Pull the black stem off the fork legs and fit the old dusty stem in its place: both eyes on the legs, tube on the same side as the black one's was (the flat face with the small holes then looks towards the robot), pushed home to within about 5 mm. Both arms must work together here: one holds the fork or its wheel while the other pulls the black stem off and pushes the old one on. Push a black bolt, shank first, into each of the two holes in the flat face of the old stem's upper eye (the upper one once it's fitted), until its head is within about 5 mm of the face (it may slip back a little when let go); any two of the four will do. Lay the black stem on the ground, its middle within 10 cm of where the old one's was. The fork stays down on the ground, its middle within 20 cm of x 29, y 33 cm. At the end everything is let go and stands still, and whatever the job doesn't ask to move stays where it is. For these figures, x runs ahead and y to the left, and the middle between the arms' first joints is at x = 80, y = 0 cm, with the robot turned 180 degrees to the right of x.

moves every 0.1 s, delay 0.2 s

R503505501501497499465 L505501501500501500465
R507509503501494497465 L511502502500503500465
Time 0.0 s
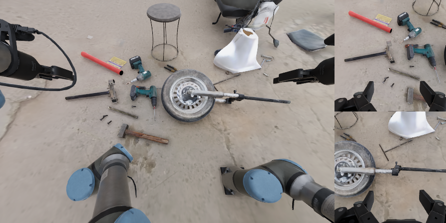C563 R620587325501587549600500498088 L401586327499588548600503498088

R516521506503485493466 L525505504500506500466
R523529509504479490482 L535508505500509499483
R529539511506473487500 L552512508501513499500
R531541513506472487500 L561513510501515499500
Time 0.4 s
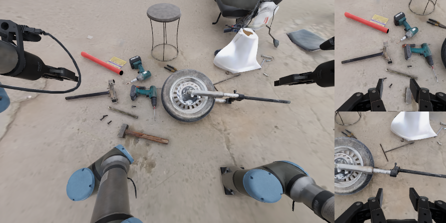C563 R623591327500586551599495510054 L407587328501588548600503493054

R532543513507470486500 L571515511501517499500
R533543513506470486500 L573516511500518499500
R532543512507470486500 L574516511501519499500
R533544512506471486500 L574516511501518499500
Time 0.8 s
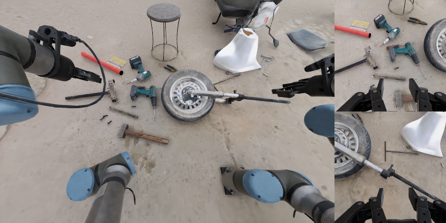C563 R634606331494582557587477543053 L430592332512587548596502474053

R532544512507471486500 L574516511501518499500
R532543512506471486500 L574517511500518499500
R532543512506470486500 L574516511500519499500
R532544512506470486500 L574515511501518498500
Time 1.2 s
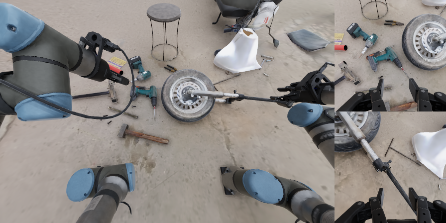C563 R646622336486579560560458568053 L457598336524586545588501452053

R526546516506474488500 L574514511501518498500
R521546519505477489500 L574515511501518499500
R511545524504484492500 L574514511501519499500
R505544527503488494500 L575515511501519499500
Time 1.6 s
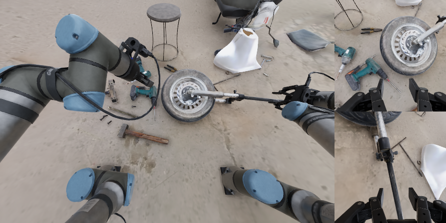C563 R656639341478577560525445580053 L484604340535585538574500433053

R496537525501495498500 L574514511501518498500
R493532522 L574515511501518499500
R494519515 L574515511501518499500
R496514510 L574515511501519499500
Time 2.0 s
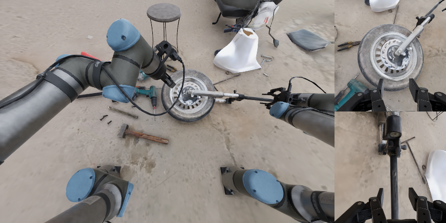C563 R658653350475577559510442581053 L511609344544585530556500417053

R499506504 L574515511500518499500
R499504502 L574515511500518499500
L575515510501518499500
L574516510501519499500
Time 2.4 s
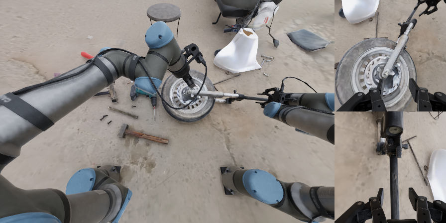C563 R656658353475577559510442581053 L538615348551584519535500406053

L574516510501519499500
L574516511500519499500
L571518509500518499500
L569518509500517499500
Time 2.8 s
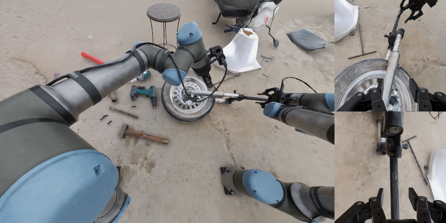C563 R656658353475577559510442581053 L565620352555583508512501401053

L555526506501512499500
L545531504501508499500
L527533500500503499500
L520529500
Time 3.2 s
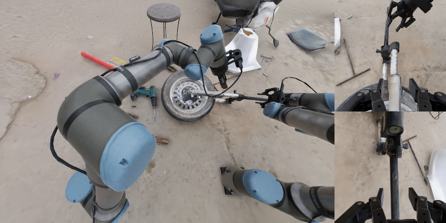C563 R656658353475577559510442581053 L588628356557582497493501400053

L510521499
L507516499
L503508499
L502505500
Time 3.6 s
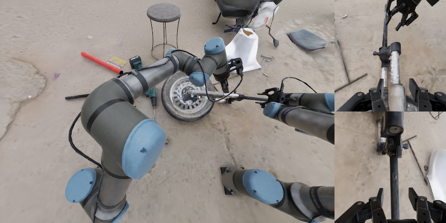C563 R656658353475577559510442581053 L595637356557582496491501400053

L501502500
hold
hold
hold
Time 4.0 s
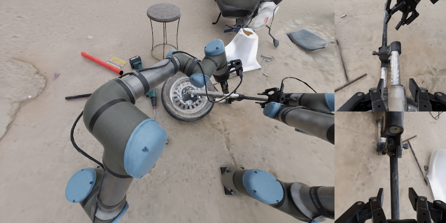C563 R656658353475577559510442581053 L595639356557582496491501400053

R499504503 L503505499
R498509506 L507510499
R495519514499499500500 L515521498
R493527519 L521529498
R491529522 L522532498
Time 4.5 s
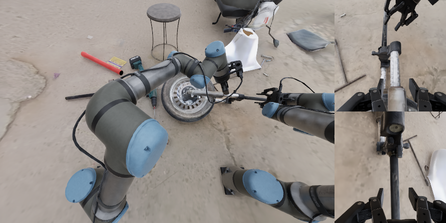C563 R655660355475577558510442581053 L597641355557582496491501400053

R492526520 L520529499
R494517515 L514520499
R497511510 L510514499
R499504505 L504505500
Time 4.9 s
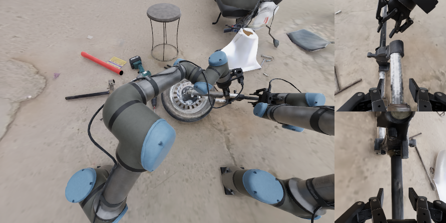C563 R652670362474578558509443581053 L604652355557582496491501400053

R500501502 L502502500
R500499501500500500460 L500499500500500500460
R500498500500500500460 L500499500500500500460
R500498500500500500460 L500499500500500500460
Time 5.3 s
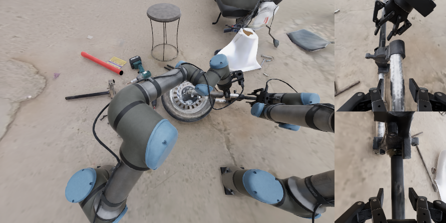C563 R652672363474578557509443581052 L606654354557582496491501400052

R501498501500500500465 L500499500500500500466
R500500500500500500475 L497498500500500500473
R501500500500500500475 L498498500500500500473
R501499500500500500475 L498498500500500500473
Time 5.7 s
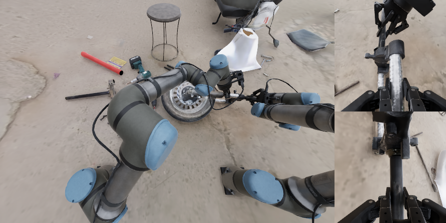C563 R652672363474578557509443582026 L606654354557582496491501400028

L498498501
L498498501
L498498501
L498498501
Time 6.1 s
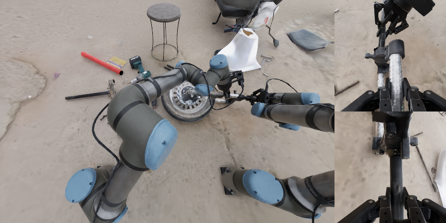C563 R652672363474578557510443582026 L606654354557582496491501400028

R505498500500500499490 L498498501
R509497499500501498490 L498498501
R517497498500501497490 L499498501
R523497498500502497490 L499498501
R524496499 L499498501
R525497499 L499498501
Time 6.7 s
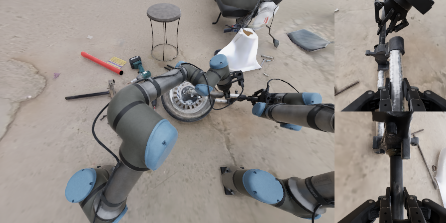C563 R655672363476579557509443582026 L606654354557582495491501400028

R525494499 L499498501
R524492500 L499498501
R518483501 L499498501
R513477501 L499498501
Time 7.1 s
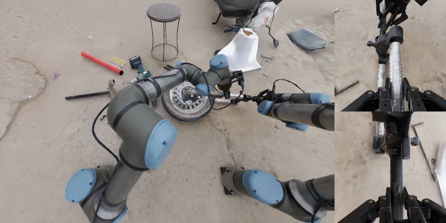C563 R664672362477579557509444582026 L606654354557582495491501400028

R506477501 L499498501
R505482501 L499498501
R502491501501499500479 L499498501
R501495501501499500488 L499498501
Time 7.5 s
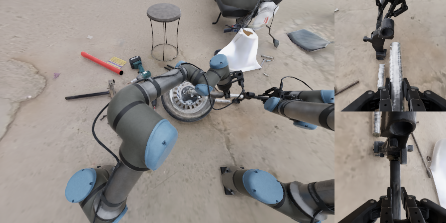C563 R668666362477579557509443582017 L606654354557582495491501400028

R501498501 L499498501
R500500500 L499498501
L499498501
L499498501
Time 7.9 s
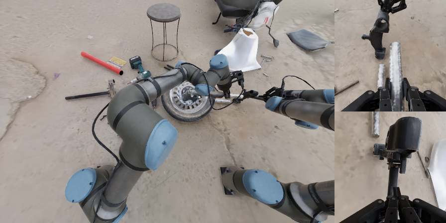C563 R668664362476578557508443582000 L606654354557582495491501400028

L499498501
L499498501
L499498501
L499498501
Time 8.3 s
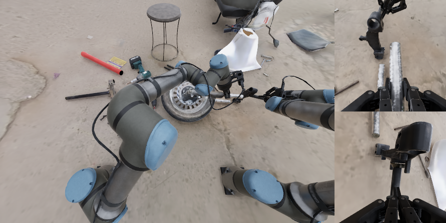C563 R668664362476578558508443582000 L606654354557582495491501400028

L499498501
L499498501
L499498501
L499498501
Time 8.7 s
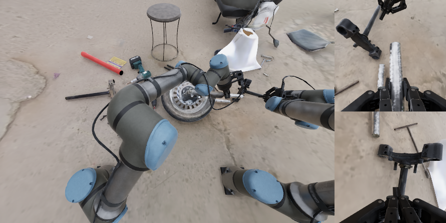C563 R668664362476578558508443581000 L606654354557582495491501400028

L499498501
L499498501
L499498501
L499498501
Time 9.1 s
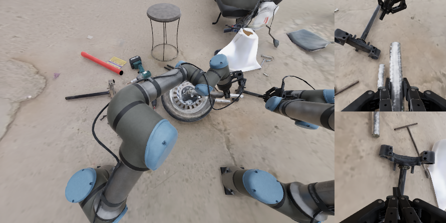C563 R668664362476578558508443581000 L606654354557582495491501400028

R502501504496501501540 L499498501
R504502507493502502540 L499498501
R510505518484504504540 L499498501
R514509524478505506538 L499498501
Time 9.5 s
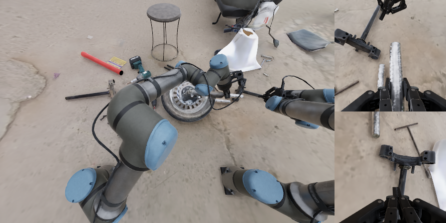C563 R668665362476580556509445583008 L606654354557582495491501400028

R518510532472506508525 L499498501
R519511532470507509513 L499498501
R516509530474506508500 L499498501
R513509524478505506500 L499498501
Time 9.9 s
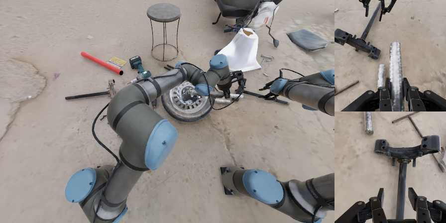C563 R673667371472590533518472594052 L606654354557582495491501400028

R508506515486503504500 L499498501
R506504511490502502500 L499498501
R503502504496501501500 L499498501
R502501502 L499498501
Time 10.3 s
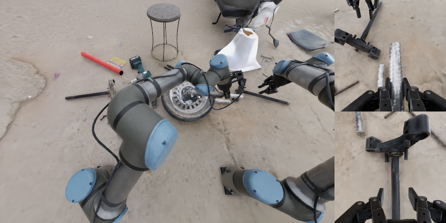C563 R678670379466594511525498597053 L606654354557582495491501400028

L499498501
L499498501
L499498501
L499498501
L499498501
L499498501
R498505500 L499498501
R496510501 L499498501
R491523502 L499498501
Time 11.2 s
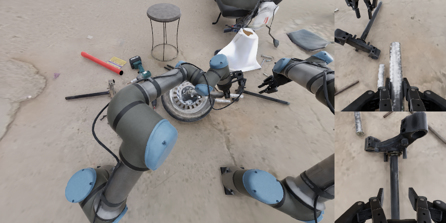C563 R678671380466594509526500597053 L606654354557582495491501400028

R488532502 L499498501
R486535502 L499498501
R488532503 L499498501
R491523503 L499498501
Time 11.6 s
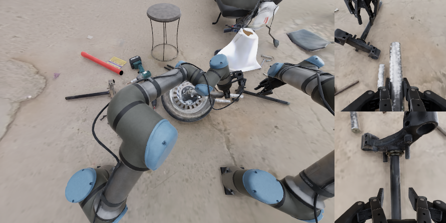C563 R676679381466594509526500597053 L606654354557582495491501400028

R494516502 L499498501
R496506501 L499498501
R498503500 L499498501
R499500500500500500460 L499498501
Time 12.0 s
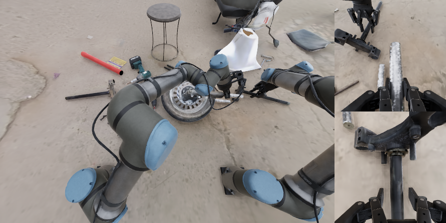C563 R673687381466594509526500597053 L606654354557582495491501400028

R499499500500500499460 L499498501
R499499500500500499460 L499498501
R500499500500500500465 L499498501
R500499501500500500475 L499498501
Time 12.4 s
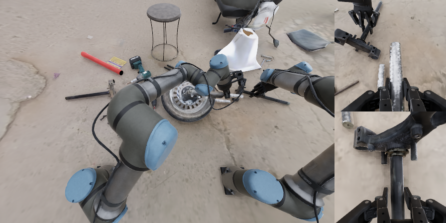C563 R672687381467594509526500597031 L606654354557582495491501400028

R500499501500500500475 L499498501
R500499501500500500475 L499498501
L499498501
L499498501
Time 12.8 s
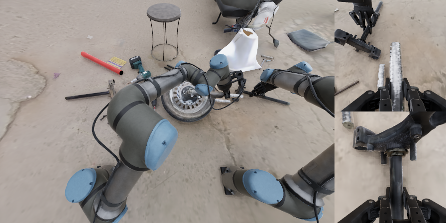C563 R672687381467594508526501597026 L606654354557582495491501400028

L499498501
L499498501
R501494501500499499490 L499498501501500500525
R501488501 L498497501501500500525
R501470503500497499490 L496492502501500500525
R500456505500496499490 L494488501500500500516
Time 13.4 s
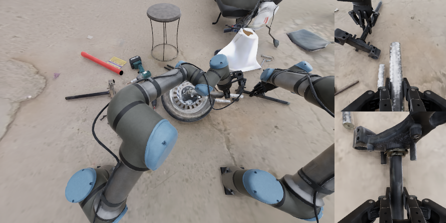C563 R672686381467594508525501597026 L606654354557582496491501400032

R500436507500494498490 L488476501
R500427506500493497490 L483467501
R501418508500492497490 L474452502
R501418507500492496490 L468446501
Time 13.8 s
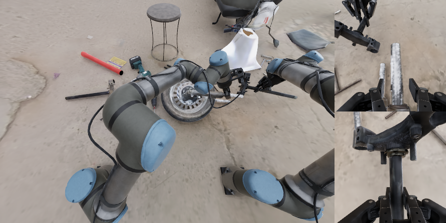C563 R673669383468594506520501598026 L603649354557582496491501400052

R498421506500492497490 L456451499500498499484
R494423502500492497490 L449462497500496499484
R481437494500490498490 L437483495500493499486
R469448485500489498490 L431495493501492498500
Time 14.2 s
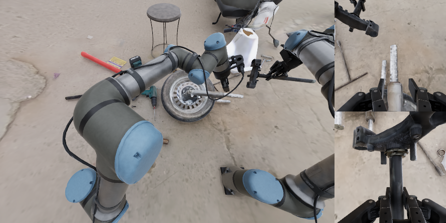C563 R673641385471596502510501599026 L590631354557582497493501400044

R450470472500486499490 L425507491501490498500
R440483464500485499490 L425507490501490498500
R432495457500484499490 L425508490501490498500
R432497457500484500490 L425509491501490498500
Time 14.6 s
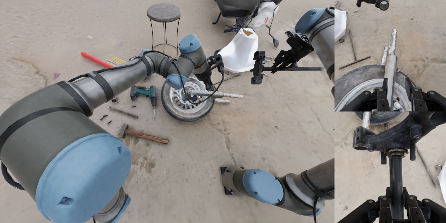C563 R660624379473596498495501600026 L565630352559581503503502400036

R431499456500484500490 L425509491501490498500
R430499457500484500490 L425509491501490498500
R430499457501484500490 L425510490501491498500
R431499457501484500490 L425510490501491498500
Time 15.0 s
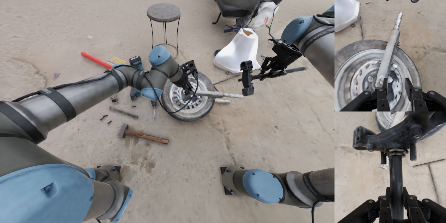C563 R635623363474596492475501597026 L537633348560579512516502401036

R431500456500484500490 L425510490501490498500
R430500456500484500490 L425509491501490498500
R432502453500484500490 L425509491501490498500
R434504451500484500490 L425510490500490498500
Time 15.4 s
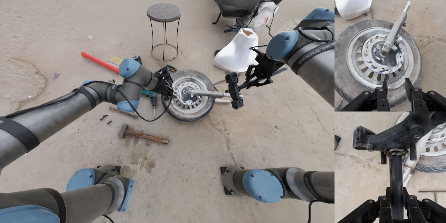C563 R610623347476596488456500590026 L509637344560578520529503404036

R437507449499484500490 L425511490500490498500
R437508448499484501490 L425510490501490499500
R440511445499483501490 L425510490501490499500
R442513443500483501490 L426510490501490498500
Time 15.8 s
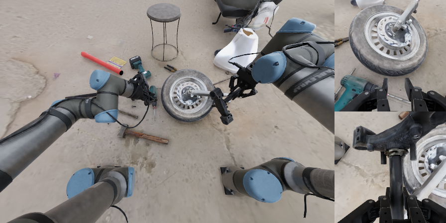C563 R586625329479596483438501579026 L482641341558576528541502409036

R446516441499483500490 L425511490501491498500
R448517440499483501490 L425510490501491498500
R451520437498483501490 L425511490500490498500
R453521436499483501490 L425510490500490498500
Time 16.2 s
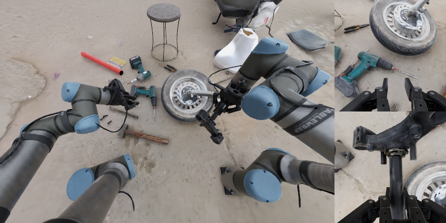C563 R565630309483596478423501564026 L454644337556575536552503414036

R457523434498483501490 L426511490501490498500
R459524434498482501490 L425510490501490499500
R461526433498483501490 L426511490501490498500
R461527433498483501490 L425511490500490498500
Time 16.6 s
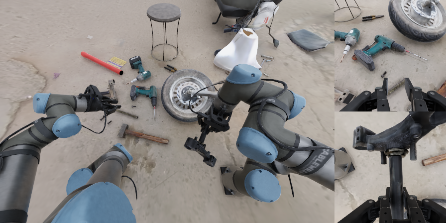C563 R548637285487595473411501545026 L426648333553573543562502422037

R461527433498483501490 L426513491501491498500
R461527433498483501490 L427515491501491499500
R464534436498484500490 L439526492501492499500
R468543439498485500490 L450536493500493499500
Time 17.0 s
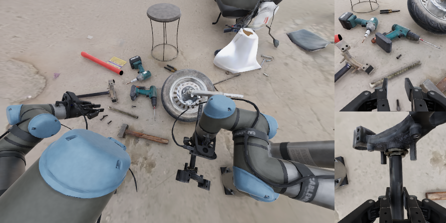C563 R533647261492594468403500524026 L399652330548572550572501430037

R478554452499488500490 L471547496500496499500
R484560461500491500490 L483550497
R492557474500495500490 L495544499
R493551479500496500490 L498537499
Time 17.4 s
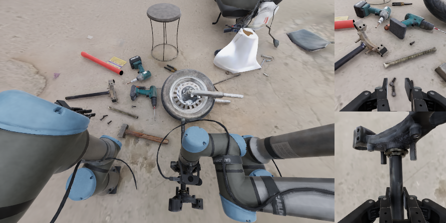C563 R522663240497594465400499507026 L383666327545571554577500436037

R497540488 L501524500
R499535492 L501517500
R501524497 L501507500
R502518498 L501504499
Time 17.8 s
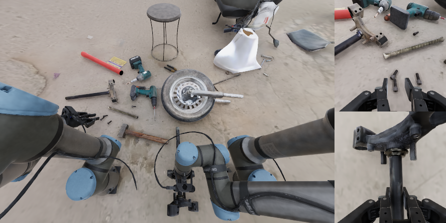C563 R520680233498594465400499502026 L382678327545571555577500436037

R501508500
R501504500
hold
hold
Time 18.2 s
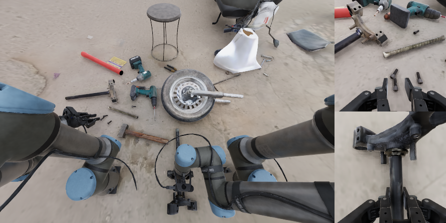C563 R520686233499594465400499502026 L382679327545571555577500436037

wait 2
R501500500500500499517 L500505501
R501499500500499499517 L501511501
R500495502500499498517 L501520502500499500500
R500492503500499496510 L502525502
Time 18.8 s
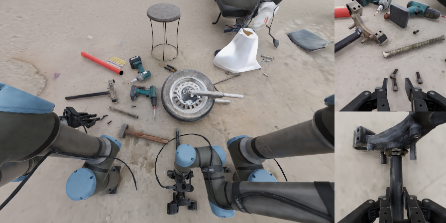C563 R520686233499594465400500502029 L382680327545571554577500436037

R499481507500499491500 L501522501
R499473510500499488500 L501515500
R496460515501499490500 L500507500
R495455516501499494500 L500503501
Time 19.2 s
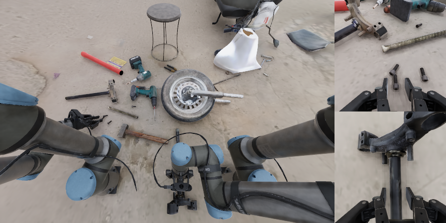C563 R520682234506594465400507500043 L382688328545571555577500437037

R494454517 L500501501500500500464
R495459516 L500501501500500500464
R497468513 L499501500500500500466
R497473510 L500500500500500500482
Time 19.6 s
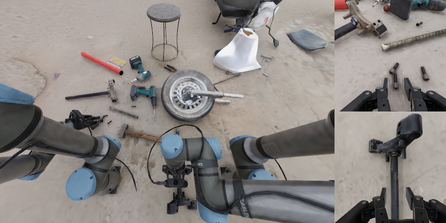C563 R518666240514593466401514499043 L382689328545571555577500437027

R499483507 L500500500500500500488
R499488505 L500500500500500500488
R501495503 L500500500500500500488
R500498501
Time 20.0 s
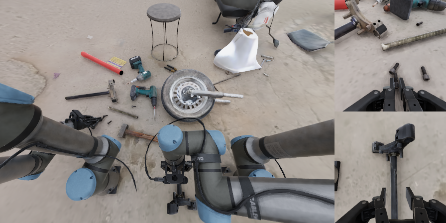C563 R516657243514593466401514499043 L382689328545571555577500437012

R501500501
hold
L500495500
L500490500
L499476501499499500490
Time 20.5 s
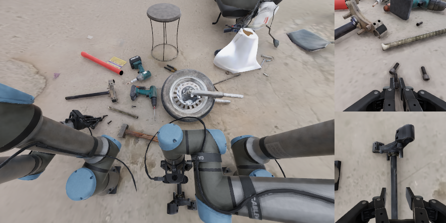C563 R516656243514593466401514499043 L382689328545571555577500437012

L499467502
L502461507495496501490
L505462512491493502490
L509470522483487504490
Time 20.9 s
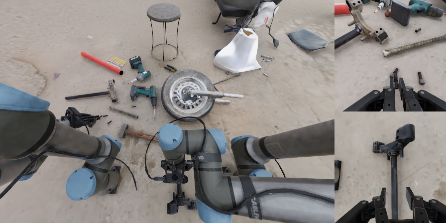C563 R516656243514593466401514499043 L382680328544571554578499438012

L511478529478483505490
L516487538472477507490
L518489542468474508490
L519491543467473508490
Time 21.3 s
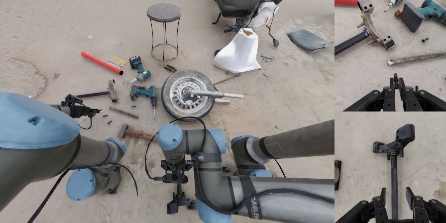C563 R516656243514593466401515499043 L386670336532584543588491453012

L518491542467474507490
L516493536472478506490
L515494532475480506490
L511501526481485504490
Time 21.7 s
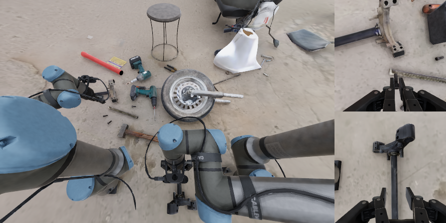C563 R516656243514593466401514499043 L392667352514598512599487489012

L509506524484487503490
L505516518491493502490
L503521515495496502490
L501520508
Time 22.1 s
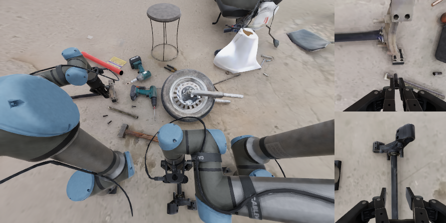C563 R516656243514593466401514499043 L396667362509599491599492511012

L500514506
L500505502
L500503501
hold
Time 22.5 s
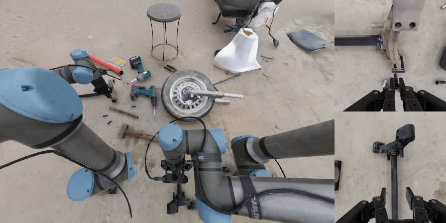C563 R516656243514593466401514499043 L397673365508599488599494513012

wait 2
L500501501
L499501502
L499502502
L499502502
L500502502
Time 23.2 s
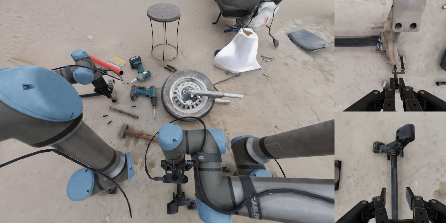C563 R516656243514593466401514499043 L397674365508599488599494513012

L500502502
L500502502
L500502502
L500502502
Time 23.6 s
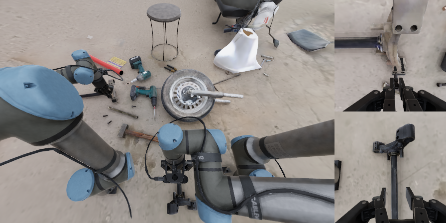C563 R516656243514593466401514499043 L397674366508599488599494513012

L500502502
L499502502
L500502502
L500502502
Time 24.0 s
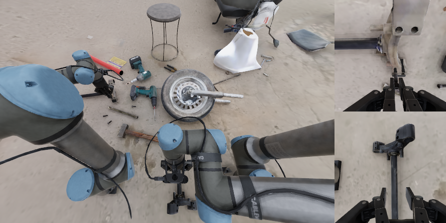C563 R516656243514593466401514499043 L397675366508599488599494513012

L500502502
L499502502
L500502502
hold
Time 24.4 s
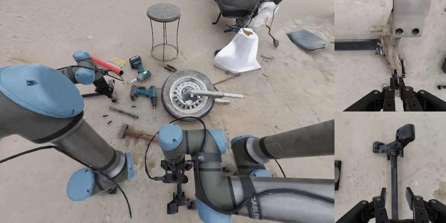C563 R516656243514593466401514499043 L396676367508599488599494513012

hold
hold
hold
L500500500501500499514
L500499500501500499507
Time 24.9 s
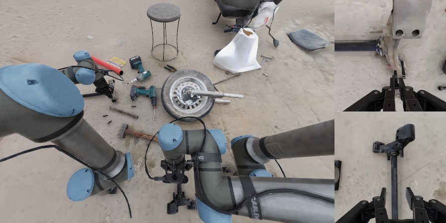C563 R516656243514593466401514499043 L397677367508599488599494513012

L500499499500500500507
hold
L499493499
L499489498
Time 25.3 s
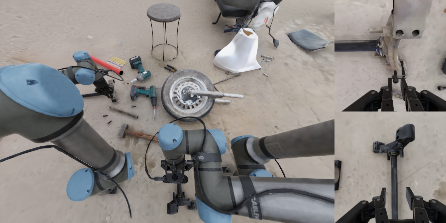C563 R516656243514593466401514499043 L397676367508599488599494513019

L499478495501501499500
L499471492502502499500
L497474488506508497517
L495483486509513495517
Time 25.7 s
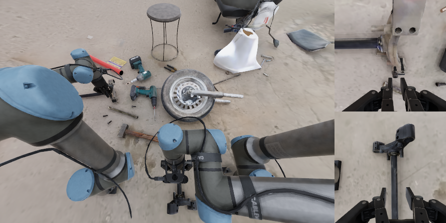C563 R516656243514593466401514499043 L396672366508599488599493512019

L493495480514522492516
L492498477518527490500
L491501472522533488500
L490501470524536486500
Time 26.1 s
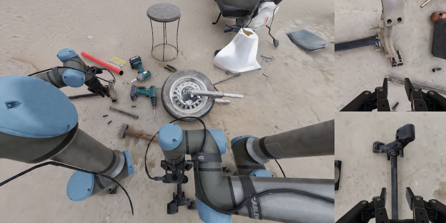C563 R516656243514593466401514499043 L394666360514599499599486491036

L490501469525537486500
L489501468526538485500
L490501469525536486500
L490501469524535486500
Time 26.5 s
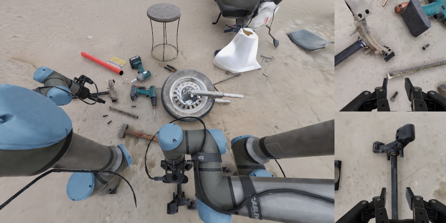C563 R516656243514593466401514499043 L391666349535592518581480444037

L493501474520530489500
L493502476518526490500
L494510483514520493500
L495519486511516494500
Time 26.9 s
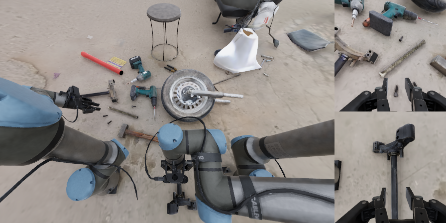C563 R516656243514593466401514499043 L388667339558578523547491412037

L498527493506509496500
L499530496503504498500
L500524499
L501517499
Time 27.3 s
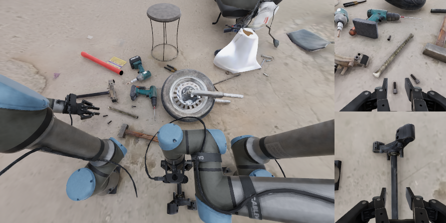C563 R516656243514593466401514499043 L386673334567571521530500404037

L500507499
L501504499
hold
hold
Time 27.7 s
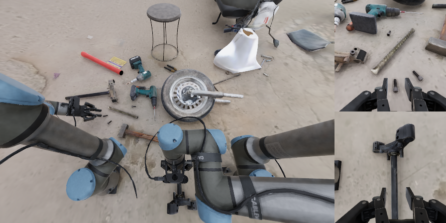C563 R516656243514593466401514499043 L386679334567571521529500404037

hold
L500506500
L500512500
L500521500500499499500
L501525500
L501522500
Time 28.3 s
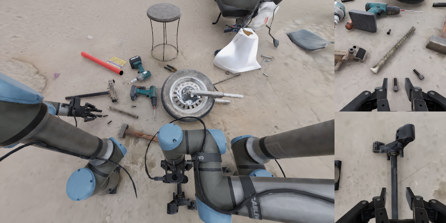C563 R516656243514593466401514499043 L386682334567571521529500404037

L501515500
L501507500
L500503500
L500501500500499500464
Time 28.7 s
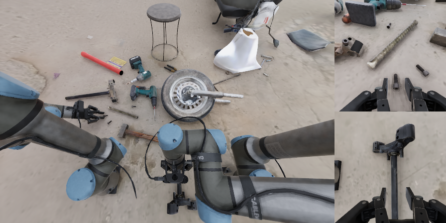C563 R516656243514593466401514499043 L386689334568570522530500405037

L500501500500499500464
L500501500500499500466
L500500500500500500481
L500500500500500500488
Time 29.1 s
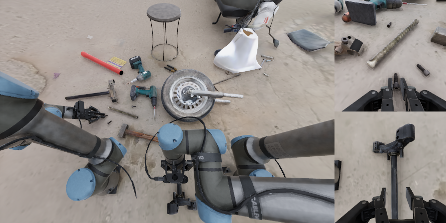C563 R516656243514593466401514499043 L386689334568570522531500405016

L500500500500500500488
L500495500500500500488
L500489500
L500474501499499501490
L500463501
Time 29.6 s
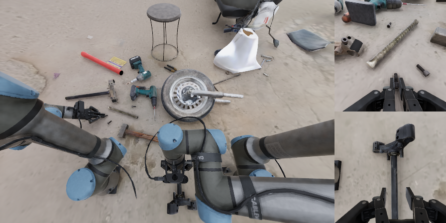C563 R516656243514593466401514499043 L387688334568570522531500405012

L502458505496494503490
L504460509493490504490
L508471516487481507490
L510480520483476509490
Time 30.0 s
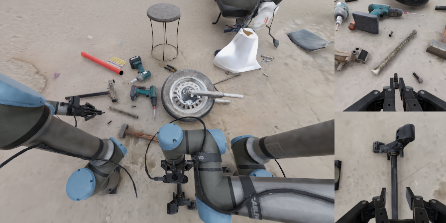C563 R516656243514593466401514499043 L387676335565572523535498406012

L513489525479468512490
L515492527476465514490
L516493529475462515490
L515493530475463514490
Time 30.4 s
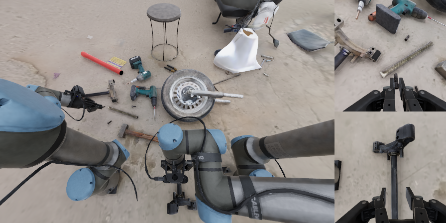C563 R516656243514593466401514499043 L391669343548585523564484425012

L514492529476464514490
L515493528476465513490
L514494523479469512490
L512495521482472510490
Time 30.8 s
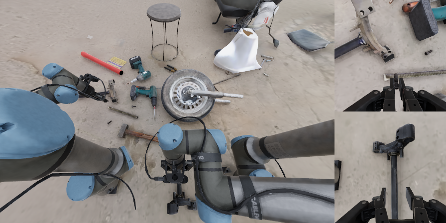C563 R516656243514593466401514499042 L396666353523597510593481469012

L509500517486479508490
L507505516488482507490
L504515514492490504490
L502521513496494503490
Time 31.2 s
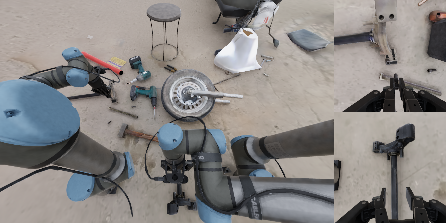C563 R516656243514593466401514499042 L400665361510599494599490505012

L501520509
L501514506
L500507502
L500504501
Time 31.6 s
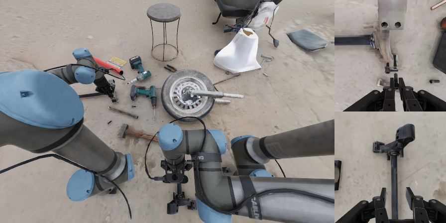C563 R516656243514593466401514499042 L401671365507599489599494513012

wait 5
L500502501500500499490
L500502501
L500502502
L500502502
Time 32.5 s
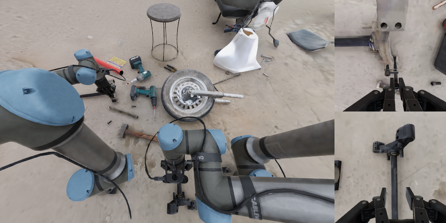C563 R516656243514593466401514499042 L401673365507599489599494513012

L500502502
L500502502
L500502502
L500502502
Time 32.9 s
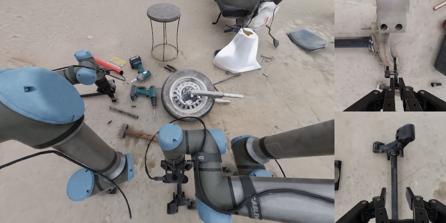C563 R516656243514593466401514499042 L401674366508599489599494513012

L500502502
L500502502
L501502502
L501502502
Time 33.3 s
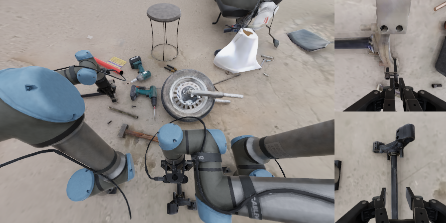C563 R516656243514593466401514499042 L401675366508599489599494513012

L500502502
L500502502
L500502502
hold
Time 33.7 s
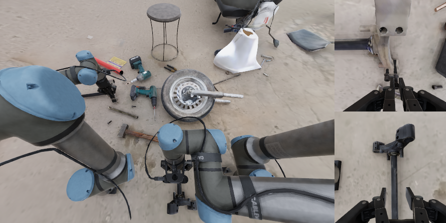C563 R516656243514593466401514499042 L401676367508599489599494513012

hold
hold
hold
L500499500500501499514
L500499500500501499507
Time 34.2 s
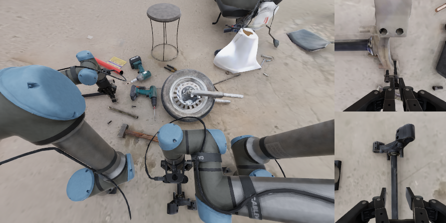C563 R516656243514593466401514499042 L401676367508599489599494513012

L500499499500501499507
hold
L499494498
L500489497
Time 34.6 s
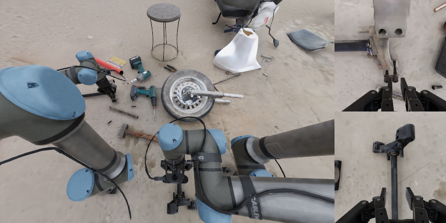C563 R516656243514593466401514499042 L401676367509599489599493512019

L499479495
L497473495500501500500
L492475498501507499534
L488481501503513498534
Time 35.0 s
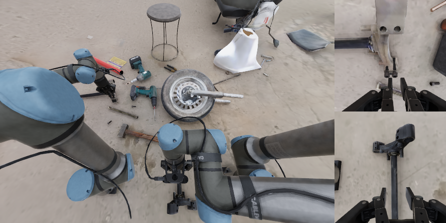C563 R516656243514593466401514499042 L401671366509599489599493512019

L479491507505522495531
L474496511506527494519
L466502516507536492507
L462503517507540492500
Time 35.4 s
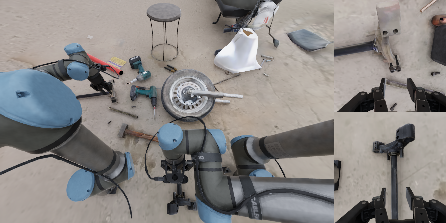C563 R516656243514593466401514499042 L396665367510599491599489493049

L458503519508544491500
L459502518508544491500
L460503518508543490500
L461503517508542491500
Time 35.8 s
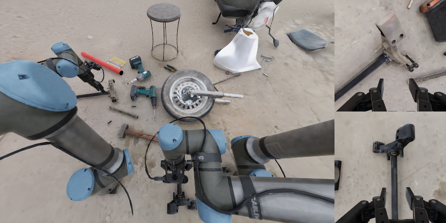C563 R516656243514593466401514499042 L382666373517598493581482444052

L464503516507538492500
L468502514507534493500
L475502511505527494500
L479502508504522495500
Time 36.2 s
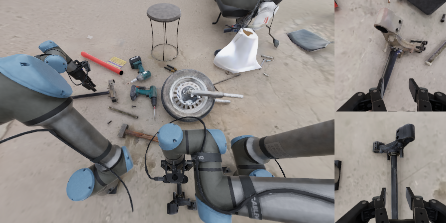C563 R516656243514593466401514499042 L368667379524597492541483410052

L488508505503515496500
L494513503502510497500
L500514501501505499500
L502512499
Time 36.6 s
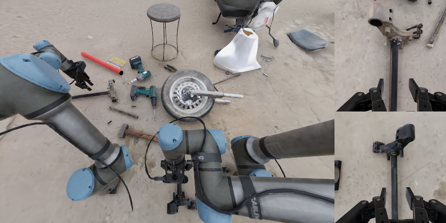C563 R516656243514593466401514499042 L361669382527596491515486402052

L502507499
L501504499
hold
hold
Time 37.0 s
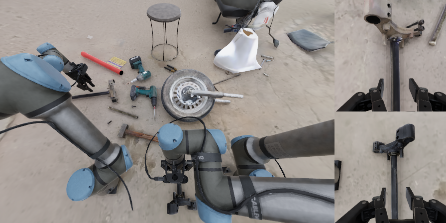C563 R516656243514593466401514499042 L361672382527596490512487402052

hold
L502506499
L504512498
L507525497
L510533497
L511536497
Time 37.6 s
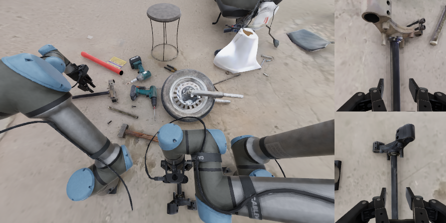C563 R516656243514593466401514499042 L362675382527596490512487402052

L511533497
L508523497
L506516498
L502506499
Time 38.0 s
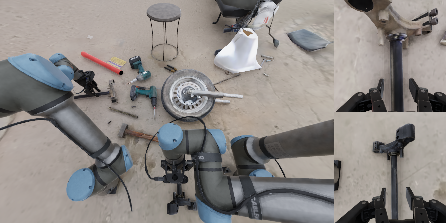C563 R516656243514593466401514499042 L365687381527596490512487402052

L501503500
L500500500500500499460
L500499500500500499460
L500499500500500499460
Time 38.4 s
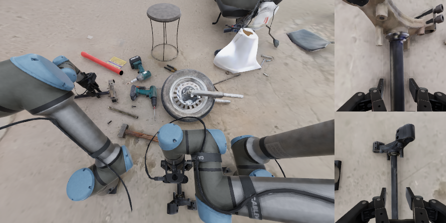C563 R516656243514593466401514499042 L366690380527596490512486402051

L500499501500500500466
L500499501500500500475
L500499501500500500475
L500499500500500500475
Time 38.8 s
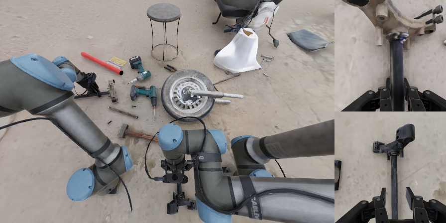C563 R516656243514593466401514499042 L366690380528595490512486402026

hold
R500498502499503500500 L500495500
R500496505498505500500 L500491500
R501490511496511500500 L500478499
R501486515494515499500 L499469499
R502478522492523499500 L501454497
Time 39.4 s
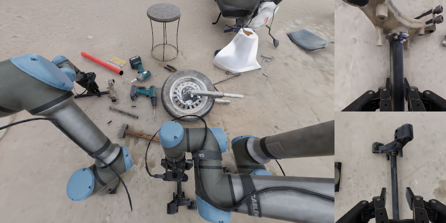C563 R517655245512593464401515503042 L367688380528595490512486402026

R502474527490527499500 L503446495500499500490
R502469533489533498500 L513438491498496498490
R502467536487536498500 L521438489497494496490
R502465538487538498500 L536445485494490494490
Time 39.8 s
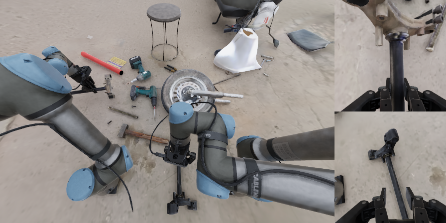C563 R517647253502588453406518530042 L368672379529595489513485402026

R502465539487537498500 L545452482493488493490
R502467539487537498500 L557464479491485491490
R502468540486537499500 L562471478491484490490
R501471540485537499500 L567480477489483489490
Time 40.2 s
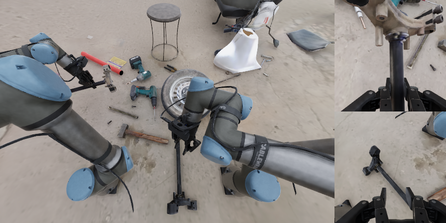C563 R518635267479580443430528566042 L381653373538592486524476406026

R500471540485537500500 L567481477489482489490
R500474540484537500500 L567482477489482489490
R500476540484537501500 L567481477489482489490
R500480541483536501500 L567482477489482489490
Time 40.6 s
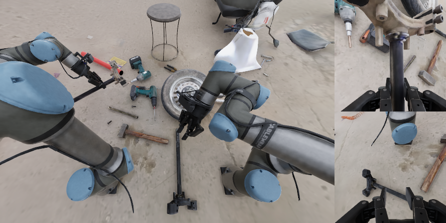C563 R518624281453569445467543584042 L405645365553583485539460417026

R499482541483536501500 L566482477489482489490
R499484542482535502500 L567482476489482489490
R499485541482535503500 L566481477490483489490
R499488542482535503500 L567482477489483489490
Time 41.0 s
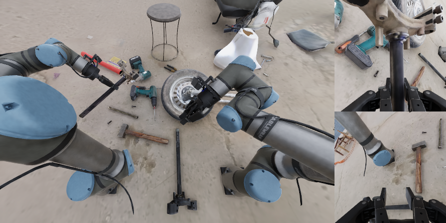C563 R518617297429558460505561579042 L429638357567573488550443434026

R499490542482536504500 L566482478489482489490
R498492542482535504500 L566482478489482489490
R498493542482535505500 L566482478490482489490
R498493539483532504500 L566482478490482489490
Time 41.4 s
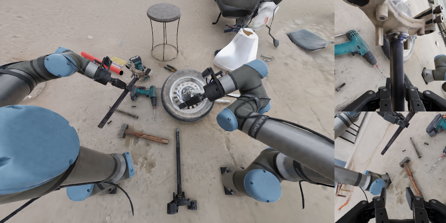C563 R517612312414548484533577554042 L453632349579561495553428455026

R499494537484530504500 L566482478489482489490
R499495530487525503500 L561483479490484490490
R499496527488522503500 L557484480491485491490
R495499521491517502500 L548486483492487492490
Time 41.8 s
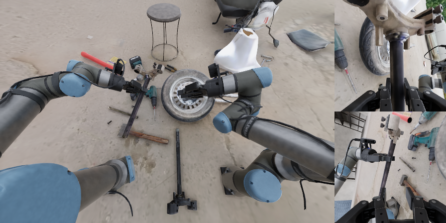C563 R517609326410543511544587521042 L477625341586550506550417477026

R491501519493514502500 L543487485493488493490
R485505514496508501500 L533490489495491494490
R483507511498504501500 L527492490496493495490
R486506506 L517495494497496496490
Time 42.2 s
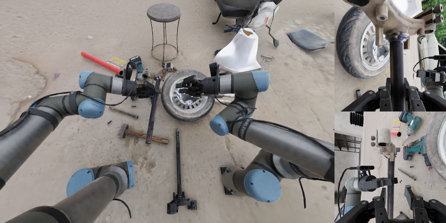C563 R515609334413542525544590502042 L495621335589543516544411494026

R490504503 L512496496498497498490
R495501501 L506498498
R497501501 L503499499
hold
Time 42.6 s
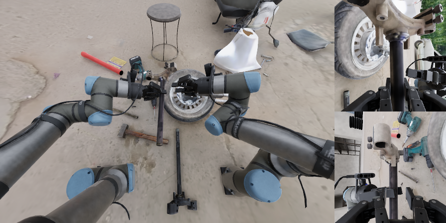C563 R510611336413542526543590500042 L501619333589540520541409500026

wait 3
R494502501
R489504503
R476510506499499500500
R467514509
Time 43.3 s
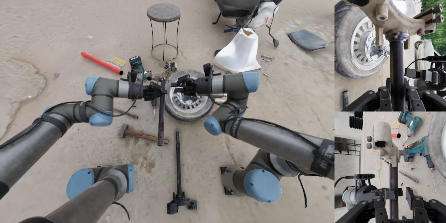C563 R509611337413542526543590500042 L501619333589540520541409500026

R464516509
R467515509
R477511506
R484508504
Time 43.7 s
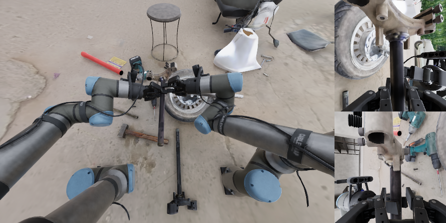C563 R498616340413542525543590499042 L501619333589540520541409500026

R494503501
R498501500
R501499500499500500460
R501499500499500500460
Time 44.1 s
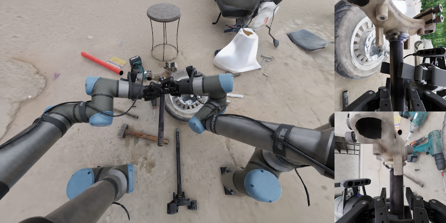C563 R493618341413542525543590499042 L501619333589540520541409500026

R501499500500500500460
R500499499500500500475
R500499499500500500475
R500499499500500500474
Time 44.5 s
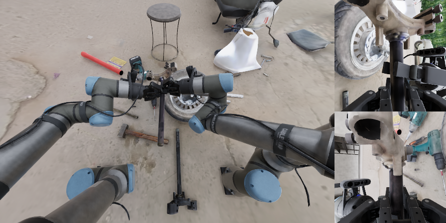C563 R493618341413542525544590499026 L501618333589540520541409500026

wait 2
L499501500500500500514
L499501499500500500513
L496499499500500500513
L494498498500500500505
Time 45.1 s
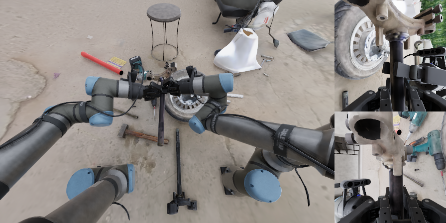C563 R493618341413543525544590499026 L501618333590540520541409499030

L486494497
L480491496
R506500500501498499490 L477489496
R512499501501496498490 L480490497
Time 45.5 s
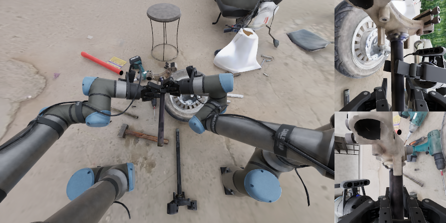C563 R493618341413543525544590499026 L498617332590540520541409500039

R528499502503490494490 L488491498502502501500
R539498502504486491490 L494492499504504502500
R558496503507479487490 L509496503507508504500
R569495503508475485490 L520498506509510505500
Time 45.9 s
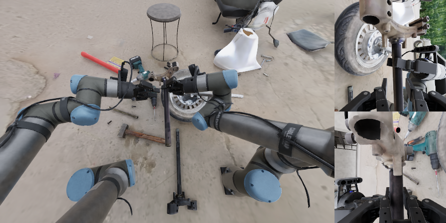C563 R499618341413546519548588504026 L492614331590540520541409498039

R578494504509472484490 L535501509513513506500
R579495504509473484490 L541502510514515506500
R580495505510474484490 L550503512517517508500
R581496506511475485490 L554503514518519509500
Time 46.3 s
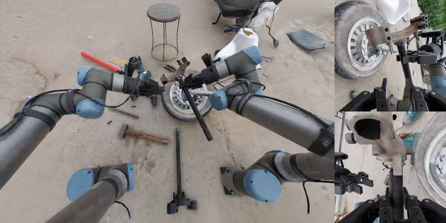C563 R524618342421562498559576529026 L500613333589543513545413480039

R580497508512476486490 L558503514520520509500
R580498509512478486490 L558504514519520509500
R580499510512479486490 L558503514519520509500
R580500511512481487490 L558503515519520509500
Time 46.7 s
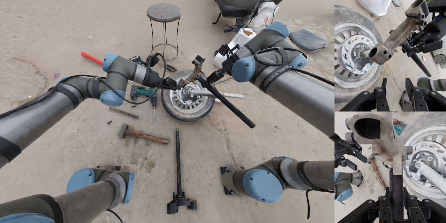C563 R554616344438577485557558558026 L520614338586551503545426450039

R580500512513482488490 L558504515520521509500
R579500513514483489490 L558505515520520509500
R579500514515484490490 L557504515520520509500
R579501516515485491490 L557504515519520509500
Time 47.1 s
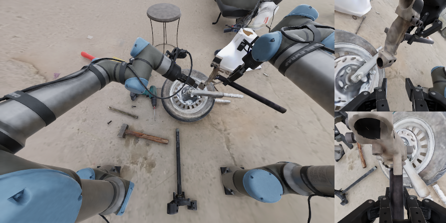C563 R583616349455588486548538579026 L541615344579561495536447423039

R579502516515487492490 L557504514519520510500
R579501518516488493490 L558504515519520510500
R579501517516488494490 L557506514519520509500
R579501518516488494490 L556509514518519509500
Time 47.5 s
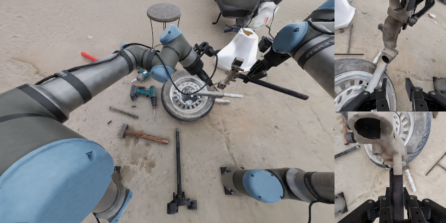C563 R611616354467594497535516592026 L563616349570571493519472406039

R578506517516488494490 L551518512515516507513
R577510517516489494490 L546524510513513506513
R566525513515490495490 L536533506509509504512
R555539509513492496490 L531535504506507503500
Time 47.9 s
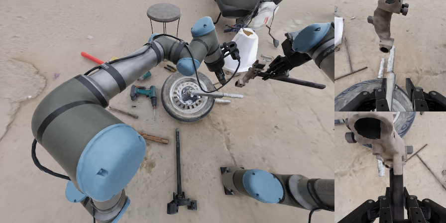C563 R640617361473595512521493598026 L582620354560580494499494400046

R535559503509495498490 L521535502502503502500
R524568500507497499490 L516532501
R511574497504499500490 L510526500
R508572496504500500490 L508524499
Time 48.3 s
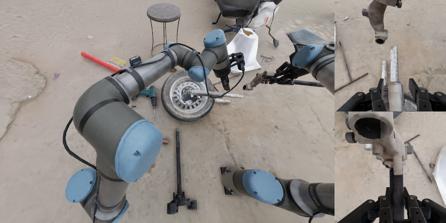C563 R658632364476594525511477597026 L593631355557582495491501400052

R504563496 L505516499
R503555496502500500490 L503513499
R502543499 L501507500
R501538499 L500505500
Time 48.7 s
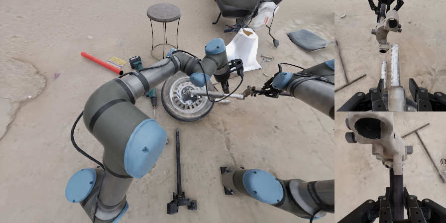C563 R661656363476592529510472596026 L596638355557582495491501400052

R501526500 L500502500
R500519499
R501509499
R501505499
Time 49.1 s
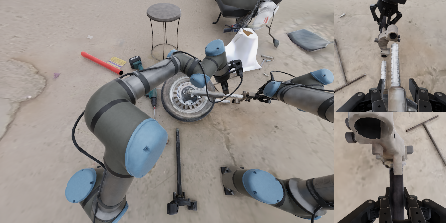C563 R661668363476592530510471595026 L596639355557582495491501400052

hold
hold
hold
hold
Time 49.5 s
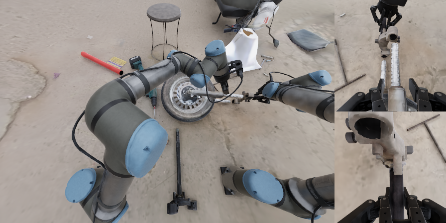C563 R661669363476592530510471595026 L596640355557582495491500400052

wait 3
R499500500 L503505500
R498500500 L506509499501501500500
R497501499 L513519498
R495502499500501500490 L518526498500502500500
R495502498 L521529498
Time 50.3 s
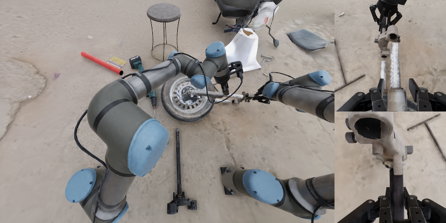C563 R661670363475592530510472595026 L597642355557582495491501400052

R494502499 L519527498
R496501499501501499490 L514518498
R496501499 L509513500
R498500499 L504504500
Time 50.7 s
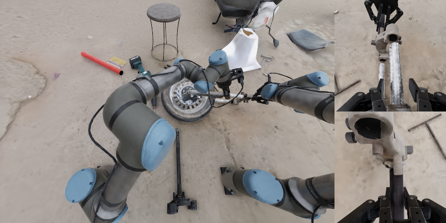C563 R659671362476592530511472595026 L604652354557582494489500401052

R497500499 L501502500
L500499500500500499460
L499498500500500499460
L499498500500500499460
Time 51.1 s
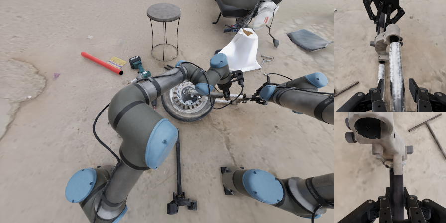C563 R658671362476592531512471595026 L606654354557582494489500401051

L499498501501500500466
L499498501501500500473
L499498501501500500473
L499498501500500500473
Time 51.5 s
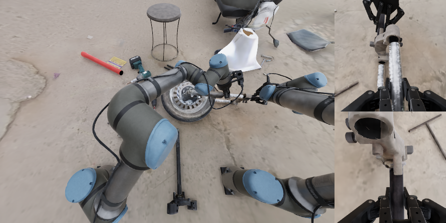C563 R658671362476592531512471595026 L606654354557582494489500401028

L500498501
L500498501
L500498502
L500498502
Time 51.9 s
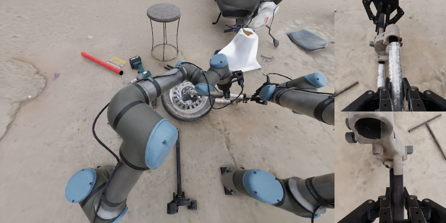C563 R658671362477592531512471595026 L606654353557582494489500401028

R498500500 L500498502
R496500500 L500498502
R494500501 L500498501
R494500501
R494500501
R494500500
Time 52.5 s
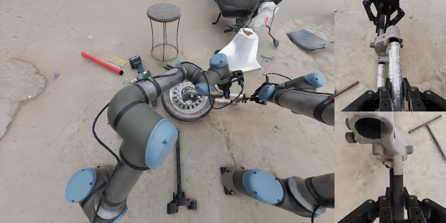C563 R656671362477592531512471595026 L606654354557582494489500401028

R494500501
R493500501
R492500501
R490501500
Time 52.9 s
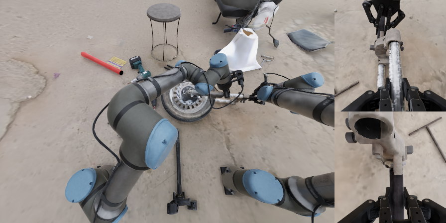C563 R654671362477592531512471595026 L606654354557582494489500401028

R490500500
R490500500
R490500500
R490501501
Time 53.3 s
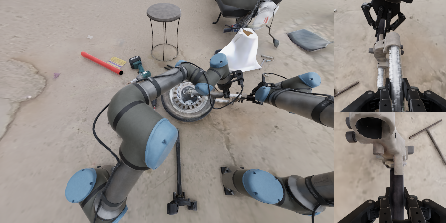C563 R651671363477592531512471595026 L606654354557582494489500401028

R492501501
R493500501
R495500500
R495500500
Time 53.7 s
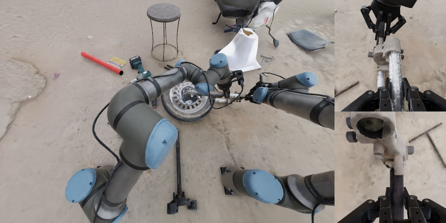C563 R648671363477592531512471595026 L606654354557582494489500401028

R495500500
R495501500
R497501500
R498501500
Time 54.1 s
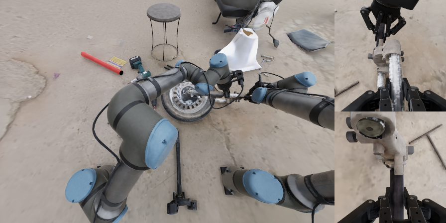C563 R646671363477592531512471595026 L606654354557582494489500401028

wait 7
R499502500499499502490
R499502500499499503490
R499503500500499504490
R499503500500499502524 L500500500500500500525
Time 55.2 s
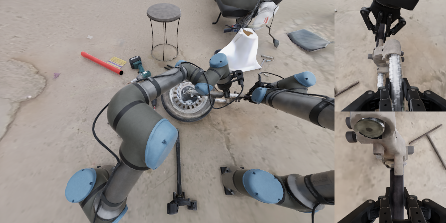C563 R646671363476592531512471595026 L606654354557582494489500401028

R499502500500499501524 L500499500500500500525
R500500499499500500524 L497494501500500500525
R501497498499500500516 L493493500500500500516
R503490497 L486483501
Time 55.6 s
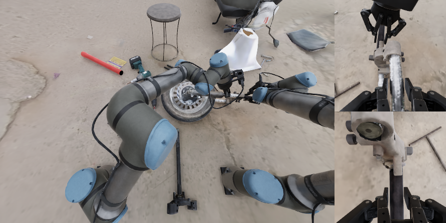C563 R646671363474591531511471595040 L606652354557582495489501401042

R504484495 L480474501
R506476493 L472462499
R507472492 L467457496499502502500
R509464490 L463465484500506503500
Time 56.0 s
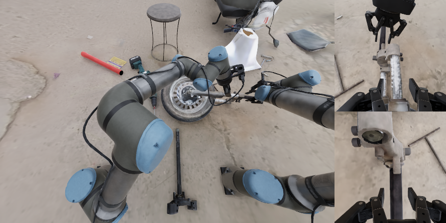C563 R647667362474592530511472595050 L601643355558581495489502401052

R510460489 L462476474501510503500
R509458488 L460495455502516504500
R507460489 L458506445503520505500
R501465489500500499500 L457515436503524505500
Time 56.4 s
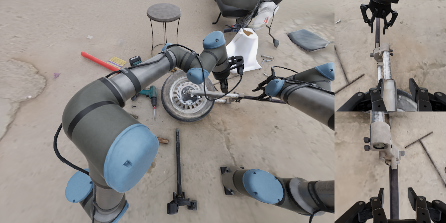C563 R650654359474592530511472595050 L588630348556583492480504402052

R496468489500501497500 L457516434503524505500
R486476488499501495538 L457516433504524505500
R479481489499501494538 L457516433504524506500
R469491489498502493537 L457517434504524506500
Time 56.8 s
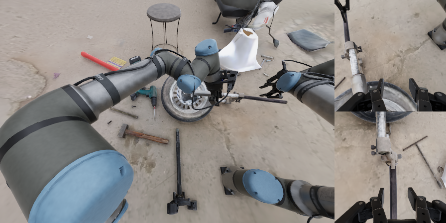C563 R650641355476592531511471595051 L573632326547586481453507412052

R464495489498502492524 L457517434504524506500
R462500490498502492512 L457517433504524505500
R464501491499502492500 L457516433504524506500
R469502492499502493500 L457515434503524506500
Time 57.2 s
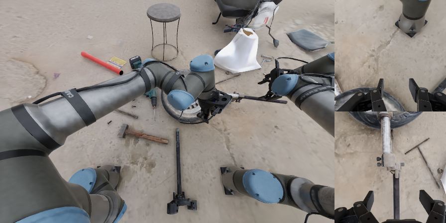C563 R639637351485594530511472595088 L558636302535590475428509431052

R472501493499501494500 L456515434504524506500
R479505495498501495500 L456516434504525505500
R483508497499501496500 L456516433504525505500
R490512500 L456516434504524506500
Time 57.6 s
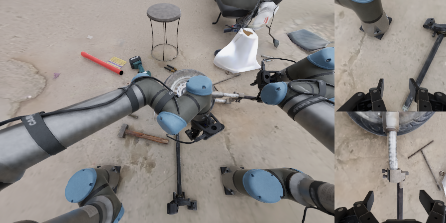C563 R627637348494595529510471595088 L543641278521593471410507457052

R495513502 L456517434504524506500
R499512502 L462526440503521506500
R500510501 L467535446502518505500
R500506500 L478544460501511503500
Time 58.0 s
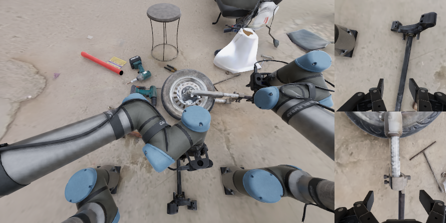C563 R624640349497596529510471595088 L528645254507596473401504486052

R500504500 L485547469501507502500
R500502499 L494544482
R500502499 L495540487
L497528493
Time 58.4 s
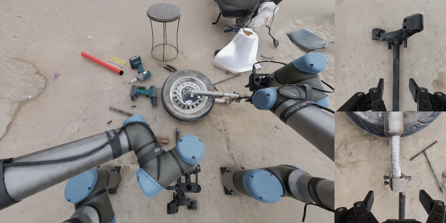C563 R623641349497596529510471595088 L521660240501597475400502501052

L496520494
L497510496
L497507497
L497504498
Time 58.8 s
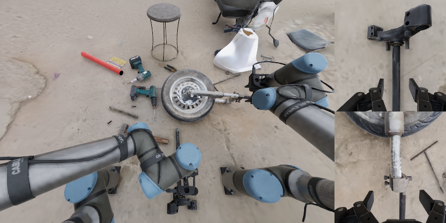C563 R623642349497596529510472595088 L521668238501597475400501501052

L497504499
L497504499
L497504499
L498503499
L499501499
hold
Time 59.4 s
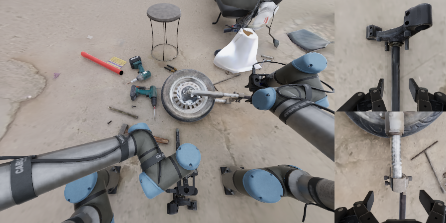C563 R623642349497596529510472595088 L520669237500597475400501501052

hold
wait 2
R500504502 L500502500
R500507503 L500504499
R499517508 L500509498
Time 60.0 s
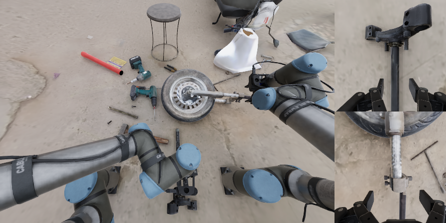C563 R623642349497596529510472595088 L520669237500597474400500501052

R498523510 L499513497
R498529512 L499519496
R499528510 L499522495
R499526509 L500524494
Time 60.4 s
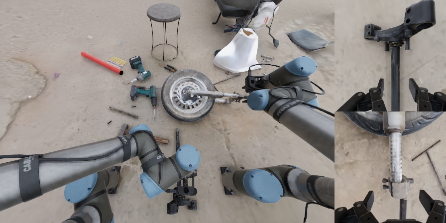C563 R623648351497596528510472595088 L520673237500597475400500501052

R500523507 L499523493
R500516505 L499521494
R500511504 L499519494
R500504503 L500515496
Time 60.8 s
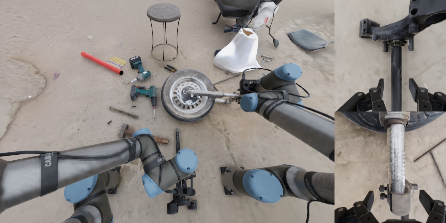C563 R623658354497596528510472595088 L520681235500597475400500501052

R500501503 L500512496
R501498505 L499508497
R501497508 L499506498
R501497508 L499503499
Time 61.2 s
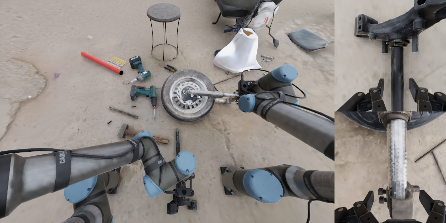C563 R623660355497596528510472595088 L520686233500597475400500501052

R501497507 L500501499
R501498505 L500500499500501500460
R501498504 L500499500500501500460
R500499502 L500499500500501500460
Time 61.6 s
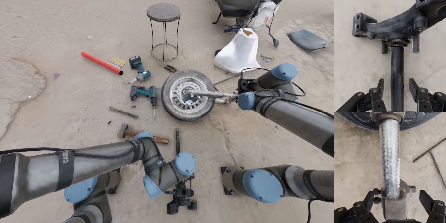C563 R623659358497596528510472595088 L520687233500597475400500501051

R500498501 L500499501500500500466
R500498501 L500499501500500500475
R500498501 L500499501500500500475
L501499500500500500475
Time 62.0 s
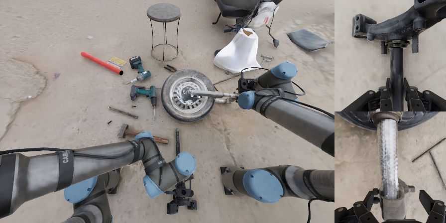C563 R623659358497596528510472596088 L520687233499597474400500502025

hold
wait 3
R500500497 L500495502
R499501493 L500490504
R499493489 L500476509
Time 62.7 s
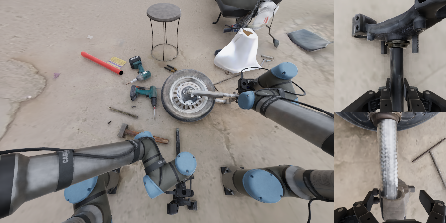C563 R623659358497596528510472595088 L520687233499597474400500502025

R499486487 L501466512
R501471486 L500449520
R501462487 L498441524
R501460488 L491436533501497500490
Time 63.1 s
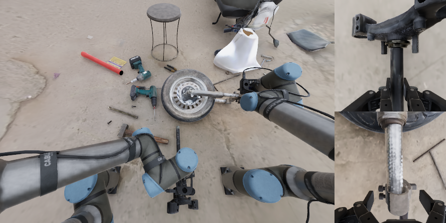C563 R623655354497596529510472595088 L520677236499597474400499502025

R501465489 L486438538501495500490
R500476492 L475447547501491500490
R500483495 L469455551501490500490
R500494498 L459470555501487500490
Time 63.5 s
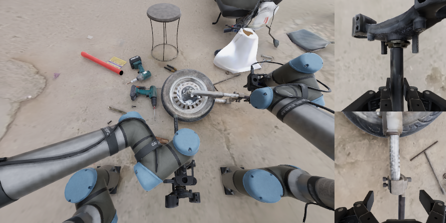C563 R623642350497596529510472595088 L516655248500597475400499498025

R500498499 L456478556501486500490
L451490557501484501490
L449495555501484501490
L448498555502483501490
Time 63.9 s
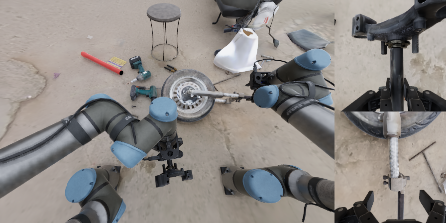C563 R623639349497596529510472595088 L502644268504597476402500481025

L448498555502483500490
L448499556502483501490
L448499556501484501490
L448499555501484501490
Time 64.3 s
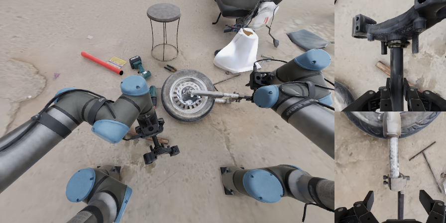C563 R623639349497596529510472595088 L483642289508598480408500461025

L449498556501484500490
L448499556501483500490
L448498557501483500490
L446500555501483500490
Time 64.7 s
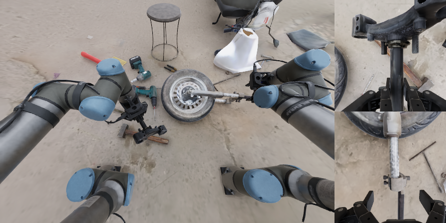C563 R623639349497596529510472595088 L464642309511598483418500442025

L445501554501483500490
L444503551501482500490
L443503551501482500490
L441506548501481500490
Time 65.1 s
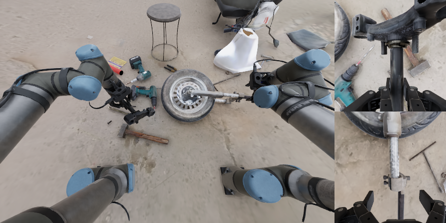C563 R623639349497596529510472595088 L444642328515598487433500426025

L440507547500481499490
L438509543500481498490
L437509543500481498490
L436512540500481498490
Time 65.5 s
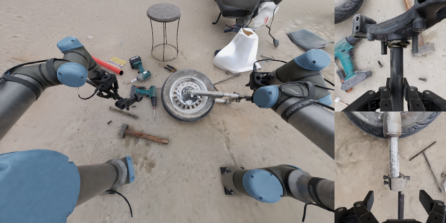C563 R623639349497596529510472595088 L422644346518598492452501412025

L435513539499480498490
L434514537499480498490
L434513536499480498490
L437515535500481498490
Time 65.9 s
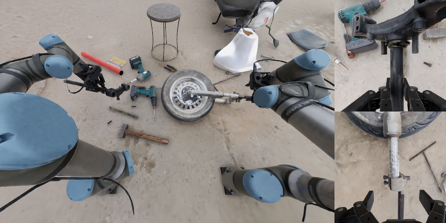C563 R623639349497596529510472595088 L399648360522597496475502403025

L439516533500482498490
L452526527500486498490
L462534521499489499490
L479548512499494499490
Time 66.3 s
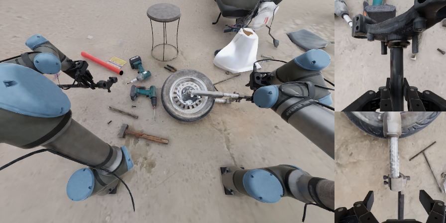C563 R623639349497596529510472595088 L376654373525597501499502400025

L487554507500496500490
L497554501
L499548500
L500537499
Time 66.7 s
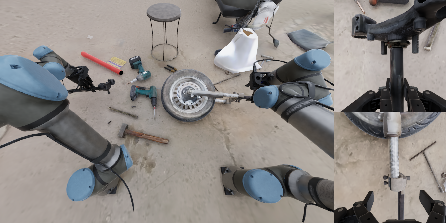C563 R623639349497596529510472595088 L368670377525597503507501400025

L501532499
L501522499
L501516499
L500508499
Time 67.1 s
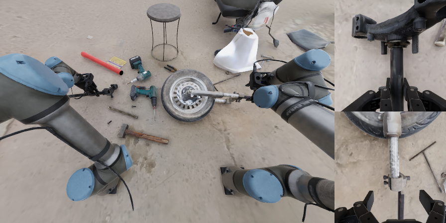C563 R623639349497596529510472595088 L368683377525597503507501400025

L500504500
hold
hold
hold
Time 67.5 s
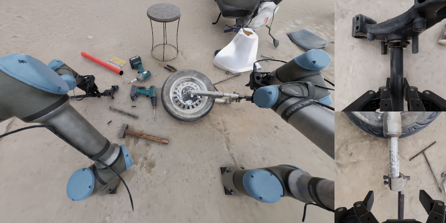C563 R623639349497596529510472595088 L368686377525597503507501400025

hold
L500500500500500500525
L500500500500500500525
L499495500500500500525
L498492499500500500516
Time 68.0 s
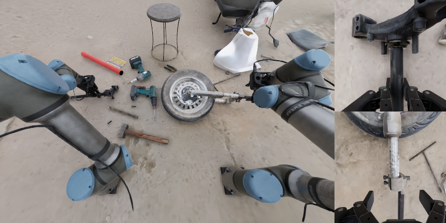C563 R623639349497596529510472595088 L368686377525597503507501400030

L495480498
L492472498
L490463498
L490461498
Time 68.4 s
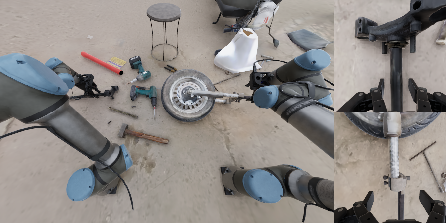C563 R623639349497596529510472595088 L367682377525597503507501400050

L491465498
L492472498
L495482498
L497488499
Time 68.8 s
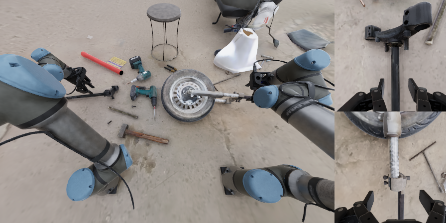C563 R623639349497596529510472595088 L364669377525597503507501400050

L499495499
L499498499
hold
hold
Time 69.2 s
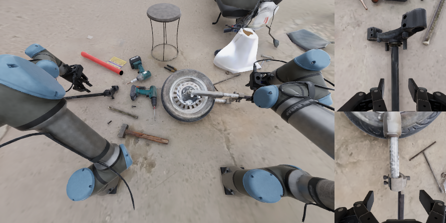C563 R623639349497596529510472595088 L362665377525597503507502400050

hold
hold
hold
hold
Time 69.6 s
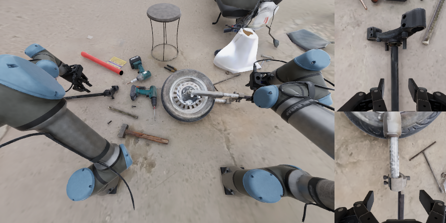C563 R623639349497596529510472595088 L362665376525597503507501400050

hold
hold
hold
hold
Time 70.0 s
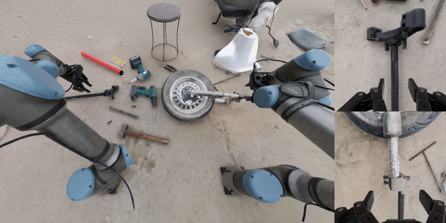C563 R623639349497596529510472595088 L362665376525597503507501400050

hold
hold
hold
hold
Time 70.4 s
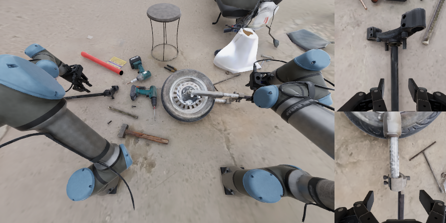C563 R623639349497596529510472595088 L362665376525597503507501400050

done
